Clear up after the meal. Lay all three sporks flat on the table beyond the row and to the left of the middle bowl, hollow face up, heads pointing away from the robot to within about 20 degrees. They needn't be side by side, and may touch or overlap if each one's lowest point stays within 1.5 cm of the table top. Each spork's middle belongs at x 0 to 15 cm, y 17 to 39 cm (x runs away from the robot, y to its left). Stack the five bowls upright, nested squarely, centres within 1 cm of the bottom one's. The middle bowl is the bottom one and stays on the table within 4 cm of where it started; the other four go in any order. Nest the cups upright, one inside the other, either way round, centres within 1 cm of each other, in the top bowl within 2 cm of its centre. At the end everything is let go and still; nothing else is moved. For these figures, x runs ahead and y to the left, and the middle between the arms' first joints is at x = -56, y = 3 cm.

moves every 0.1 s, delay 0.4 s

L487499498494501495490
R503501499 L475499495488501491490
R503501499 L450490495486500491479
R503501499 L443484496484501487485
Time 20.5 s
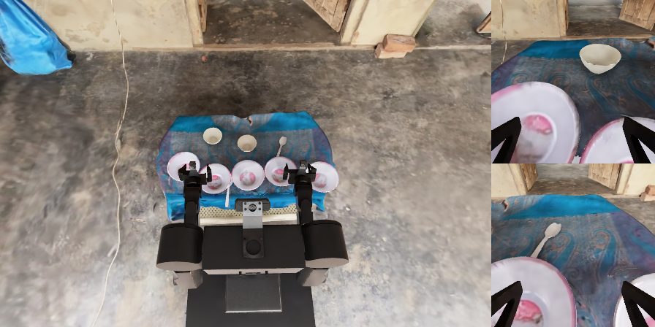C562 R563791401499538593600501501099e575786281 L445788398496536593600503504099e439786277

R502500500 L437483497483501489476
L438487496482501488484
L437493495480500487476
L437495495479500486485
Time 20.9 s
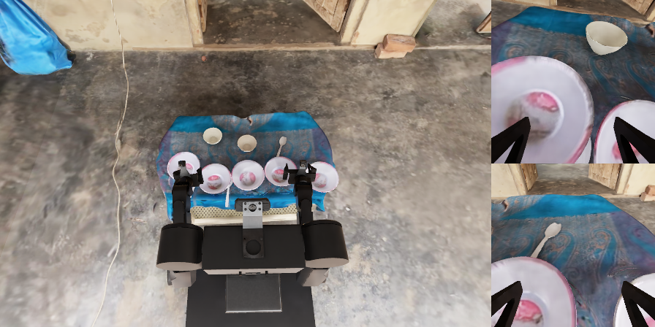C562 R563791401499538593600501501099e575786281 L436791394509555583599483501077e431784278

L453506504483499490485
L468518514488498494493e466477519
L494527515493500495500e478484513
L500529512495501502500
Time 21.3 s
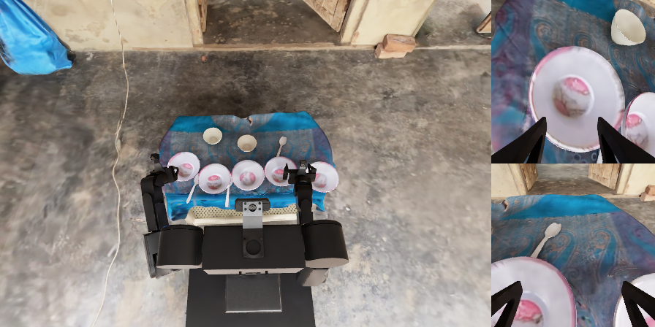C562 R563791401499538593600501501099e575786281 L416787390527572564592462504045e414777284

L503516508
L504505504
L503502502
L503502502
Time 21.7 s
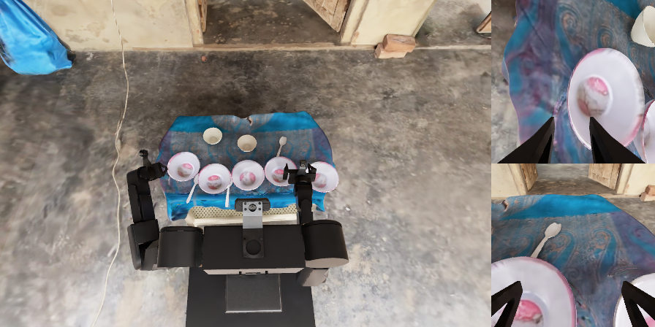C562 R563791401499538593600501501099e575786281 L406792393533577555589455510033e403770290

L503502502
L503501502
L503501502
L503501501
L502502501
L503502501
L503502501
L503502501
L502502501
R512496494496499503493 L505506505
R524492489492499506493 L507511509
R546482484490500507484 L509513510
R555481480487499509487 L509514509e499498508
R562482477487499509480 L506511506e496496505
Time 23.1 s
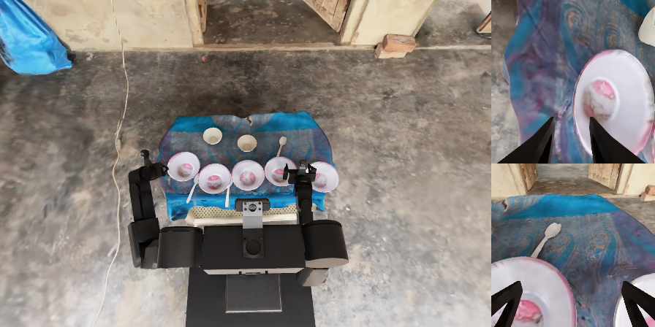C562 R563791401498540592600503501098e576786281 L406795395532578554589456511033e403770292

R562485476486499510487 L503507503
R564492475484499509480 L496501502499500500466
R563498475484499510487 L496498502500500500466
R565504474482500510481 L496498501500500501481
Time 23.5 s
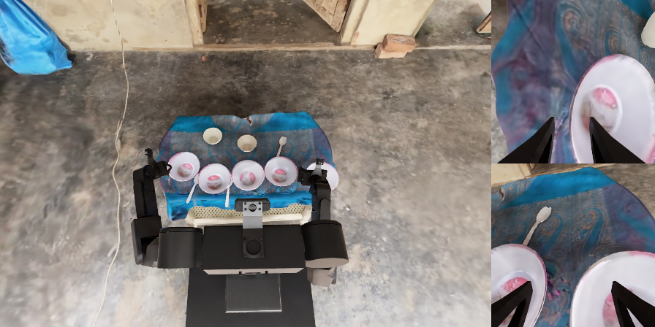C562 R577788394486556582598519503076e587783280 L410799399533577555589455510033e404770295

R565507472481500511488 L496498500500500501495
R547516487486501508488e542467496 L496482500
R531527499490502505495e533473502 L495467500
R505534503491499502500 L496452504503500502496e480484503
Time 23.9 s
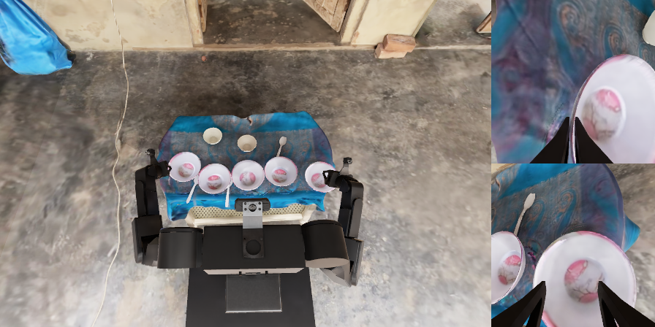C562 R599784385471569566593537502049e605774279 L411801399534577554588454510005e404770295

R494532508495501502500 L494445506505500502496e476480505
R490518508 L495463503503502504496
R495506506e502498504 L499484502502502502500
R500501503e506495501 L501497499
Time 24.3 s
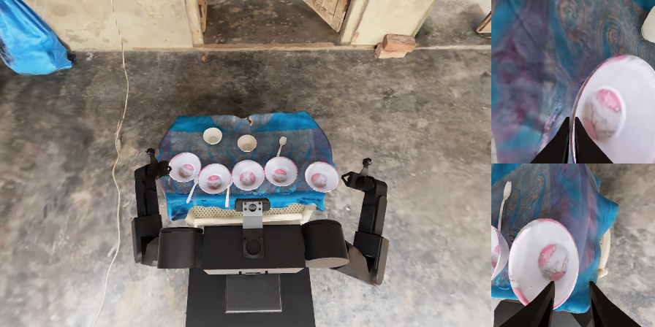C562 R615788382465576554590544496034e619764279 L411797398535578551587453513004e403769296

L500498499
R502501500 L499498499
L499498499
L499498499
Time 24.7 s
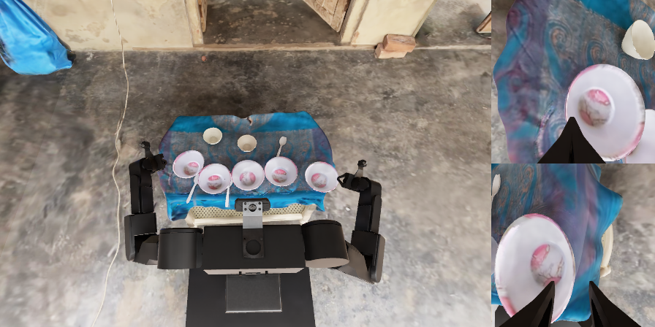C562 R612795384463577553589546494034e619765281 L410785400533577554588454511000e398765297

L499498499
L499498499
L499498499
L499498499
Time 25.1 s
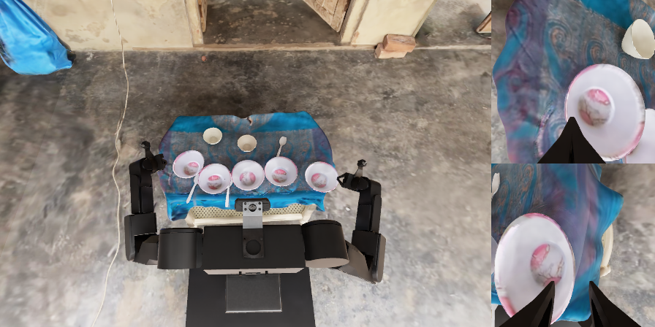C562 R613795384463577552589546494034e619764281 L410786400533577554588454511000e398765297

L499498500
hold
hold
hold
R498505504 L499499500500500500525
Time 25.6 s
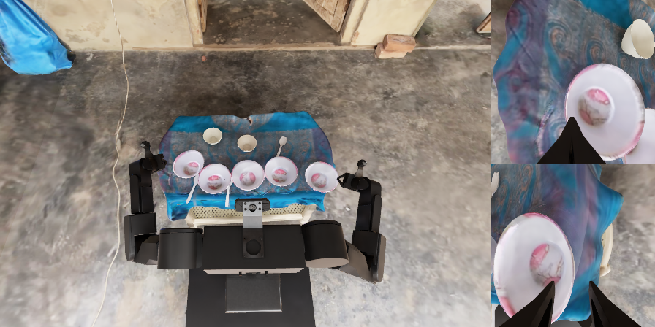C562 R613795384463577552589546494034e620764281 L410785400533577554588454511000e398765297

R496511509 L500499499500500500525
R495514511 L499507493497500495525
R495513511 L499514488493500489509e489491493
R495510508e500501507 L497523490491498490507e489491495
R493508505e499501505 L493532492490498495500
R496503503500499500466 L504528500495498495500
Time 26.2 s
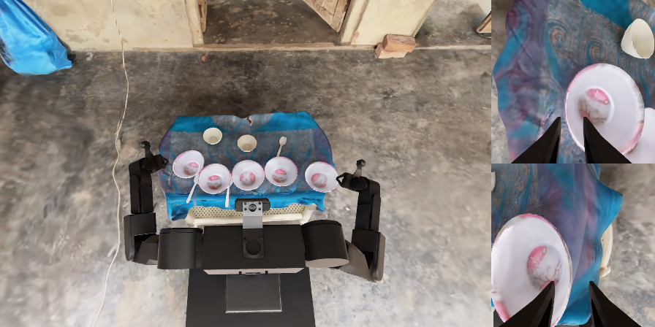C562 R612797385464577552589546494034e620764282 L410785400533577554588454511021e398765297

R498500503501500500466 L508525506497499498500
R498499503501500500481 L511517505e502501506
R498499502 L509509503e500499503
R498499502 L502503501
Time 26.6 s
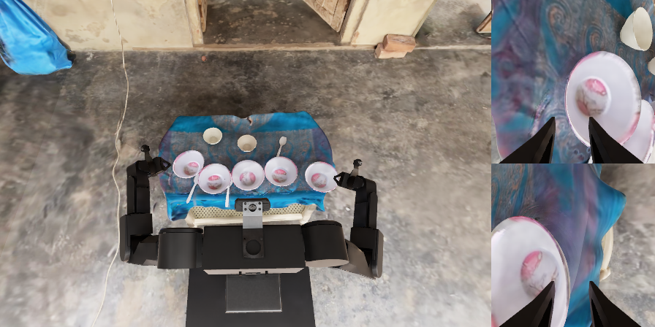C562 R611801388464578552589545494026e620764285 L410790397544576547582444514032e395762296

R498499502 L496501501
R498484502 L496500502
R498468502 L496500502
R497454504503499500496 L496501501
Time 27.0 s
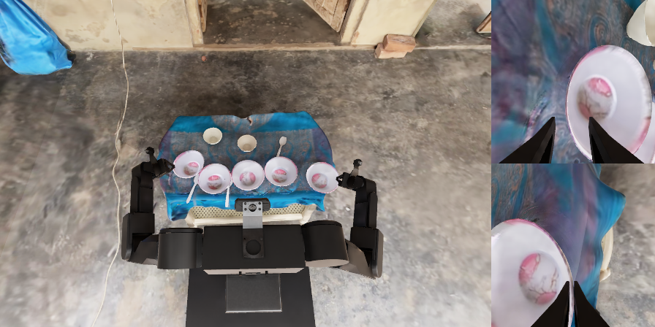C562 R611801388464577552589545494004e620764285 L414796397546576545580442515032e395763297

R501447506505499498496 L496500501
R502462507505499498496e513487502 L496500502e493494500
R499479506504499499496e509491501 L496500502e493494500
R500494502 L496501500
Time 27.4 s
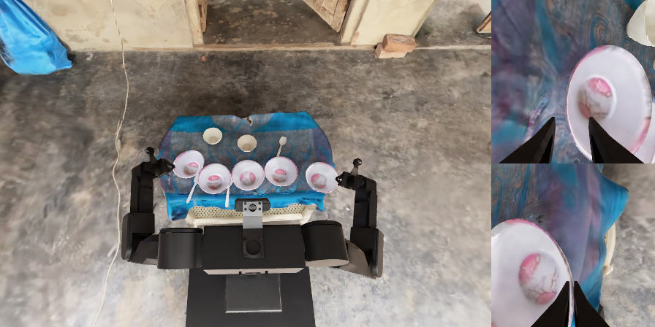C562 R610797387463579549588547492004e620763285 L414796397546576545580442515032e395762297

R496498501 L497501501
R496497501 L498501502
R497497501 L498501502
R497497501 L498501501
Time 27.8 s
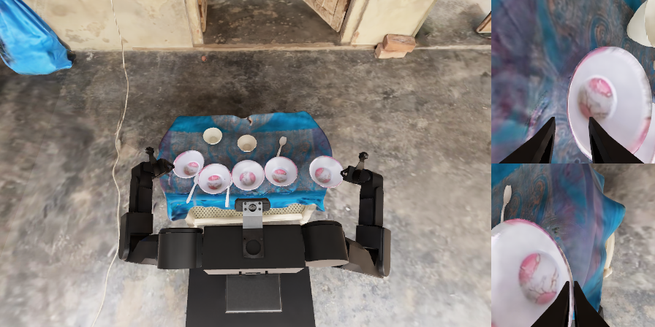C562 R612786388464578552589546493004e624759285 L413796397546576545580443515032e394761297

R496497501 L498501502
R496497501 L498501501
R496497501 L498501501
R497497501 L498501501
R497497501 L498501501
R498497501 L498501501
R498497501 L498501501
R498497501
R498497501
R498497501
R499498501
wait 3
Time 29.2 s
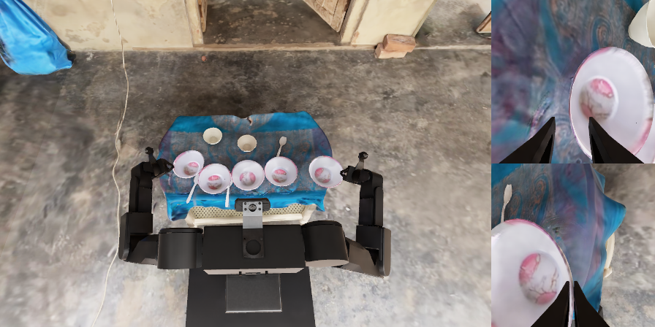C562 R611786388464578552589545494004e624759286 L413796398545577545581443516032e394761297

R487498503501497500496 L504506504
R474496505500494500496 L507513508501500499500
R456495509500489500496 L511516509
R446493512501487500496e504496521 L515519506
R440494512501486500496e505495526 L514514504
R438495509500483498496 L510509503
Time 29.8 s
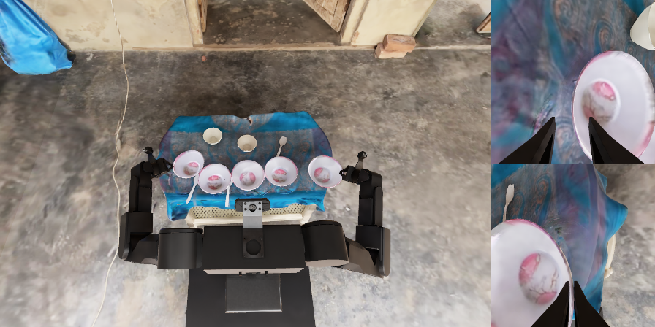C562 R609785389463578551589545496004e624759287 L412796399544577547581444516032e394761298

R442493511500484498496 L508505502500500499467
R440494513501485499496 L508503500500500498467
R436499511500485501496e491500538 L509503499499501498481
R436500510499485501496e492497540 L508503499
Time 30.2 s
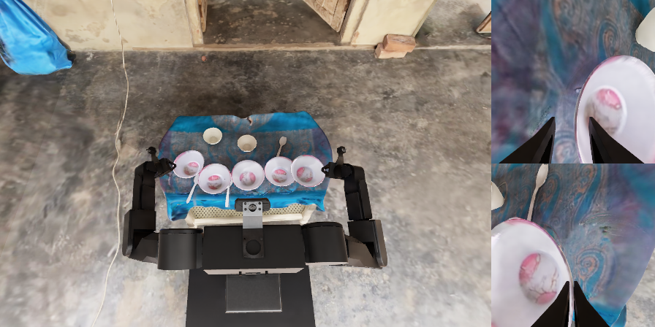C562 R587784392454578543588546511004e623760295 L414801401545576547581443516032e396762300

R440500509500484498496 L508502500
R443499512500485499496 L508502500
R436503511499485501496 L508487500
R440506512499486500496e477495545 L508472499
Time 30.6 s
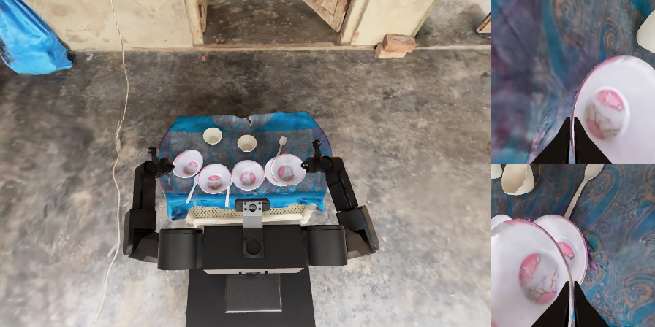C562 R563783396447578533584545530004e619762309 L414802402544576547581443516003e396763301

R444510511498487499496e479491544 L508458501503502499497
R448513511498487498496 L504450503504502500497e485485502
R460523510498493499496 L499464504504501501497e484484502
R467531506498497499496 L498481502503502503497
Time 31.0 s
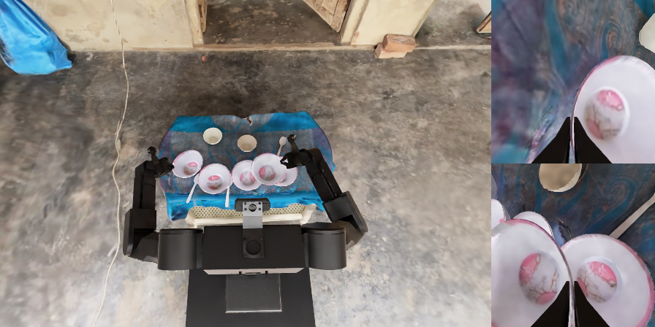C562 R539781399441578522576544547004e610762324 L414801401545578545580443519003e396762301

R487533502497500499496e492501507 L506498498
R497529501e499498503 L507499498
R504517501 L506498498
R507508503 L506498498e496496499
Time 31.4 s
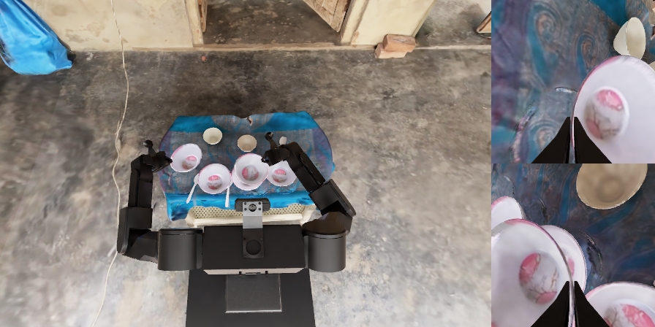C562 R520786402439578514569543559004e601761337 L414787402545576547580442518003e392758302

R505503502 L506498498e496496499
R505503502 L503498498
R505503502 L501496499
R505503502 L501496499
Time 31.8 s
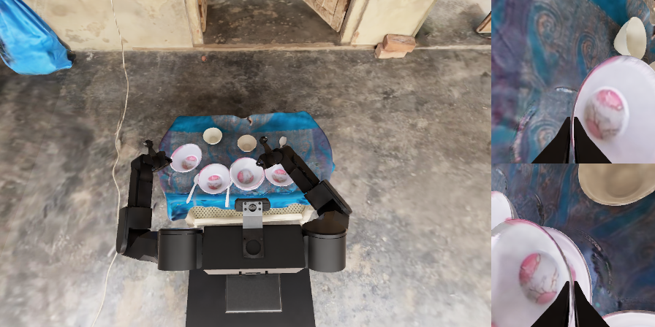C562 R515793402439578512568545558004e598762338 L415788402545576547580442518003e392758302

R505503502 L501496499
R505503502 L501496499
R504502502 L502497499
R503501501 L502499499
L502500499
hold
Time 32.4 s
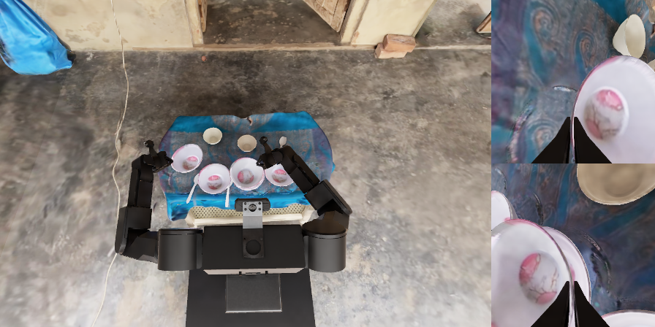C562 R516794402439579512568544558004e598762338 L415788402545576546580442517003e391757302

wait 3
R500500500500500500540 L513494498501502501497
R500500500500500500540 L525488496502504502497
R507492507500500500533 L543481495504507504497
R515485513500500500513 L555480493504508504497
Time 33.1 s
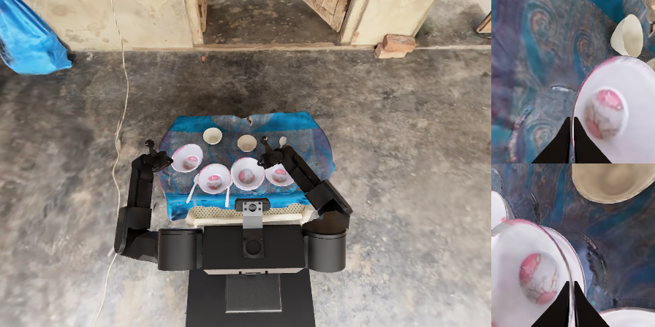C562 R517794403440579512569544557004e598761339 L416787402546576546580442516003e391757302

R531476515501504500500 L568481493505510503497
R541474511500509500500 L574482494506511503497e514507522
R552482493501515500496e539490472 L575487493505511502497e516506525
R554490478502519502500e542496454 L571491493505510504497
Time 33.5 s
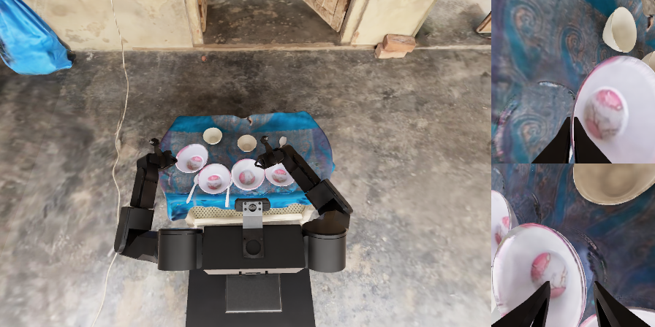C562 R518793403440579511568544558044e600760339 L424783400543578546584447513003e391757303

R557502462501519501494 L573495493505510502497
R553506460500519502500 L576497491505511502497
R550499463501519503495 L569507492504509502497
R554496466501520502500 L567514492504510502497
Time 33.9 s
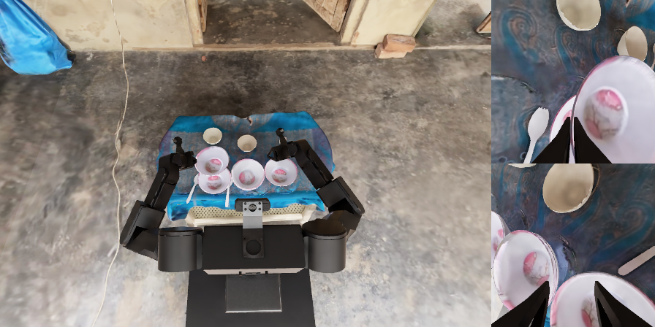C562 R535784408443579522577543546043e610755335 L448779398541580544588453501003e396759310

R539508476500515501500 L552524494502506501497
R521518489500511501500 L540529496
R499524502500506502500 L520530500
R489529505498502502500e482521502 L511531497
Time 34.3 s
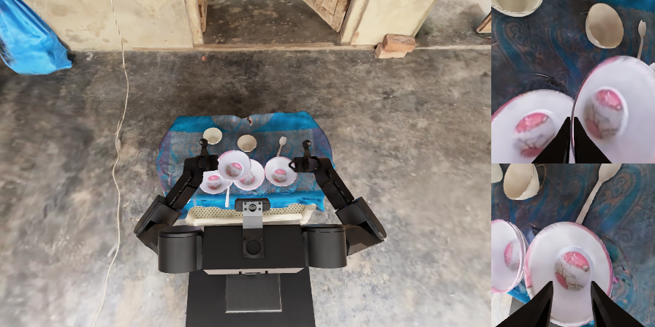C562 R559786396451578539587545521036e624755313 L473780396542579544591459488003e406764319

R491522503497501501500 L506520498
R493512499498501501500 L505510499
R498503498 L507503500
R499502498 L507502500
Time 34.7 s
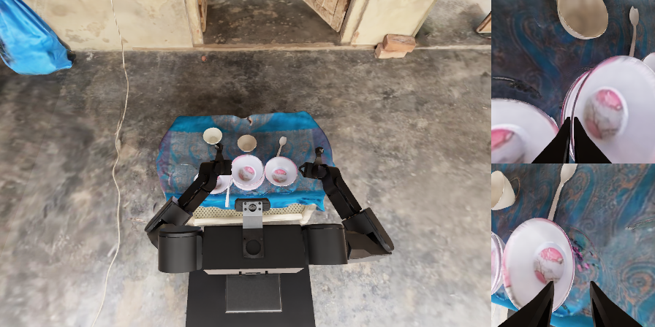C562 R568790394457576548589544510035e627754304 L485788395543578545590460483003e413769321

R499502498 L507502500
R498502498 L507502500
R498502498 L507502500
R499502498 L507502500
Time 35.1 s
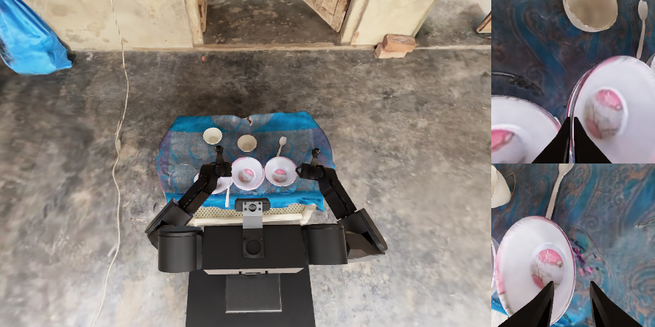C562 R565794395456577547589545509035e624758305 L485792395542579544591461484003e414769319

R499502498 L505502500
R498502498 L502502500
R498502498
R499502498
R499502498
R499502498
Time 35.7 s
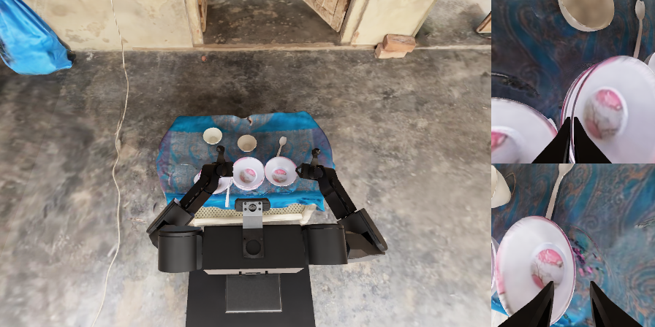C562 R565794395456577547589545509035e624758305 L486792395543579544590460484003e415770320

R499502498
R497509502 L500500500500500500540
R495515506 L500500500500500500540
R494519507 L490493502500500500533
R490516508 L481487504500500500513
R493510507 L468477505
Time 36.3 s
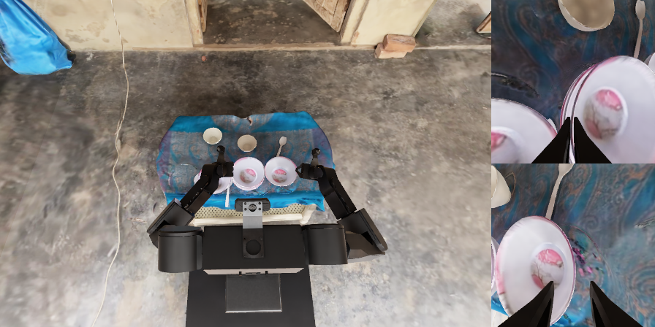C562 R565794395456577547589545510035e623758305 L487792395543579544590460484008e415770320

R496507505 L455470505502498501500
R497503503499500501465 L445475496503496501500
R497502502500500501465 L442485486503495500500
R497500502500500501480 L439498474501494499494
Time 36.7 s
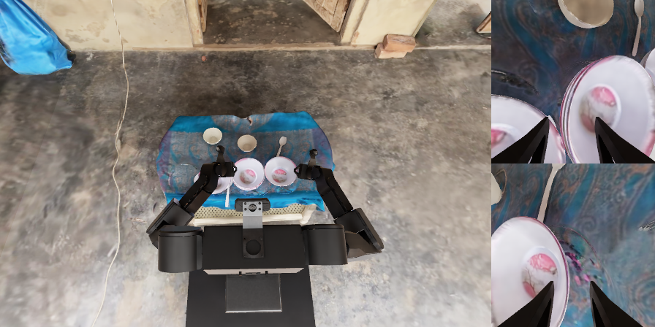C562 R564800397457577546589545509035e621760306 L485791394545579541589458484044e413769319

R497501501 L439503471499494499494
R497501501 L440499474500495500492
R497501501 L439497477501495501500
R497485501 L459507488501496501500e486489467
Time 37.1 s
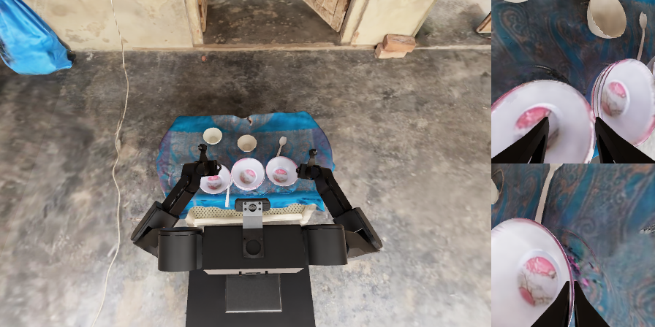C562 R564801398457577546589545509004e621760307 L466785391544578544589456488044e401764310

R497470501 L478518500501497502500e500501485
R496456502 L500521511
R495449503504498501496 L506522512
R502464504504499500496 L506513508
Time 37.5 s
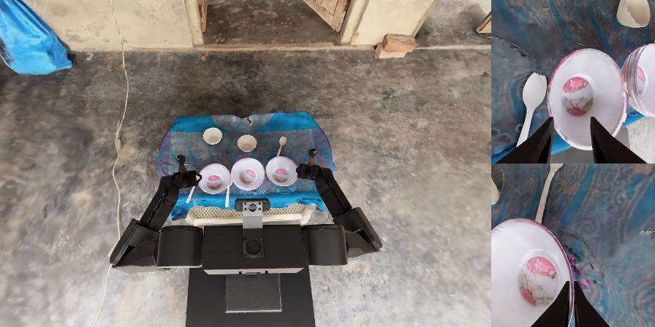C562 R564801398457578546589545508004e621760307 L446787380543577546589454494035e390758291

R502481503504500500496 L502502506
R501494500 L498497504
R500495499 L498497504
R500495499 L498498502
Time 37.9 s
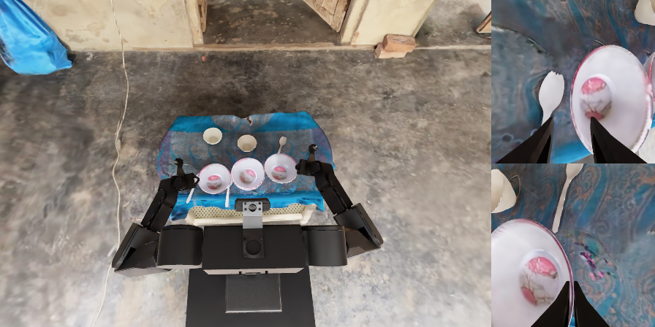C562 R562789398456578544589546508004e621759310 L445795381542578547589455495035e392760288

R500495499 L498499501
R501497499
R501498499
R502499499
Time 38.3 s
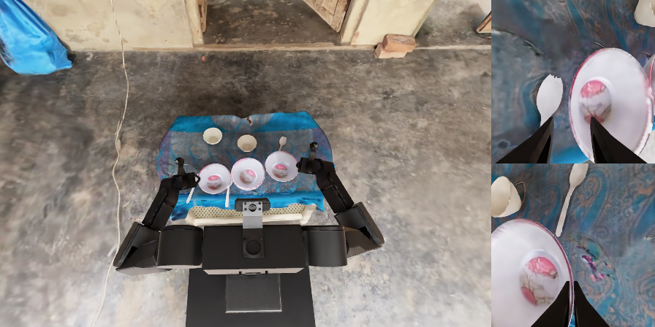C562 R562787398456578545589546508004e622758310 L445795383542577547589454495035e392761289

hold
hold
hold
hold
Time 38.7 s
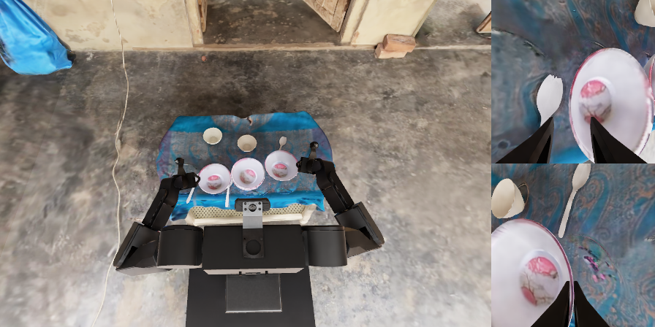C562 R562786398455577546588546509004e622758310 L445795383542577547589454495035e392761289

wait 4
R491490499500498499496 L501505504
R481479499500497499496 L503510508
R465465502502494498496 L505513509
R454456505504493498496 L509513508
R438470503504491500496 L511511505
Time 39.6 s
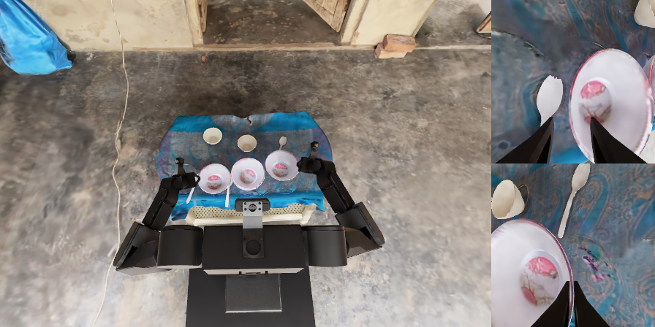C562 R562785398456577545588546508004e622757311 L445795383542577548589455495035e392761290

R430488500503491500496 L510508503
R434513497500492499496 L506504501499500499465
R441524498501492499496 L506502500500500499465
R457531501500496499496 L506501500500500499480
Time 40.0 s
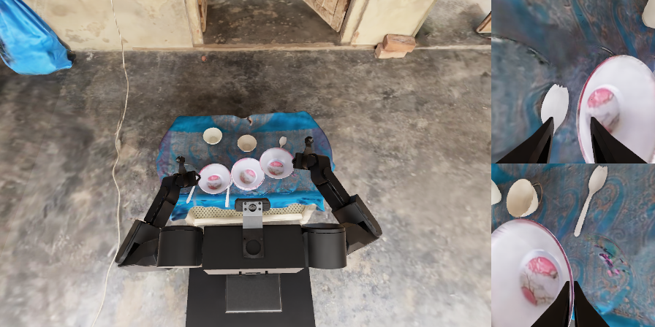C562 R553775397457579544590542511004e619757319 L445799386541578548590456495035e393761292

R468534502 L506502499
R482530501 L506501499
R489530497 L506501499
R496520498 L506486499
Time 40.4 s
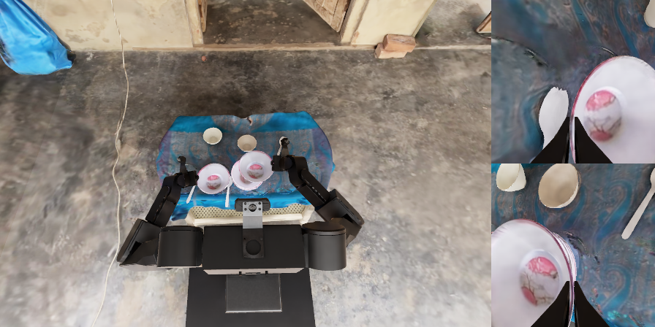C562 R530779396454579541589542521004e607762328 L445800387541578548590456495004e394762293

R496511499 L507470499
R494504499 L507458500
R494504499 L506450503504501499496
R494504499 L501465503504501499496
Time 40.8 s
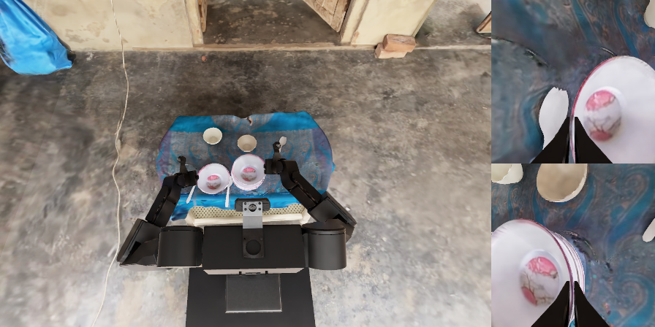C562 R524788396454579541589541521004e602766328 L445799387541578547590456496004e394762294

R494504499 L502482502504502499496
R494504499 L501496499
R494504499 L501497498
R496503499 L501497498
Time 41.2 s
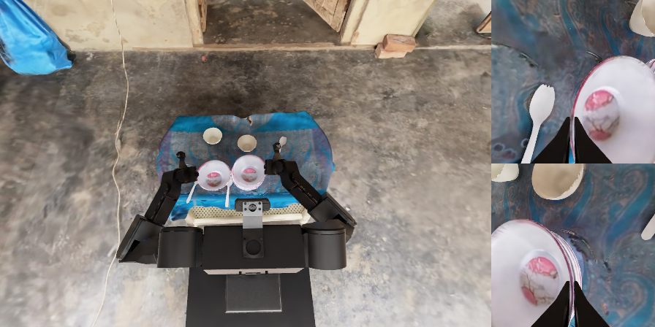C562 R525789396454579541589541520004e602767328 L447788387541579546589455497004e393761296

L500497498
L501497498
L501497498
L501497498
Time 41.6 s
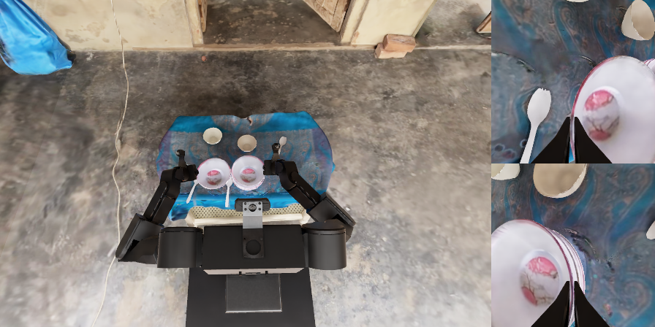C562 R523789396454579540589541521004e601767328 L447786387542578547589455496004e393760297

L501497498
L501497499
L501497499
L500498499
hold
L499498500
R500500500500499500540 L506487501
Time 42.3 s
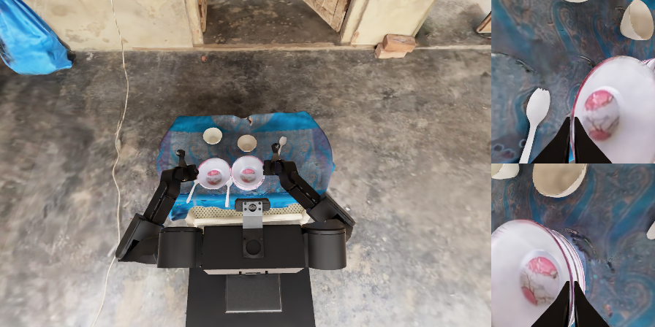C562 R523790396454579540589541521004e601767328 L447785387542578547589455495004e393760297

R500500500500499500540 L513477502501502500496
R510493502500500500533 L534469507504506500496
R520485505500500500513 L548471508503507500496
R524476516501501499500 L564483507502509498496
R528469530504502498500 L571491507502509498496
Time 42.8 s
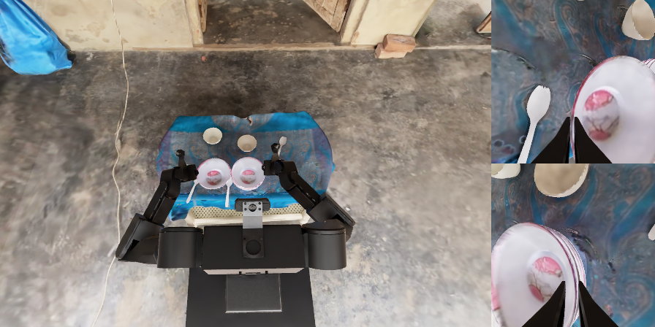C562 R523790396454579540589541522023e601767328 L448784387542579546589454497004e393760298

R508477551508502498494 L568504506501508498496
R495494562508503496494 L564510507501507498496
R486509563506503495492 L546523506499503499496e528510520
R479511560505501496500 L534529504e522509510
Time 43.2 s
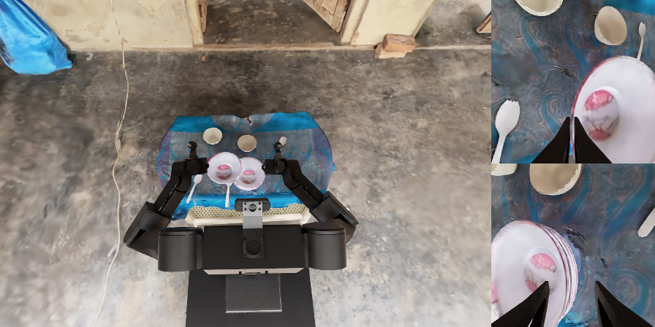C562 R527787397454580538589541522045e603765329 L463775391543578545590457489004e399762311

R486518550503502496500 L517529501
R491524542501503497500e471497521 L512525500
R493526527499502498500e476500513 L508517498
R494523520498502500500 L506511497
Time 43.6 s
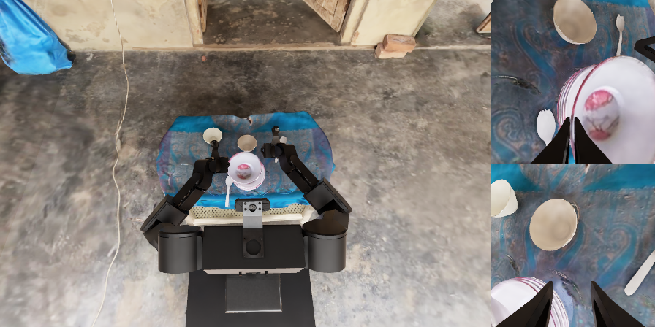C562 R523784419457577548590534526036e596761341 L483780394547576544588456482004e410766321

R501508515 L508503498
R506498511 L508502498
R504492508 L508502498
R503491507 L508502498
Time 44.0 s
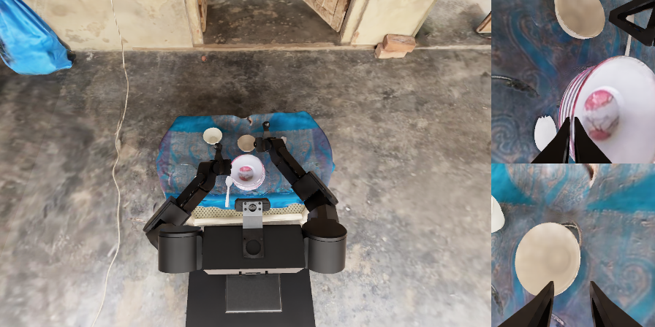C562 R516795431459577549591531526035e585761348 L485786395546577544589457483004e412768321

R503491507 L508502498
R503491507 L506502498
R503491507 L502503498
R503491507 L501502499
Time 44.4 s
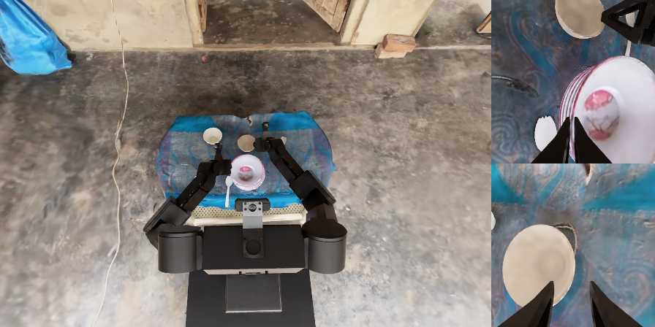C562 R516798432461578549592531525035e583761349 L485786395546577544588457483004e412768321

R502493505
R502496502
R502499501
R502499501
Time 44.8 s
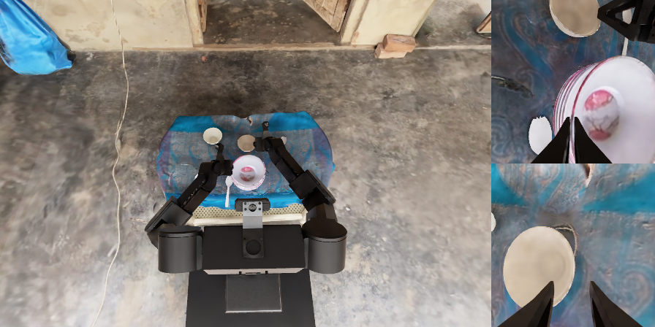C562 R516797433461578549592531525035e583760349 L487787395547577543588456482004e413768321

R502499501
R502499501
R502499501
R502499501
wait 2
R498505505 L500500500500501500540
R496511509 L500500500500501500540
R495515510 L490494502500500500533
R491514507 L481487504499500500512
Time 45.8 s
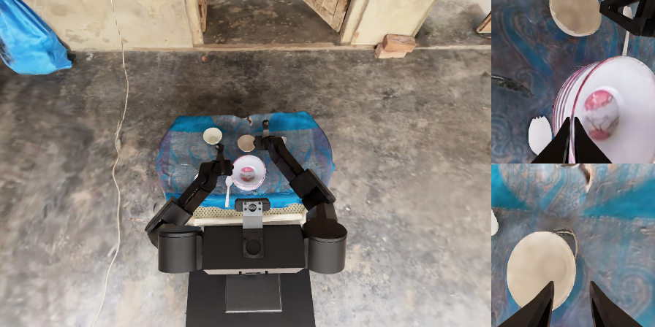C562 R516796434461577550592531525035e583760350 L487787395547577543588456482004e413769321

R493510505 L469477511501498501500
R495508503 L458470519503497503500
R497504501500500500465 L455477533505495503500
R496502499500500500465 L454490544506493504500
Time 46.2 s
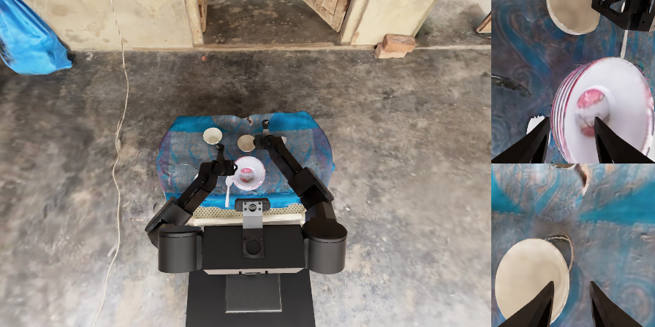C562 R515799437461577551592531525035e581759351 L487787394549577541587455482043e413768321

R495501498500499500480 L451506548503490506495
R495501498500499500494 L448510550502489506495
R496501498500500500494 L448509550502489506494
R496501498500500500494 L447509550502489506500
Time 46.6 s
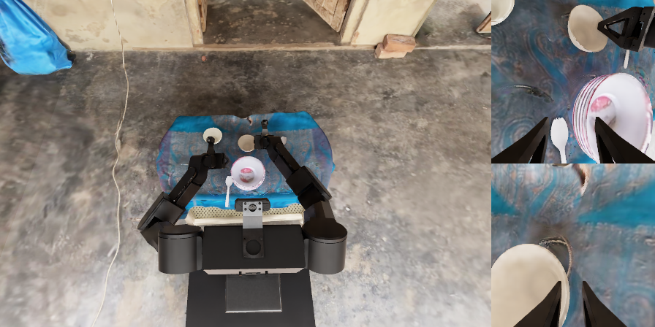C562 R515801439461577551592531524014e579759352 L476780401546577545588457482044e407763323

R495486498 L448509549503490506500
R495470497 L448509549502489506500
R494457500 L464516541501491504500e509493518
R494449503504497501494 L482522534500495502500e516498518
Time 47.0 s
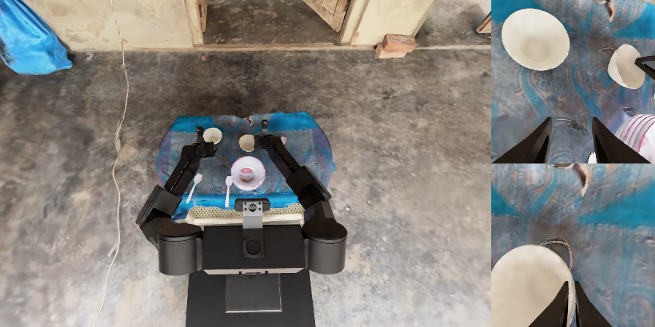C562 R515801439461577551592531524007e579759352 L461784419537577552592463490038e406759328

R500467503503498500495 L503525523
R503486502 L504523519
R502499499 L498509512
R502501499 L495501506
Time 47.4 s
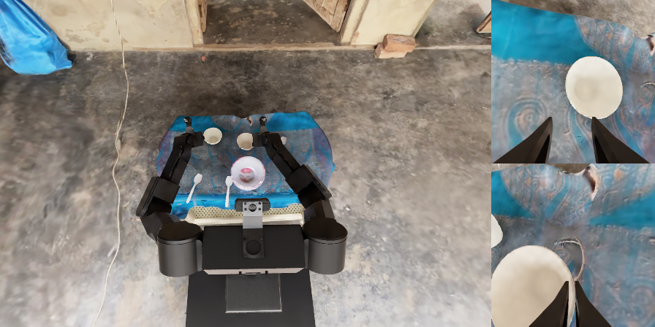C562 R512792437460578548592532524006e579757353 L446789435525577559595470498037e407755334

R502501499 L496496503
R502500499 L497495503
R502500499 L497495503
R502501499 L497495503
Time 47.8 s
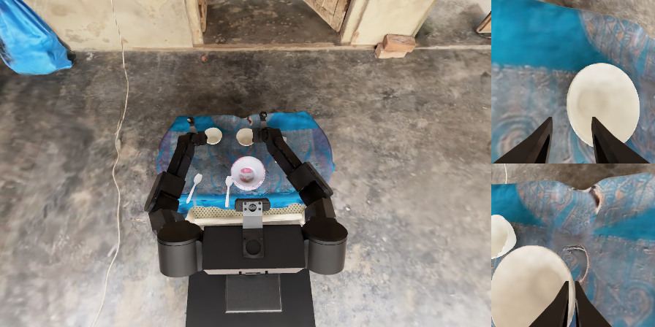C562 R512786439460577550591532525006e580755355 L448797441526578558595469500037e413756339

L497495503
L497495503
L497496503
L497497502
L497500500
L497500500
L497500500
L497500500
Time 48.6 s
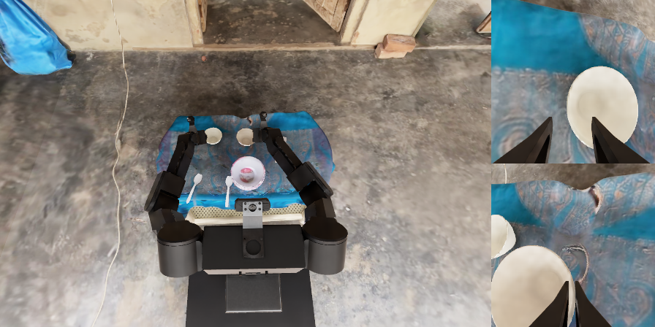C562 R513786439460577550591532525006e580755355 L448796441525577558595469500037e413755339

L497500500
L497500500
L497500500
hold
R500491491 L499505505
R500482482500500499495 L500509510
R497472470 L501512512
R494469462501499499495 L509513510
R492475452 L511511506
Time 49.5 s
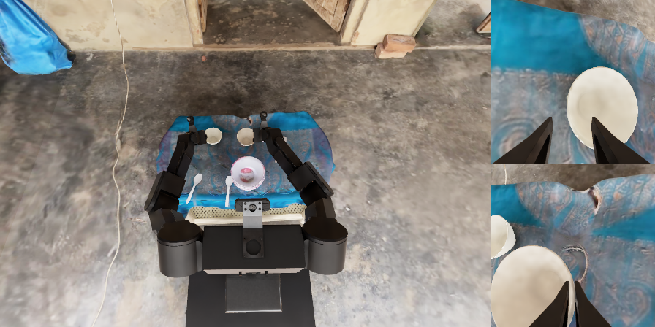C562 R513785438460577550592531525006e581755355 L448796442525577558595469500037e413755340

R490482445501496499495 L508508503
R492497439499496499495 L505504502500500499462
R493504439500497499495 L506501502500500499462
R493517445499497499495 L507500501500500499478
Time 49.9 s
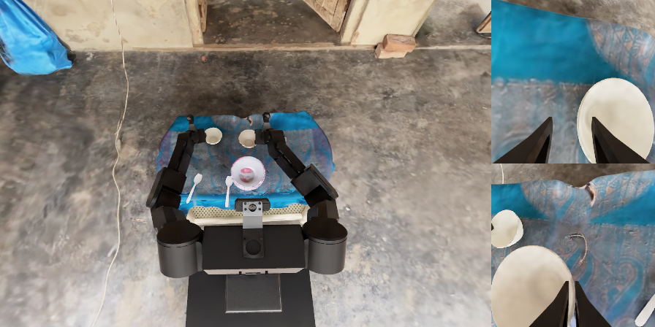C562 R515775428464578551593529521006e585756352 L446800446524577558595470500037e415754343

R492527452499496500495 L508499501500501499494
R496533467 L507500500500501499494
R498535475 L507499500500501499494
R498530487 L507484500
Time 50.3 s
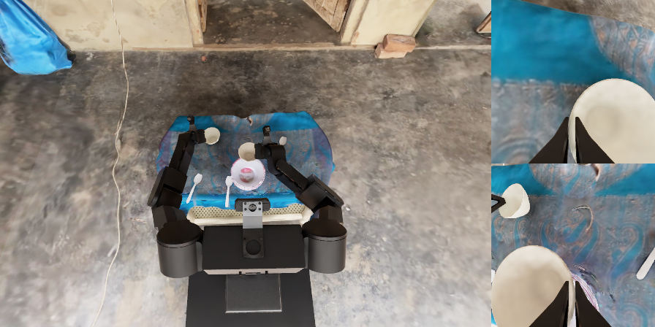C562 R515773407465579551594527522006e590761344 L446801446524578558595470501006e416754343

R498526492 L507468501
R499518496 L507454503503501499495
R500513496497500499495 L503447505505501499495
R499507497 L498464504504501500495
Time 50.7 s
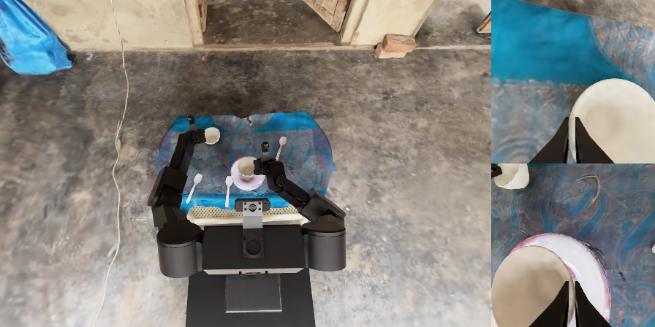C562 R515783396464578551593527524006e593767335 L446801446524578557595470502006e416753344

R498506498 L496482503503500500495
R498506498 L497495500
R498506498 L498497499
R498506498 L498497499
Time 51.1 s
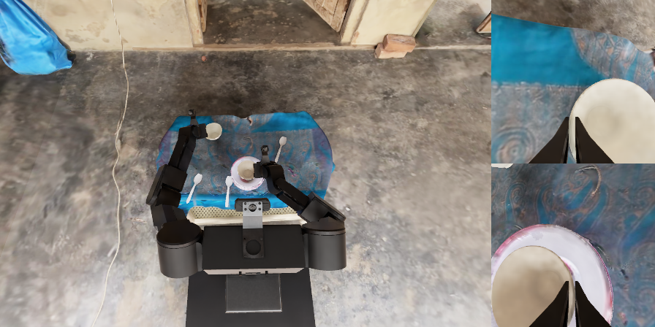C562 R515787395464578551593527524006e593769332 L449789446525578557595469500006e415752345

R498506498 L498497499
R498505498 L498497500
R499503498 L498497500
R499502499 L497497500
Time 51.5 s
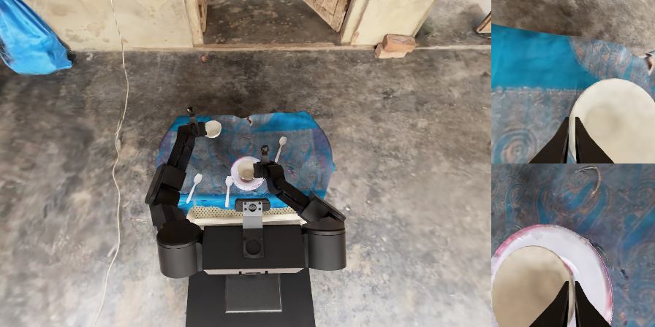C562 R515787395464578551593527524006e593769332 L449787447525578558595469500006e414751345

R499502499 L497498499
R499502499 L497497500
R499501499 L497497500
R499501498 L497498500
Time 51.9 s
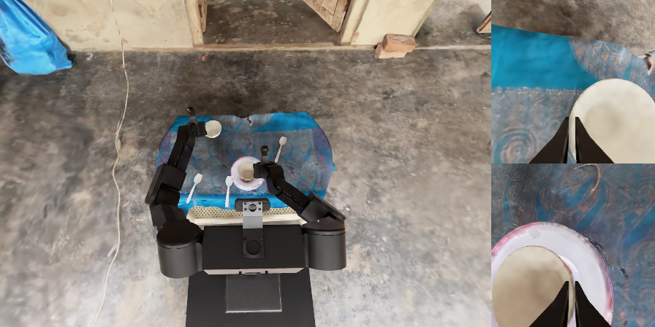C562 R515788395465579550593526524006e593769332 L449786447525578558595469500006e414751345

R499501499 L497498499
R499501499 L497497500
R499501499 L497497500
R499501499 L497498500
R498501499 L497498500
R499501499499500501522 L502487493501500501495
R499501499499500501522 L508477486501501501495
R504490500500500500517 L518460479503505501495
R507479501 L523455473502505502495
R517465504 L529453467503506503495
R527456509504500500500 L536456462503507503495
R545466506505501501500 L542467456503508503495
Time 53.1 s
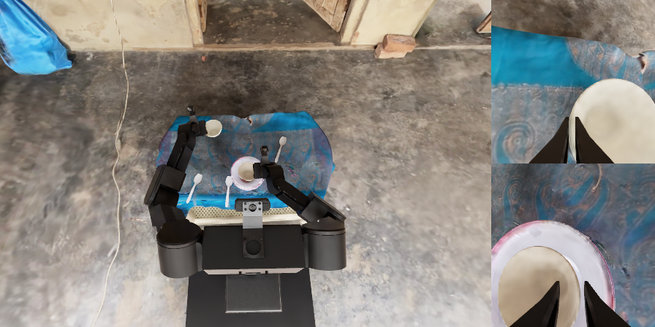C562 R515789394464580549593527524025e593768333 L451780444524578557595470500006e413751344

R556480500504501501500 L543476453503508502495
R565492493502502499500 L545490448502508502495
R563499489 L547498447502508502495
R561496490 L551508446500509501495e507503503
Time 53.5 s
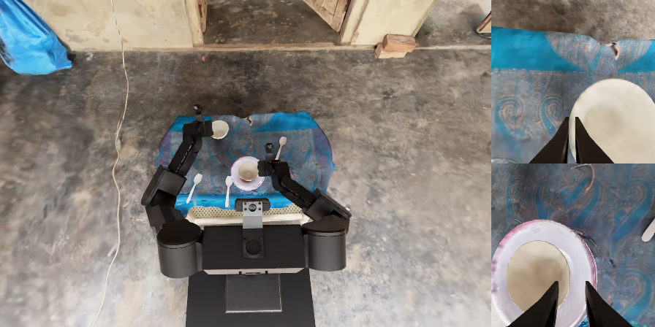C562 R521780393464581547593527525026e599764333 L461764431523579556597475496006e411750343

R562495491 L553514447500509501495e511502506
R562496492 L543529455500510503495
R558497492 L534539465501508501495
R549498494 L528547468498505500495
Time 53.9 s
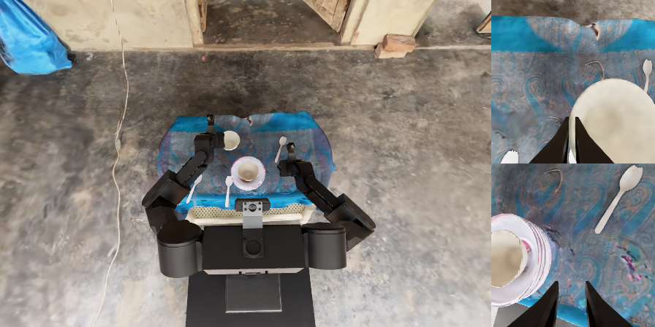C562 R544778391463580547593528525026e618757321 L475761414522580556597479491006e412753342

R543500496500503499500 L526543470496503500495e512520487
R525500499 L518529484e509512493
R513500501 L511523492
R503498502 L505516496
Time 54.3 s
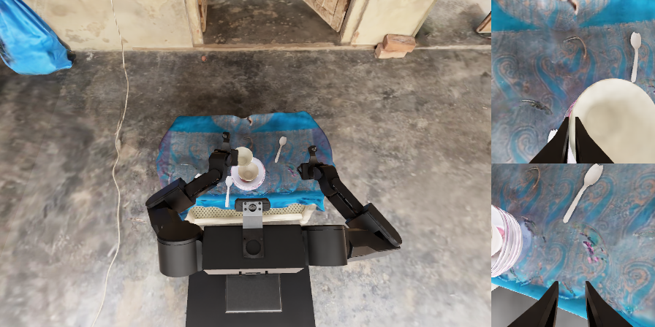C562 R565777388463579548592528526026e632747307 L488773400523579556597484483006e416757340

R502498502 L504510495
R502498502 L506502498
R502498502 L506501499
R502498502 L506500499
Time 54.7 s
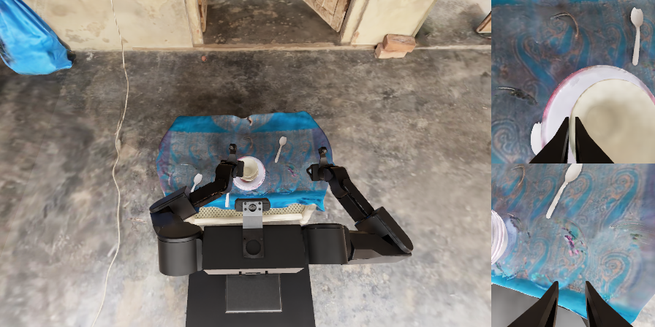C562 R574778387464580548593527524026e636742301 L493784394524580555597484481005e418762337

R502498502 L506501499
R501499501 L506501498
L506501498
L506500499
L506500499
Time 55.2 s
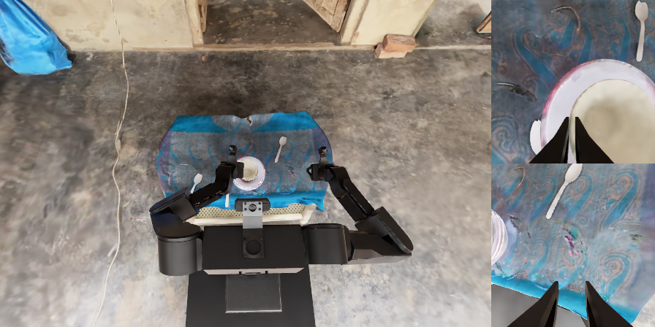C562 R574778387464580549593527524026e636742301 L493785394524581554597484481005e418762336

L506501499
L506501498
L506501499
L506499499
L505498500
L505499500
L505500499
L505500500
L505499500
L505500499
L505499500
L505499500
L505499500
L505499500
L505499500
L504499500
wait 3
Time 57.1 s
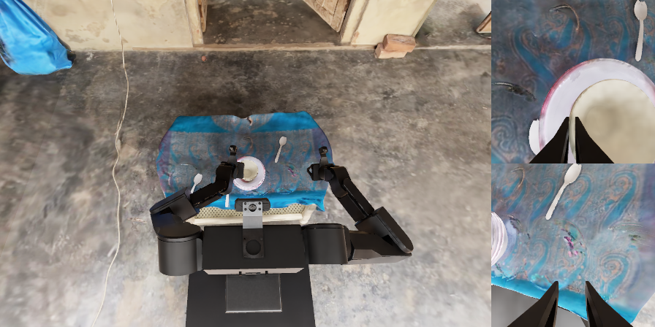C562 R574777388464579549593527524026e636742301 L494785394524581554597484481005e418762336

L501500500500500499522
L500500500500500500522
L500501500500500500517
hold
hold
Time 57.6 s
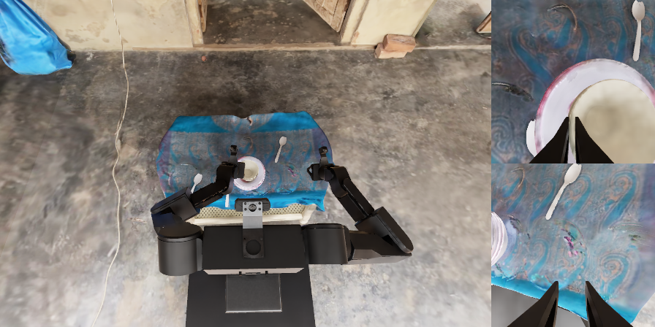C562 R574777388464579549593527524026e636742301 L494785394525581553597483481007e419763336

hold
hold
L496488500
L492476501
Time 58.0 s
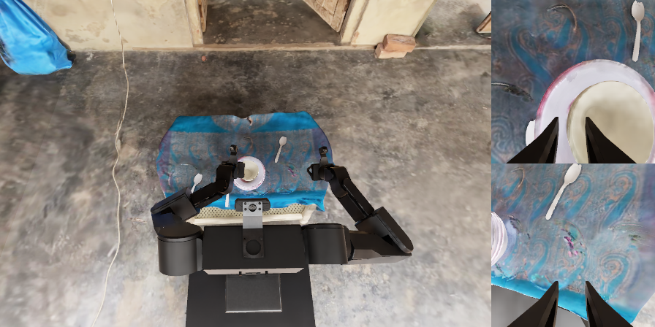C562 R574777388464579549593527524026e636742301 L494785394525581553597482481025e419762336

L484470493504499502500
L476472481506497504500
L474501458504497506500
L479520446505497507500e483501485
L484541437501497508506e489513474
L483544441502498510506
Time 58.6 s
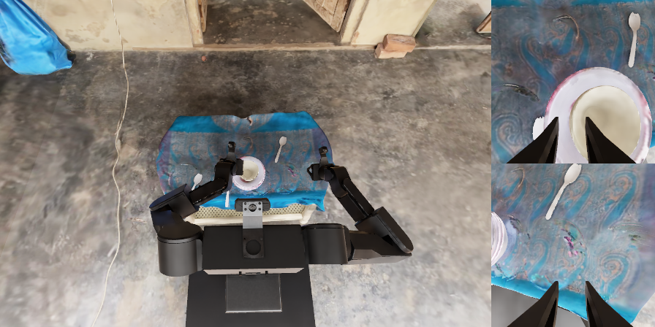C562 R574777388464579549593527524026e636742301 L491777393522580555597484484025e418760338

L488549462499497506500
L490551482498498506500e496522459
L489540504500498505500e498517467
L491534509498497502500
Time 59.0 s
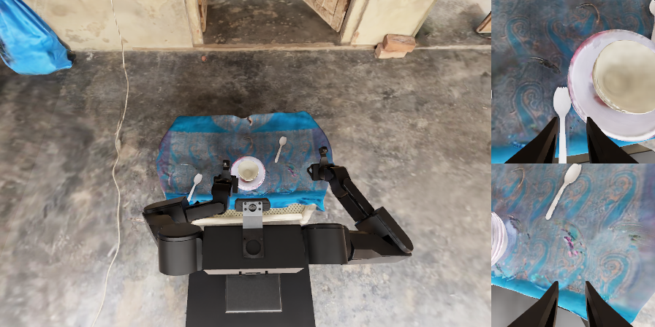C562 R574777388464579549593527524026e636742301 L484783376510576565599495491029e413762332

L496516508
L498505503
hold
hold
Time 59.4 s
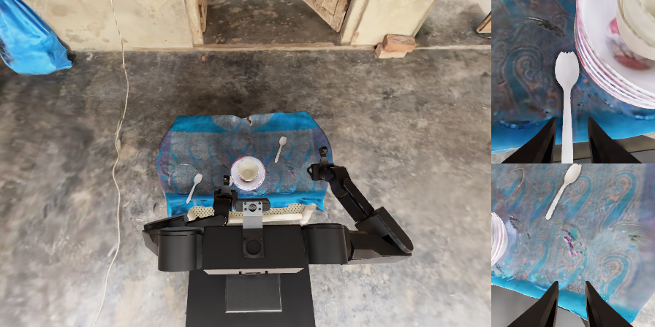C562 R574777388464579549593527524026e636742301 L482800369505577564600499492030e413769319

hold
L499504503
L499508506
L498511505
L499511503
L500510501
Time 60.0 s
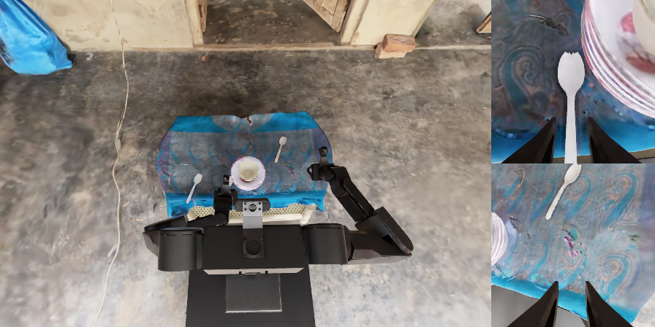C562 R574777388464579549593527524026e636742301 L482803371504577564600500493030e414770318

L500509501
L500508500
L500507500
L500505499499500500469
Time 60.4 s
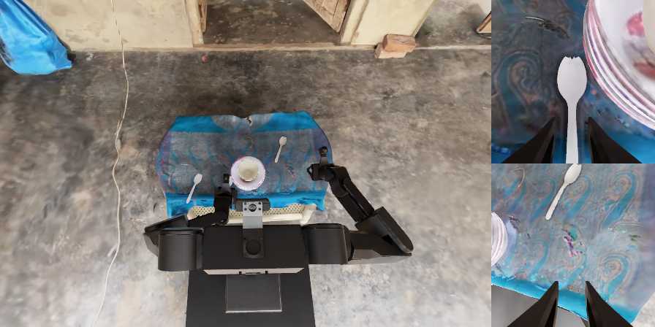C562 R574777388464579549593527524026e636742301 L481805374504576565600500493030e414771317

L500504498499500500469
L500503497499500500483
L500503497499500500493
L500503497499500500493
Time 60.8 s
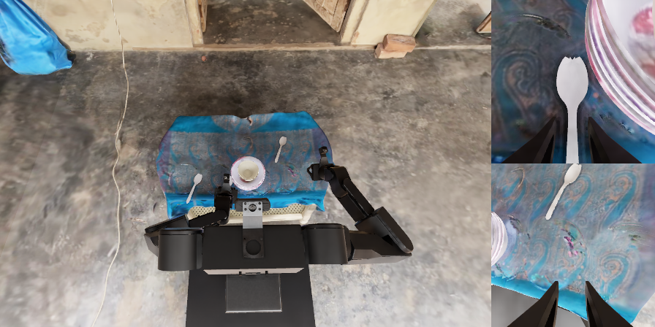C562 R574777388464579549593527524026e636742301 L481807375504576565600501493024e414771317

L500503497499500500493
L500503497
L500503497
L495498505
L491493513
L486484521
L481476525
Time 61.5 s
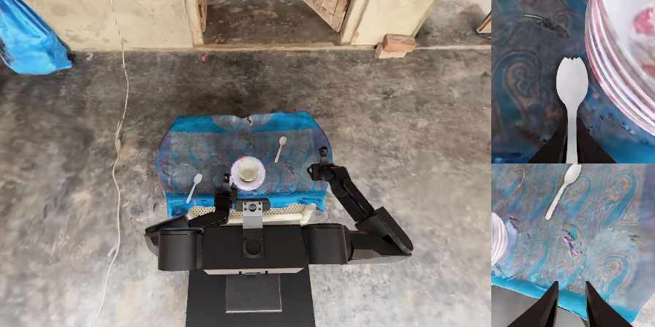C562 R574777388464579549593527524026e636742301 L481807375504576565600501493008e414771317

L479471526503498501493
L483470521503499500493
L491479512
L493487507503500501493
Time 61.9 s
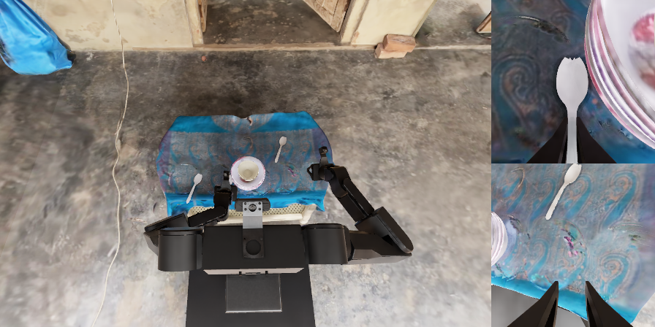C562 R574777388464579549593527524026e636742301 L481806378506579562600499492008e414770319

L494493504
L494493504e496498498
L494493504e496498498
L494493504
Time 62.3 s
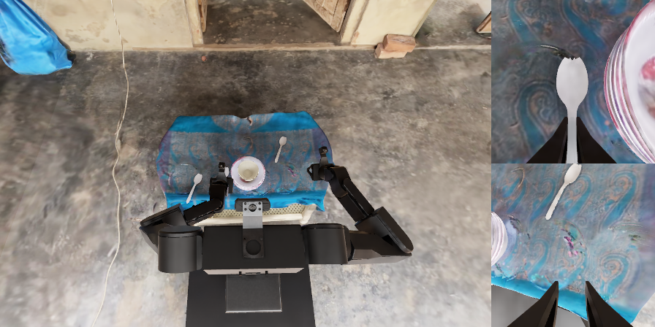C562 R574777388464579549593527524026e636742301 L477799384505578562600499494008e410766323

L496495501
L496495502
L496495502
L496495502
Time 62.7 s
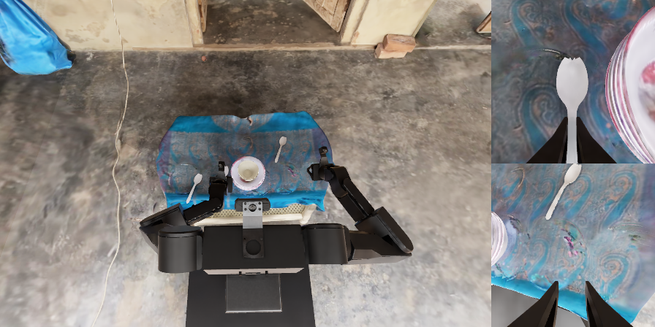C562 R574777388464579549593527524026e636742301 L476798385504578563600500494008e410766323

L496495502
L496495502
L496495502
L496497502
L497498501
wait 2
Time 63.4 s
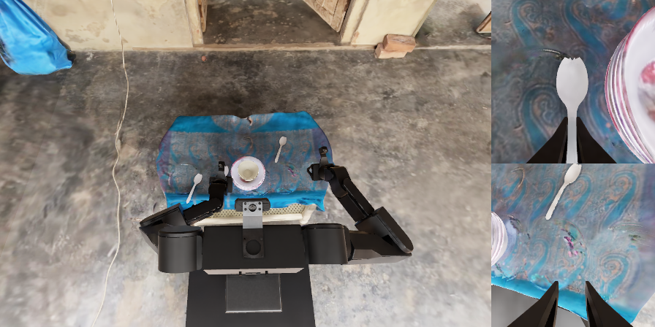C562 R574777388464579549593527524026e636742301 L476798385504577563600500493008e410765323

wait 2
L493500512
L487501523
L475501539501497501493
L468502549500496501493
L463503554500495502493
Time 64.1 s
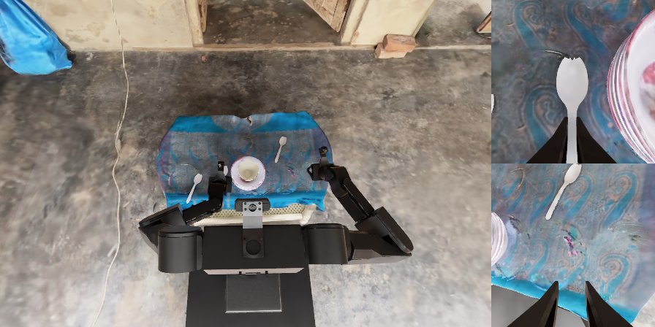C562 R574777388464579549593527524026e636742301 L475798385504577564600500493008e410765323

L461503557501495503493
L461505557500495502493
L461506556499495502493e503491515
L460506555499494502493e506491517
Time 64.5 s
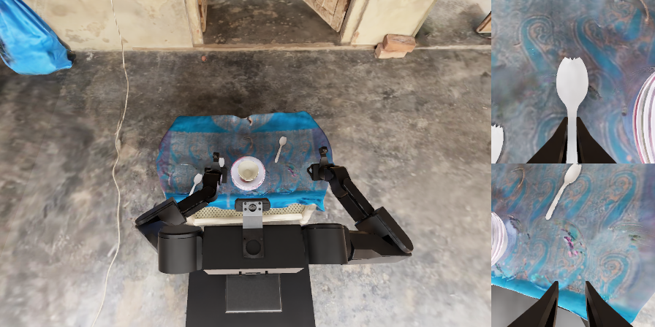C562 R574777388464579549593527524026e636742301 L469798398507577563600498492008e406761325

L464508554499494500493
L479516543499497499493
L486523533498497500493
L494529516497498500493
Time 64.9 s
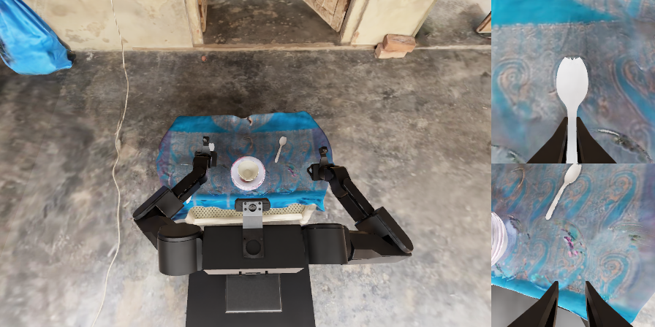C562 R574777388464579549593527524026e636742301 L454798419503576564600500495008e405756331

L500529507497498499493
L505518502
L507511500
L509505500
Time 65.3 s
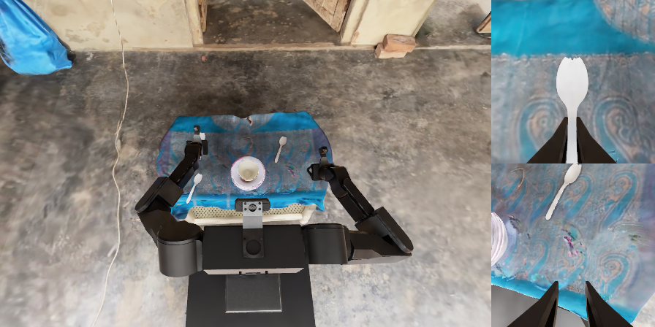C562 R574777388464579549593527524026e636742301 L444802434500576565600501498008e407753337

L509505500
L509505500
L509504500
L510504500
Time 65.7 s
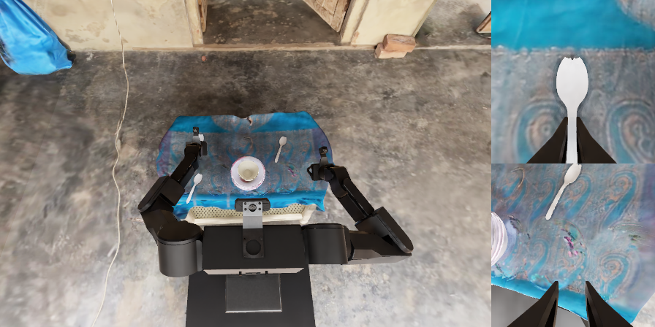C562 R574777388464579549593527524026e636742301 L442807435499577564600502500008e409754338

L510504500
L510504500
L510504500
L510504500
L507503500
L503502500
L501502500
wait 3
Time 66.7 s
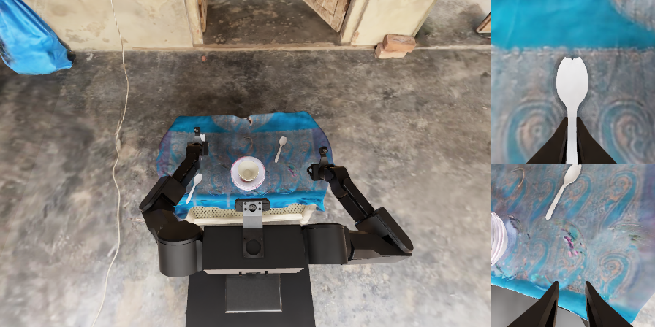C562 R574777388464579549593527524026e636742301 L444807436500577564600500499008e410754338

hold
L501502499
hold
hold
hold
L500500500500500500520
L500500500500500500520
L500499500500500500516
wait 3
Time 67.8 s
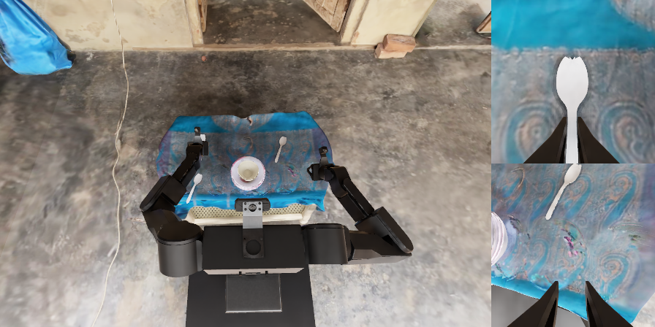C562 R574777388464579549593527524026e636742301 L444808436500577564600500500017e410754338

hold
L500485499
L499471497
L498465479503505500500
L488466463504507501500
L481480444502508502504
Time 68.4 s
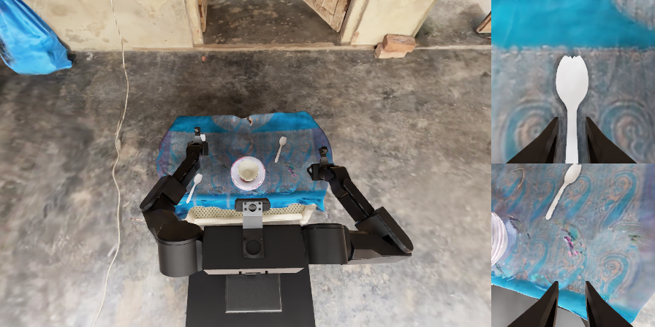C562 R574777388464579549593527524026e636742301 L444808435500578563600500500026e410754338

L486492436501509501504
L492491434501509500500e464496447
L491488436502509500500e466492447
L490487437502509500500
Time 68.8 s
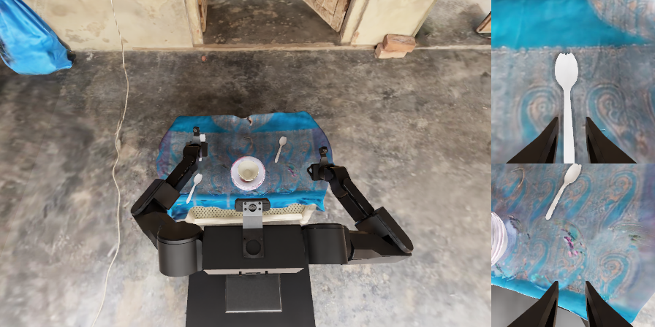C562 R574777388464579549593527524026e636742301 L444797426504577564600499494026e402752331

L488488435501509501500
L488488436501509501500
L490488435501510501500
L494501455501508501500
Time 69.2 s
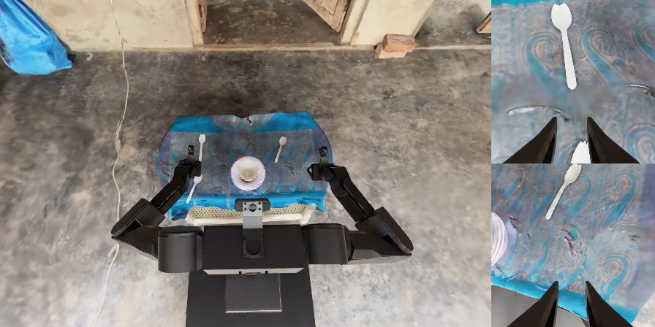C562 R574777388464579549593527524026e636742301 L442797400512577562598499483029e389750311

L498514474500506501500e494493482
L502522496e506512495
L500527507
L500518508
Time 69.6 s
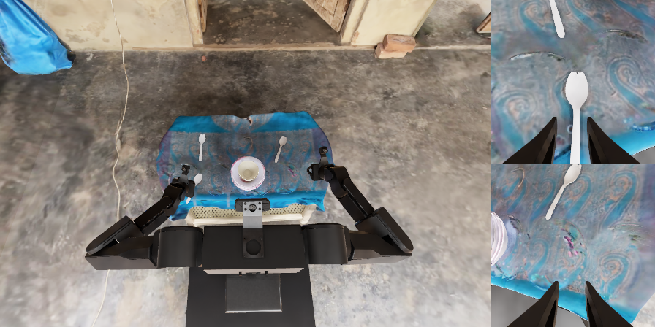C562 R574777388464579549593527524026e636742301 L439795376519577561596499471029e378741295

L498507504
L497499503
L498499503
L498499502
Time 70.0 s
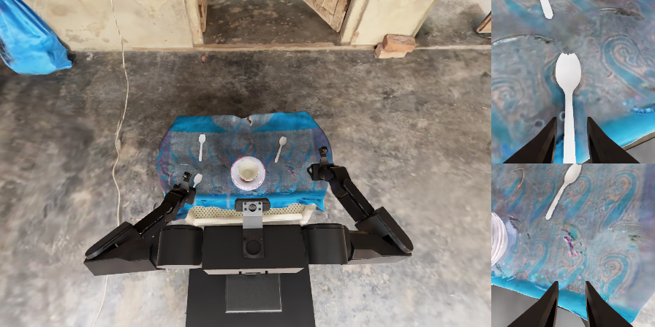C562 R574777388464579549593527524026e636742301 L440802373522577560595499468029e378742291

L498499502
L498499502
L498499502
L498499502
L498499502
L498500501
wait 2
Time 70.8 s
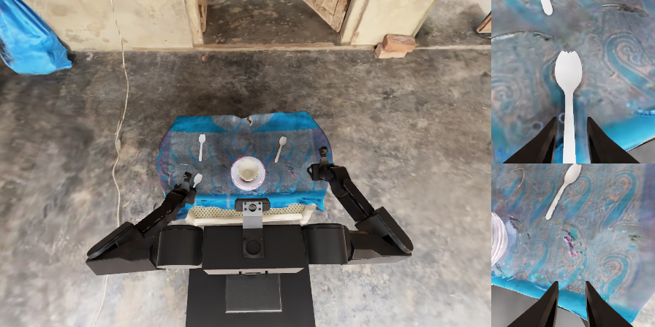C562 R574777388464579549593527524026e636742301 L440803374521577560595499468029e379743292

hold
L499505503
L501509507500498500500
L501510508
L506509506
L504508503
L503507503
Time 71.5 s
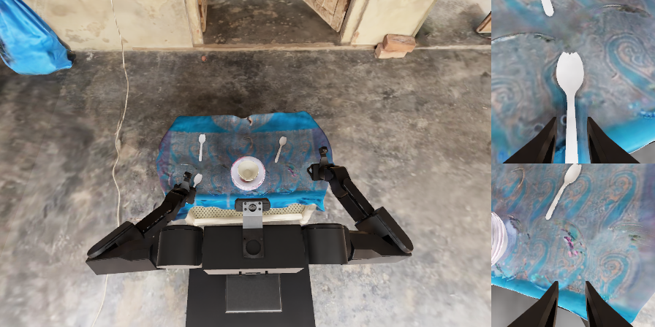C562 R574777388464579549593527524026e636742301 L439804375520577561595500468029e379743292

L504506503
L505505503
L504503502500500500471
L504502500500500500471
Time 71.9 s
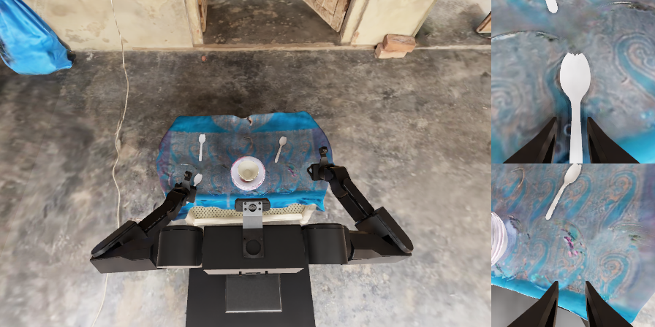C562 R574777388464579549593527524026e636742301 L439807377519577561595500470029e381746294

L504501500500499499485
L504501500500500499492
L504501499500500499492
L504502499499500499492
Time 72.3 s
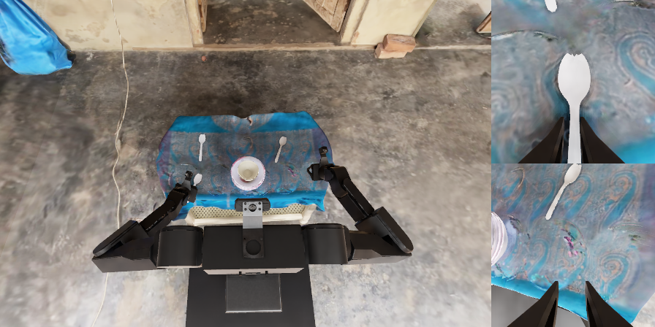C562 R574777388464579549593527524026e636742301 L439808378519577561595501469012e382747294

L504502499
L504501499
L504491501
L504480502
L505471505
L505465510
L500474509503500499492
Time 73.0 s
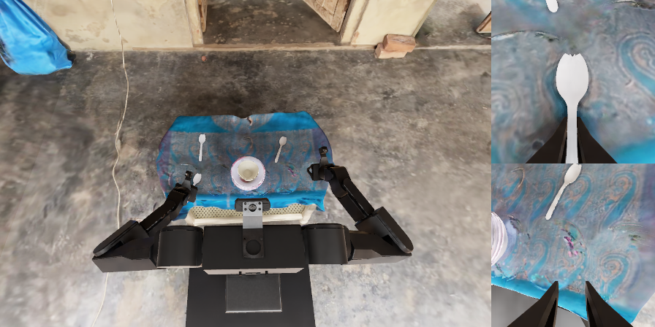C562 R574777388464579549593527524026e636742301 L439808378518577561595501470008e382747295

L499486504
L499496499
L499496498
L499497498
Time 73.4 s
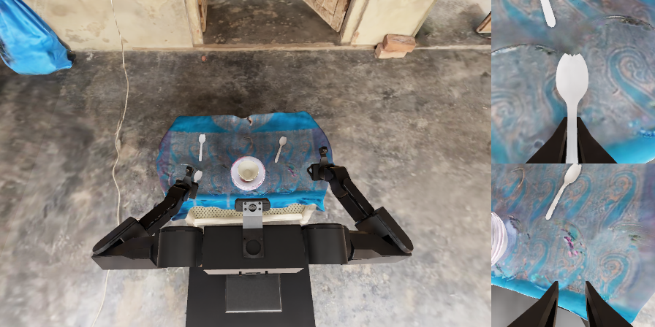C562 R574777388464579549593527524026e636742301 L441800380519578560595500470008e381746296

L499497498
L499496499
L499496499
L499497498
L499497498
L499497498
L499497498
L499497498
L498497511500498500492
L496497522500496500492
L494497541501494500492
L497502548500492499492
L497504554500490498492
L495505556500490499492
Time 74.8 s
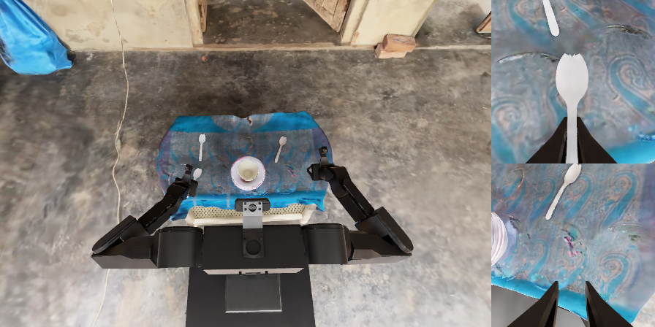C562 R574777388464579549593527524026e636742301 L440799382518577561596501471008e382746298

L494506557499490499492
L493507557499490500492
L494508555499490500492e532511537
L495510553499491500492e533509537
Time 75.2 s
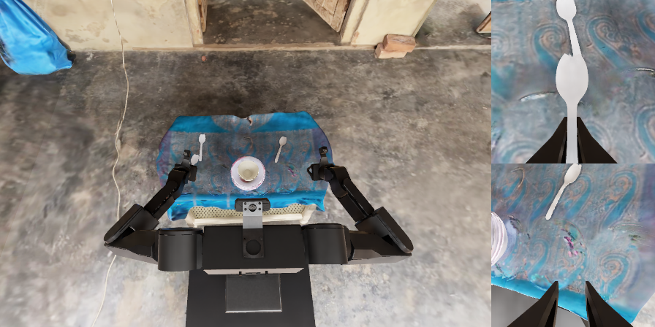C562 R574777388464579549593527524026e636742301 L437797401512576564598501481008e387750309

L497518541498493498492
L494522532499495499492
L494526515498496500492
L499527505497498500492
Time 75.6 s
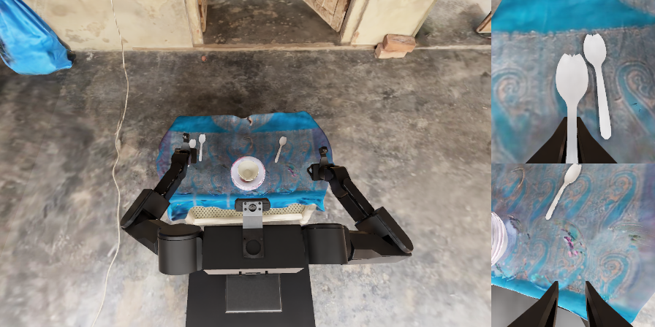C562 R574777388464579549593527524026e636742301 L434799423503576565600502493008e397753323

L504516501
L505508500
L506502501
L506502501
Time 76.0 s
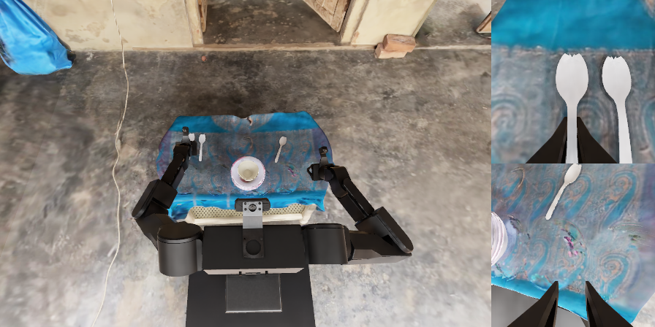C562 R574777388464579549593527524026e636742301 L431805434500576565600501500008e404754332

L507502501
L506502500
L507502500
L507502500
L507502500
L507502500
L507502500
L506502500
L504501500
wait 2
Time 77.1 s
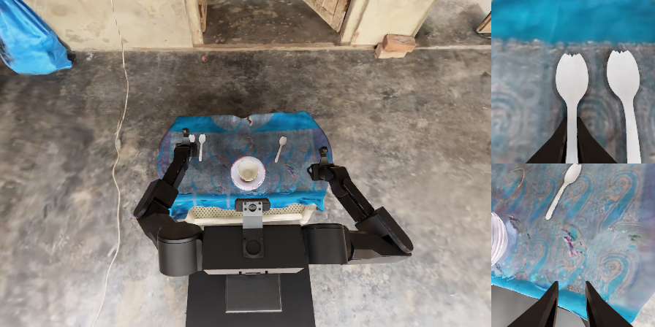C562 R574777388464579549593527524026e636742301 L431808434500577564600501500008e405755332

hold
L500501500500500500519
L500501500500500500519
L500501500500500500515
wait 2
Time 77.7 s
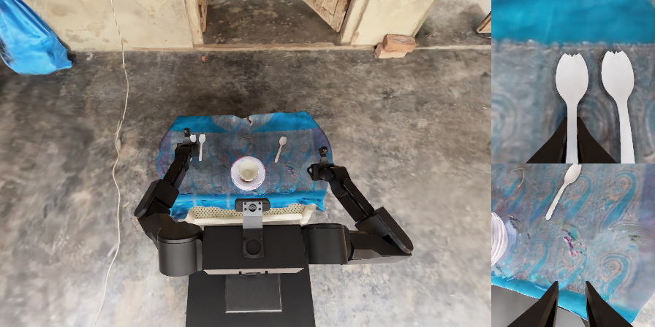C562 R574777388464579549593527524026e636742301 L432808434500577564600500499009e406755333

hold
hold
L501487500
L502474499
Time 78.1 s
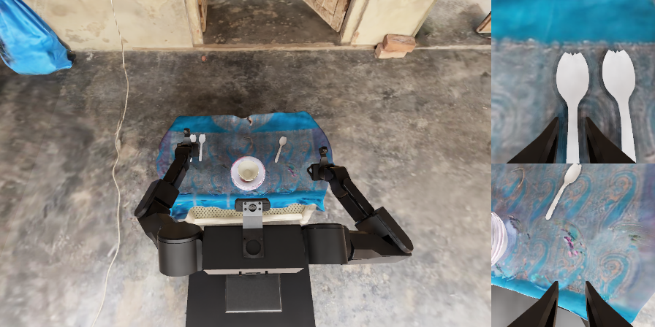C562 R574777388464579549593527524026e636742301 L432808434500577564600500499025e406755333

L519461500502504500505
L532455500503507500505
L544462496503509501500
L553470493502511501500
L563478490501512499500
L569479492502513499500e525509512
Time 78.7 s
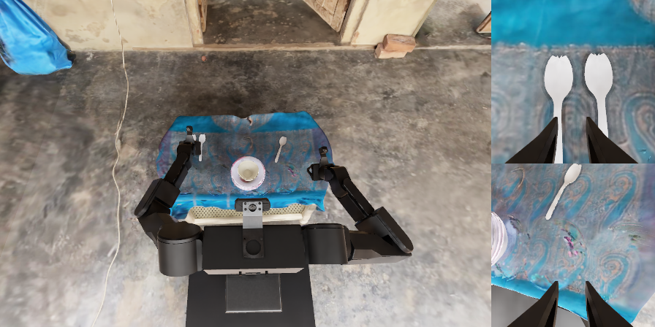C562 R574777388464579549593527524026e636742301 L438802433502579561600499497028e406755334

L568483491501512499500e528509512
L566487491500511498500
L563490491501511500500
L562492491501511500500
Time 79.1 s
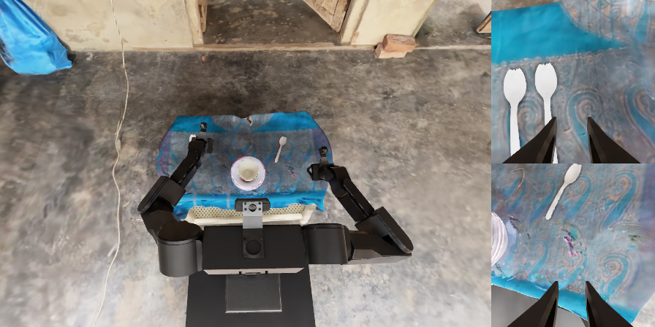C562 R574777388464579549593527524026e636742301 L456793431508579561599502485029e410755338

L563495489500511499500
L562496490500511500500
L560499491499510500500
L558503492499510501500e540504509
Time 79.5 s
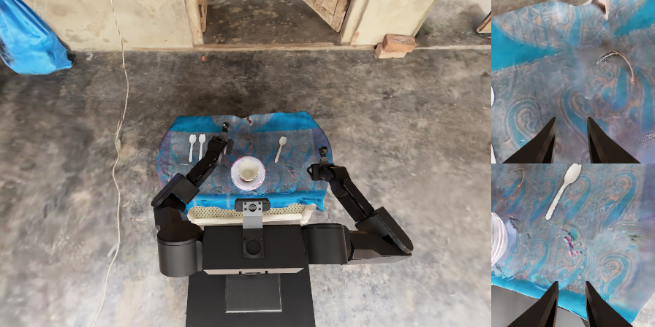C562 R574777388464579549593527524026e636742301 L482790428517580558595501470029e421757343

L557506492499510501500e541504507
L558508490498509499500
L556510491498509501500
L555510493499509501500
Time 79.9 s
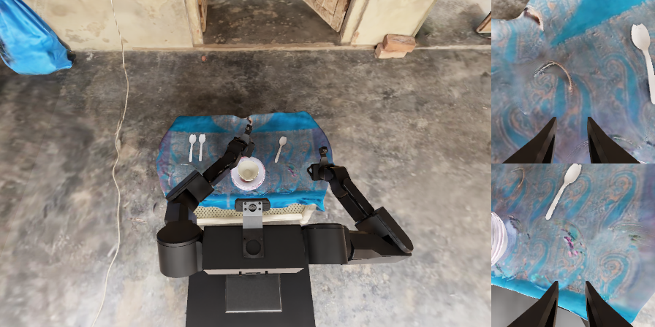C562 R574777388464579549593527524026e636742301 L507789424527580554590500456029e435758349

L543518501499506501500
L528529507498502501500
L509534512498499502500
L501532512498498503500
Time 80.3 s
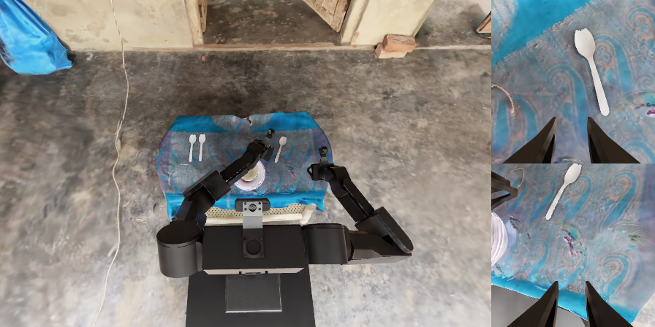C562 R574777388464579549593527524026e636742301 L528791421533581549583500445029e449759352

L498518508
L499506503
hold
L500498501
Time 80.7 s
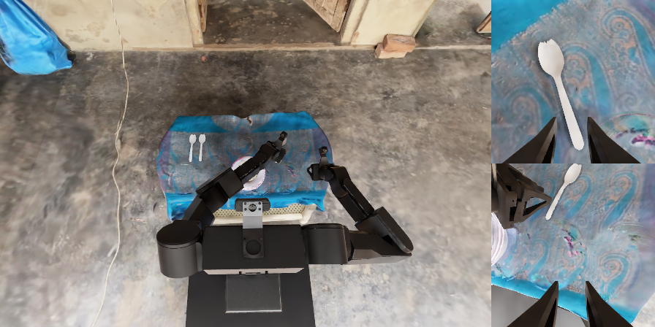C562 R574777388464579549593527524026e636742301 L543800423537580547579499439029e463756355

L500498501
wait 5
L502504504
L504509507
L504512507
L503512504
L501510503
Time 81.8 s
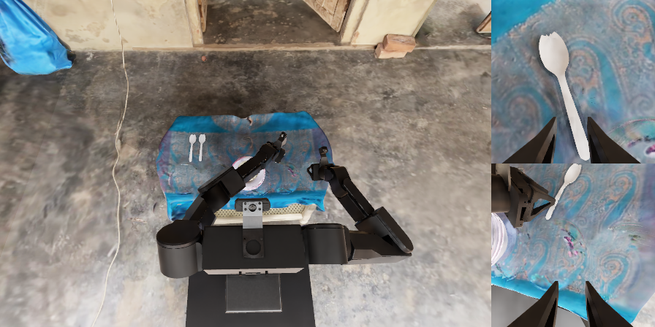C562 R574777388464579549593527524026e636742301 L543803424535581546580500440029e465756355

L500509503
L501507502e504492505
L502507501e504492505
L499504503501501502470
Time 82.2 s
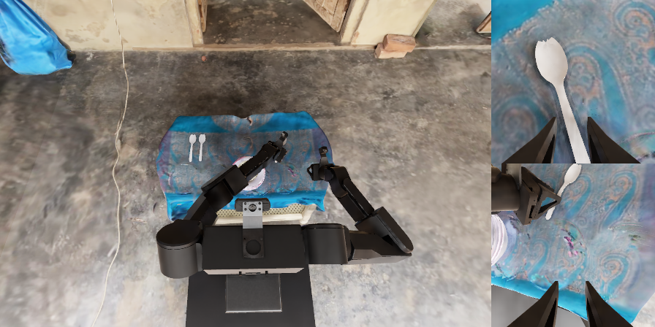C562 R574777388464579549593527524026e636742301 L545806427535581547580500440029e468753356

L498504501500500501470
L499503499500500501485
L500502499500500501491
L500502499500500500491
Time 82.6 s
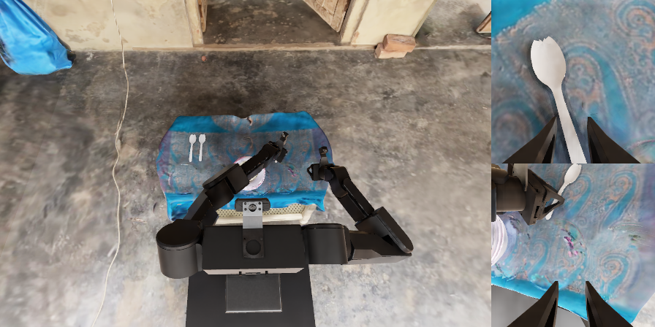C562 R574777388464579549593527524026e636742301 L546808428536581546580499440022e470751358

L500502499500500500491
L500502499
L499502499
L498492499
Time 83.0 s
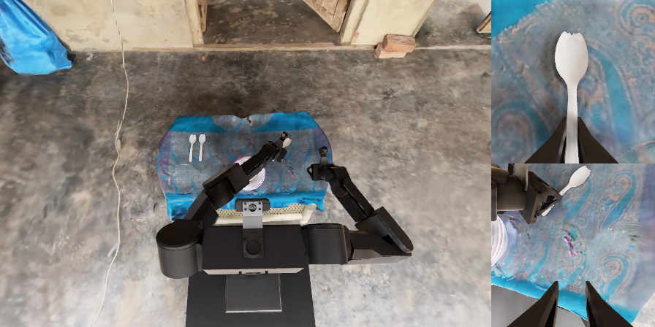C562 R574777388464579549593527524026e636742301 L546808428536581547580499440010e470751358

L497481499
L496472501
L487470506
L485483507
L489493506
L493500502
L493501502
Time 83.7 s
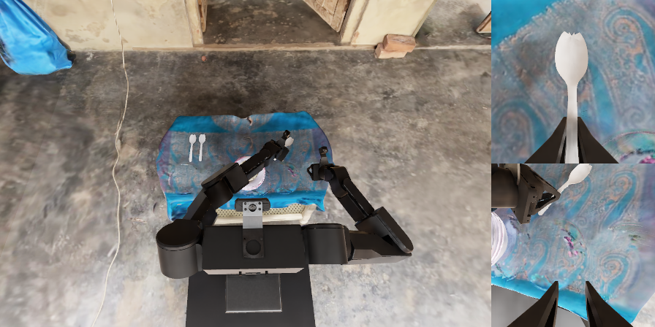C562 R574777388464579549593527524026e636742301 L547802426536582545579499439010e468751359

L493502502
L492502503
L492502502
L492502503
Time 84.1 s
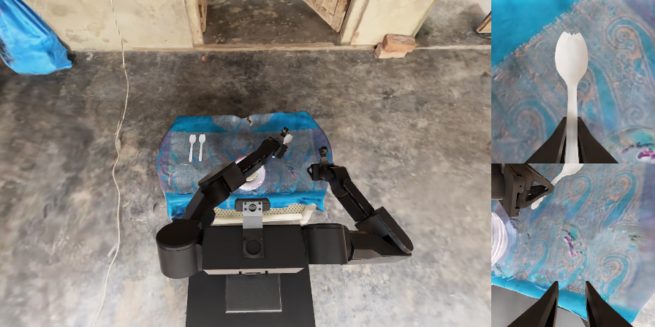C562 R574777388464579549593527524026e636742301 L545798427536581546579500438010e466750359

L492502503
L492502503
L492502503
L492502503
L493502502
L496502501
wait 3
L487500505500497500491
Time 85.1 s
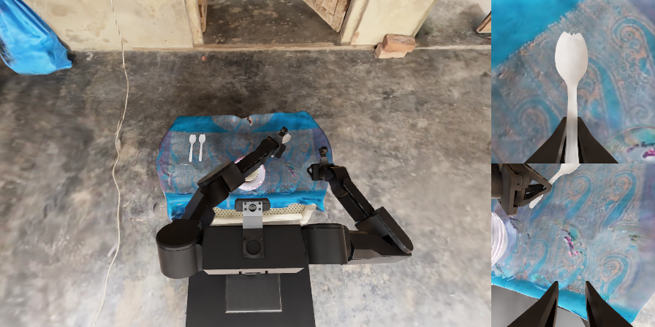C562 R574777388464579549593527524026e636742301 L544798428536581547579500439010e465750359

L474499510500494500491
L455499517500491500491
L445500519500489500491
L440500516499487500491
L441501512499487500491
L442500508500488499491
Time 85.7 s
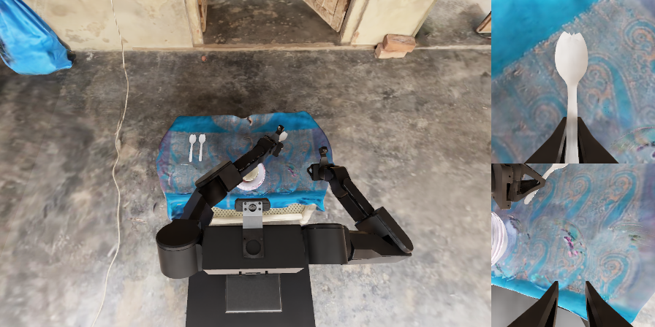C562 R574777388464579549593527524026e636742301 L537797431533581549583500444010e461751359

L441500505500488499491
L439502500500488500491
L439503497500488500491
L441504492500488499491
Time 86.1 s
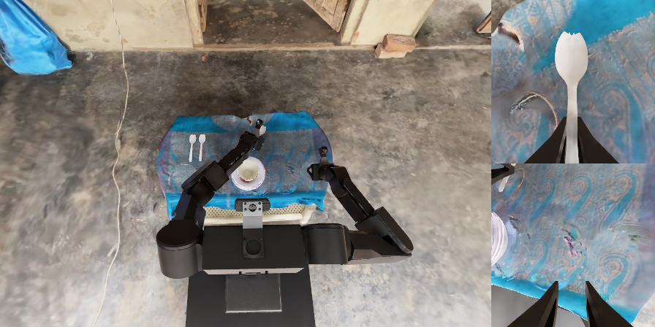C562 R574777388464579549593527524026e636742301 L513797438523581554592501460010e447752357

L441505489500487499491
L442507485500488500491
L444508482500489500491e471514470
L454514485500492500491e479514473
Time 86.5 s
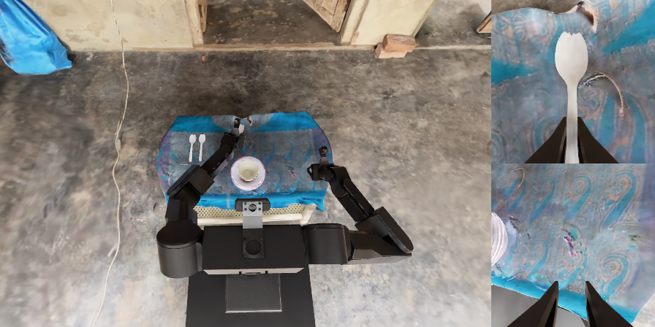C562 R574777388464579549593527524026e636742301 L488797438513581557597501477010e433755351

L466522489499494499491
L482524494
L490525497
L493520497
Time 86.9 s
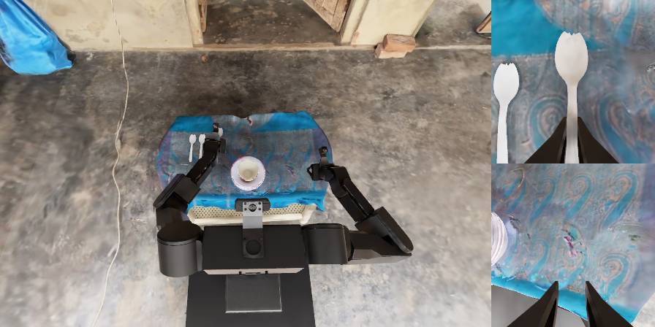C562 R574777388464579549593527524026e636742301 L464800433502581559600501495010e421759342

L496513496
L500506497
L501505498
L501505498
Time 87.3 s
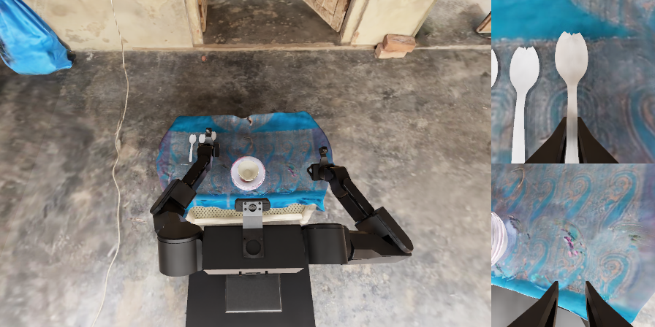C562 R574777388464579549593527524026e636742301 L458806431501580560600500497010e418761337

L501505498
L501505498
L501505498
L501505498
L500504498
L501502499
hold
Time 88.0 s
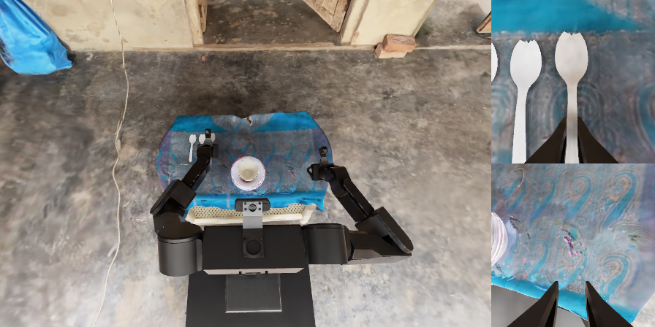C562 R574777388464579549593527524026e636742301 L457807431501581559600501498010e418762336

hold
hold
L501500500500500500518
L501499500500500499518
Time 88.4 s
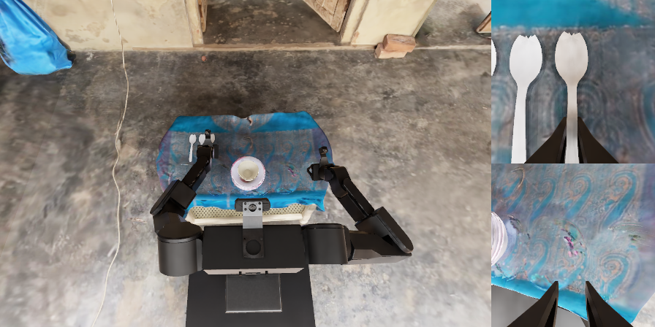C562 R574777388464579549593527524026e636742301 L457808430500581558600501498010e418762336

L501499500500500499515
L501499500
hold
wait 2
L501488500
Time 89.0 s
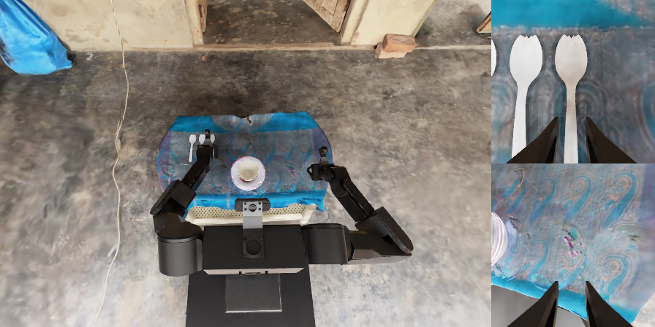C562 R574777388464579549593527524026e636742301 L456808430501581558600500499026e418762336

L501477500
L498461494
L491452488503501501500
L483452480504501502500
L482457474504501501500
L487467473503501500500
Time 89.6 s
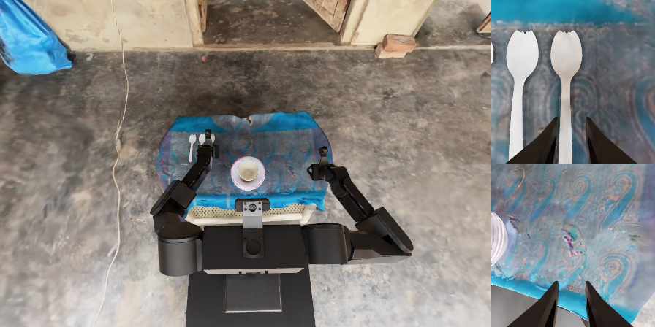C562 R574777388464579549593527524026e636742301 L458806428502583556600499499026e417761336

L489474476
L493482488
L495490497
L495497500
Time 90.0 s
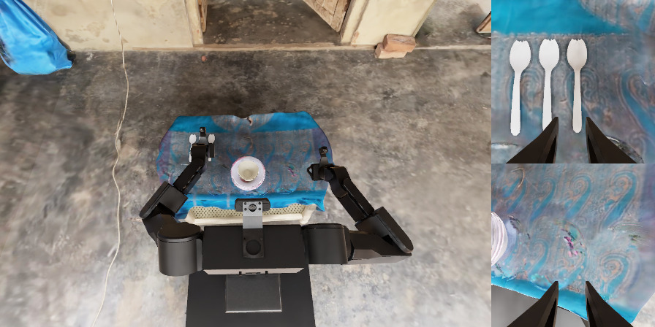C562 R574777388464579549593527524026e636742301 L453790420501582557600499499026e409759332

L495498500
L495498499
L495498499
L496498500
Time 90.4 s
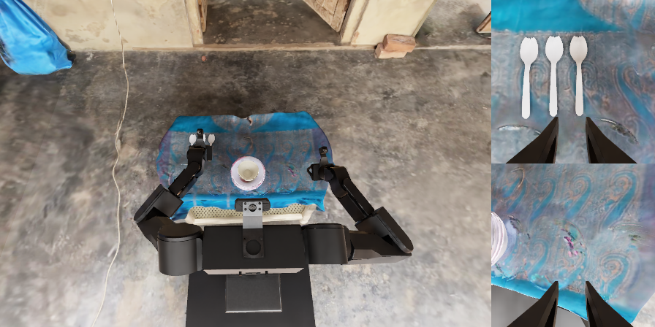C562 R574777388464579549593527524026e636742301 L453785415502581558600499498026e405758329

L496498500
L496498500
L496498500
L496498500
L496498500
L497498500
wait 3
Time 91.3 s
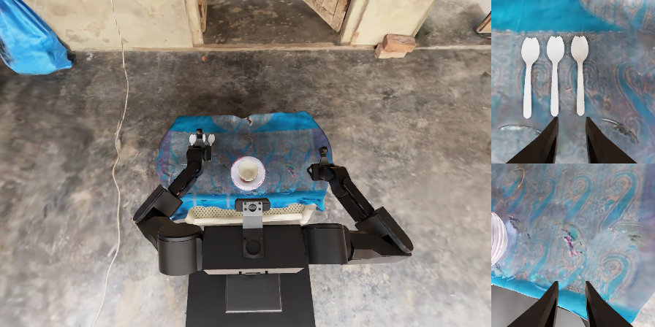C562 R574777388464579549593527524026e636742301 L452785415501581558600499498026e405758328

hold
hold
hold
hold
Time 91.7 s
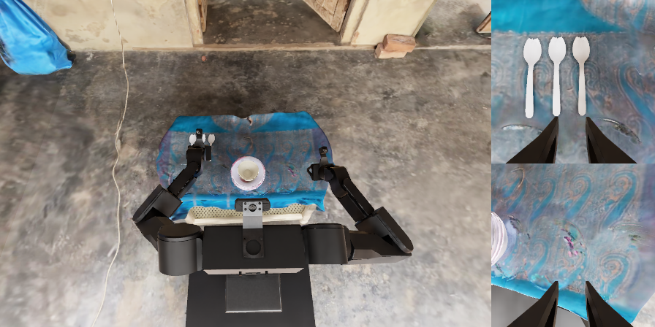C562 R574777388464579549593527524026e636742301 L451785415501581559600500498026e404757328

hold
hold
hold
hold
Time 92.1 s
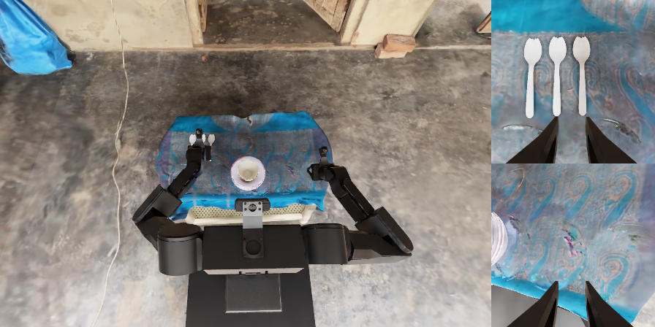C562 R574777388464579549593527524026e636742301 L451785415501581559600500498026e404757328

hold
hold
hold
hold
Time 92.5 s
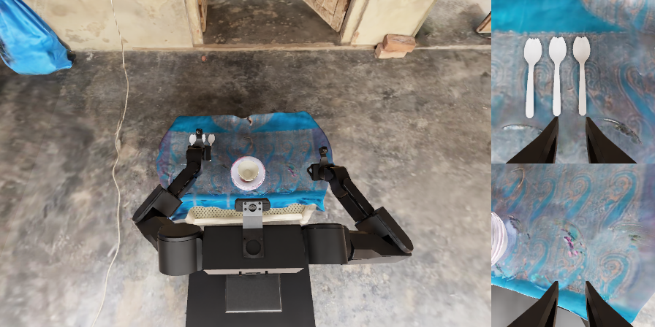C562 R574777388464579549593527524026e636742301 L451785415501581559600500498026e404757328

done
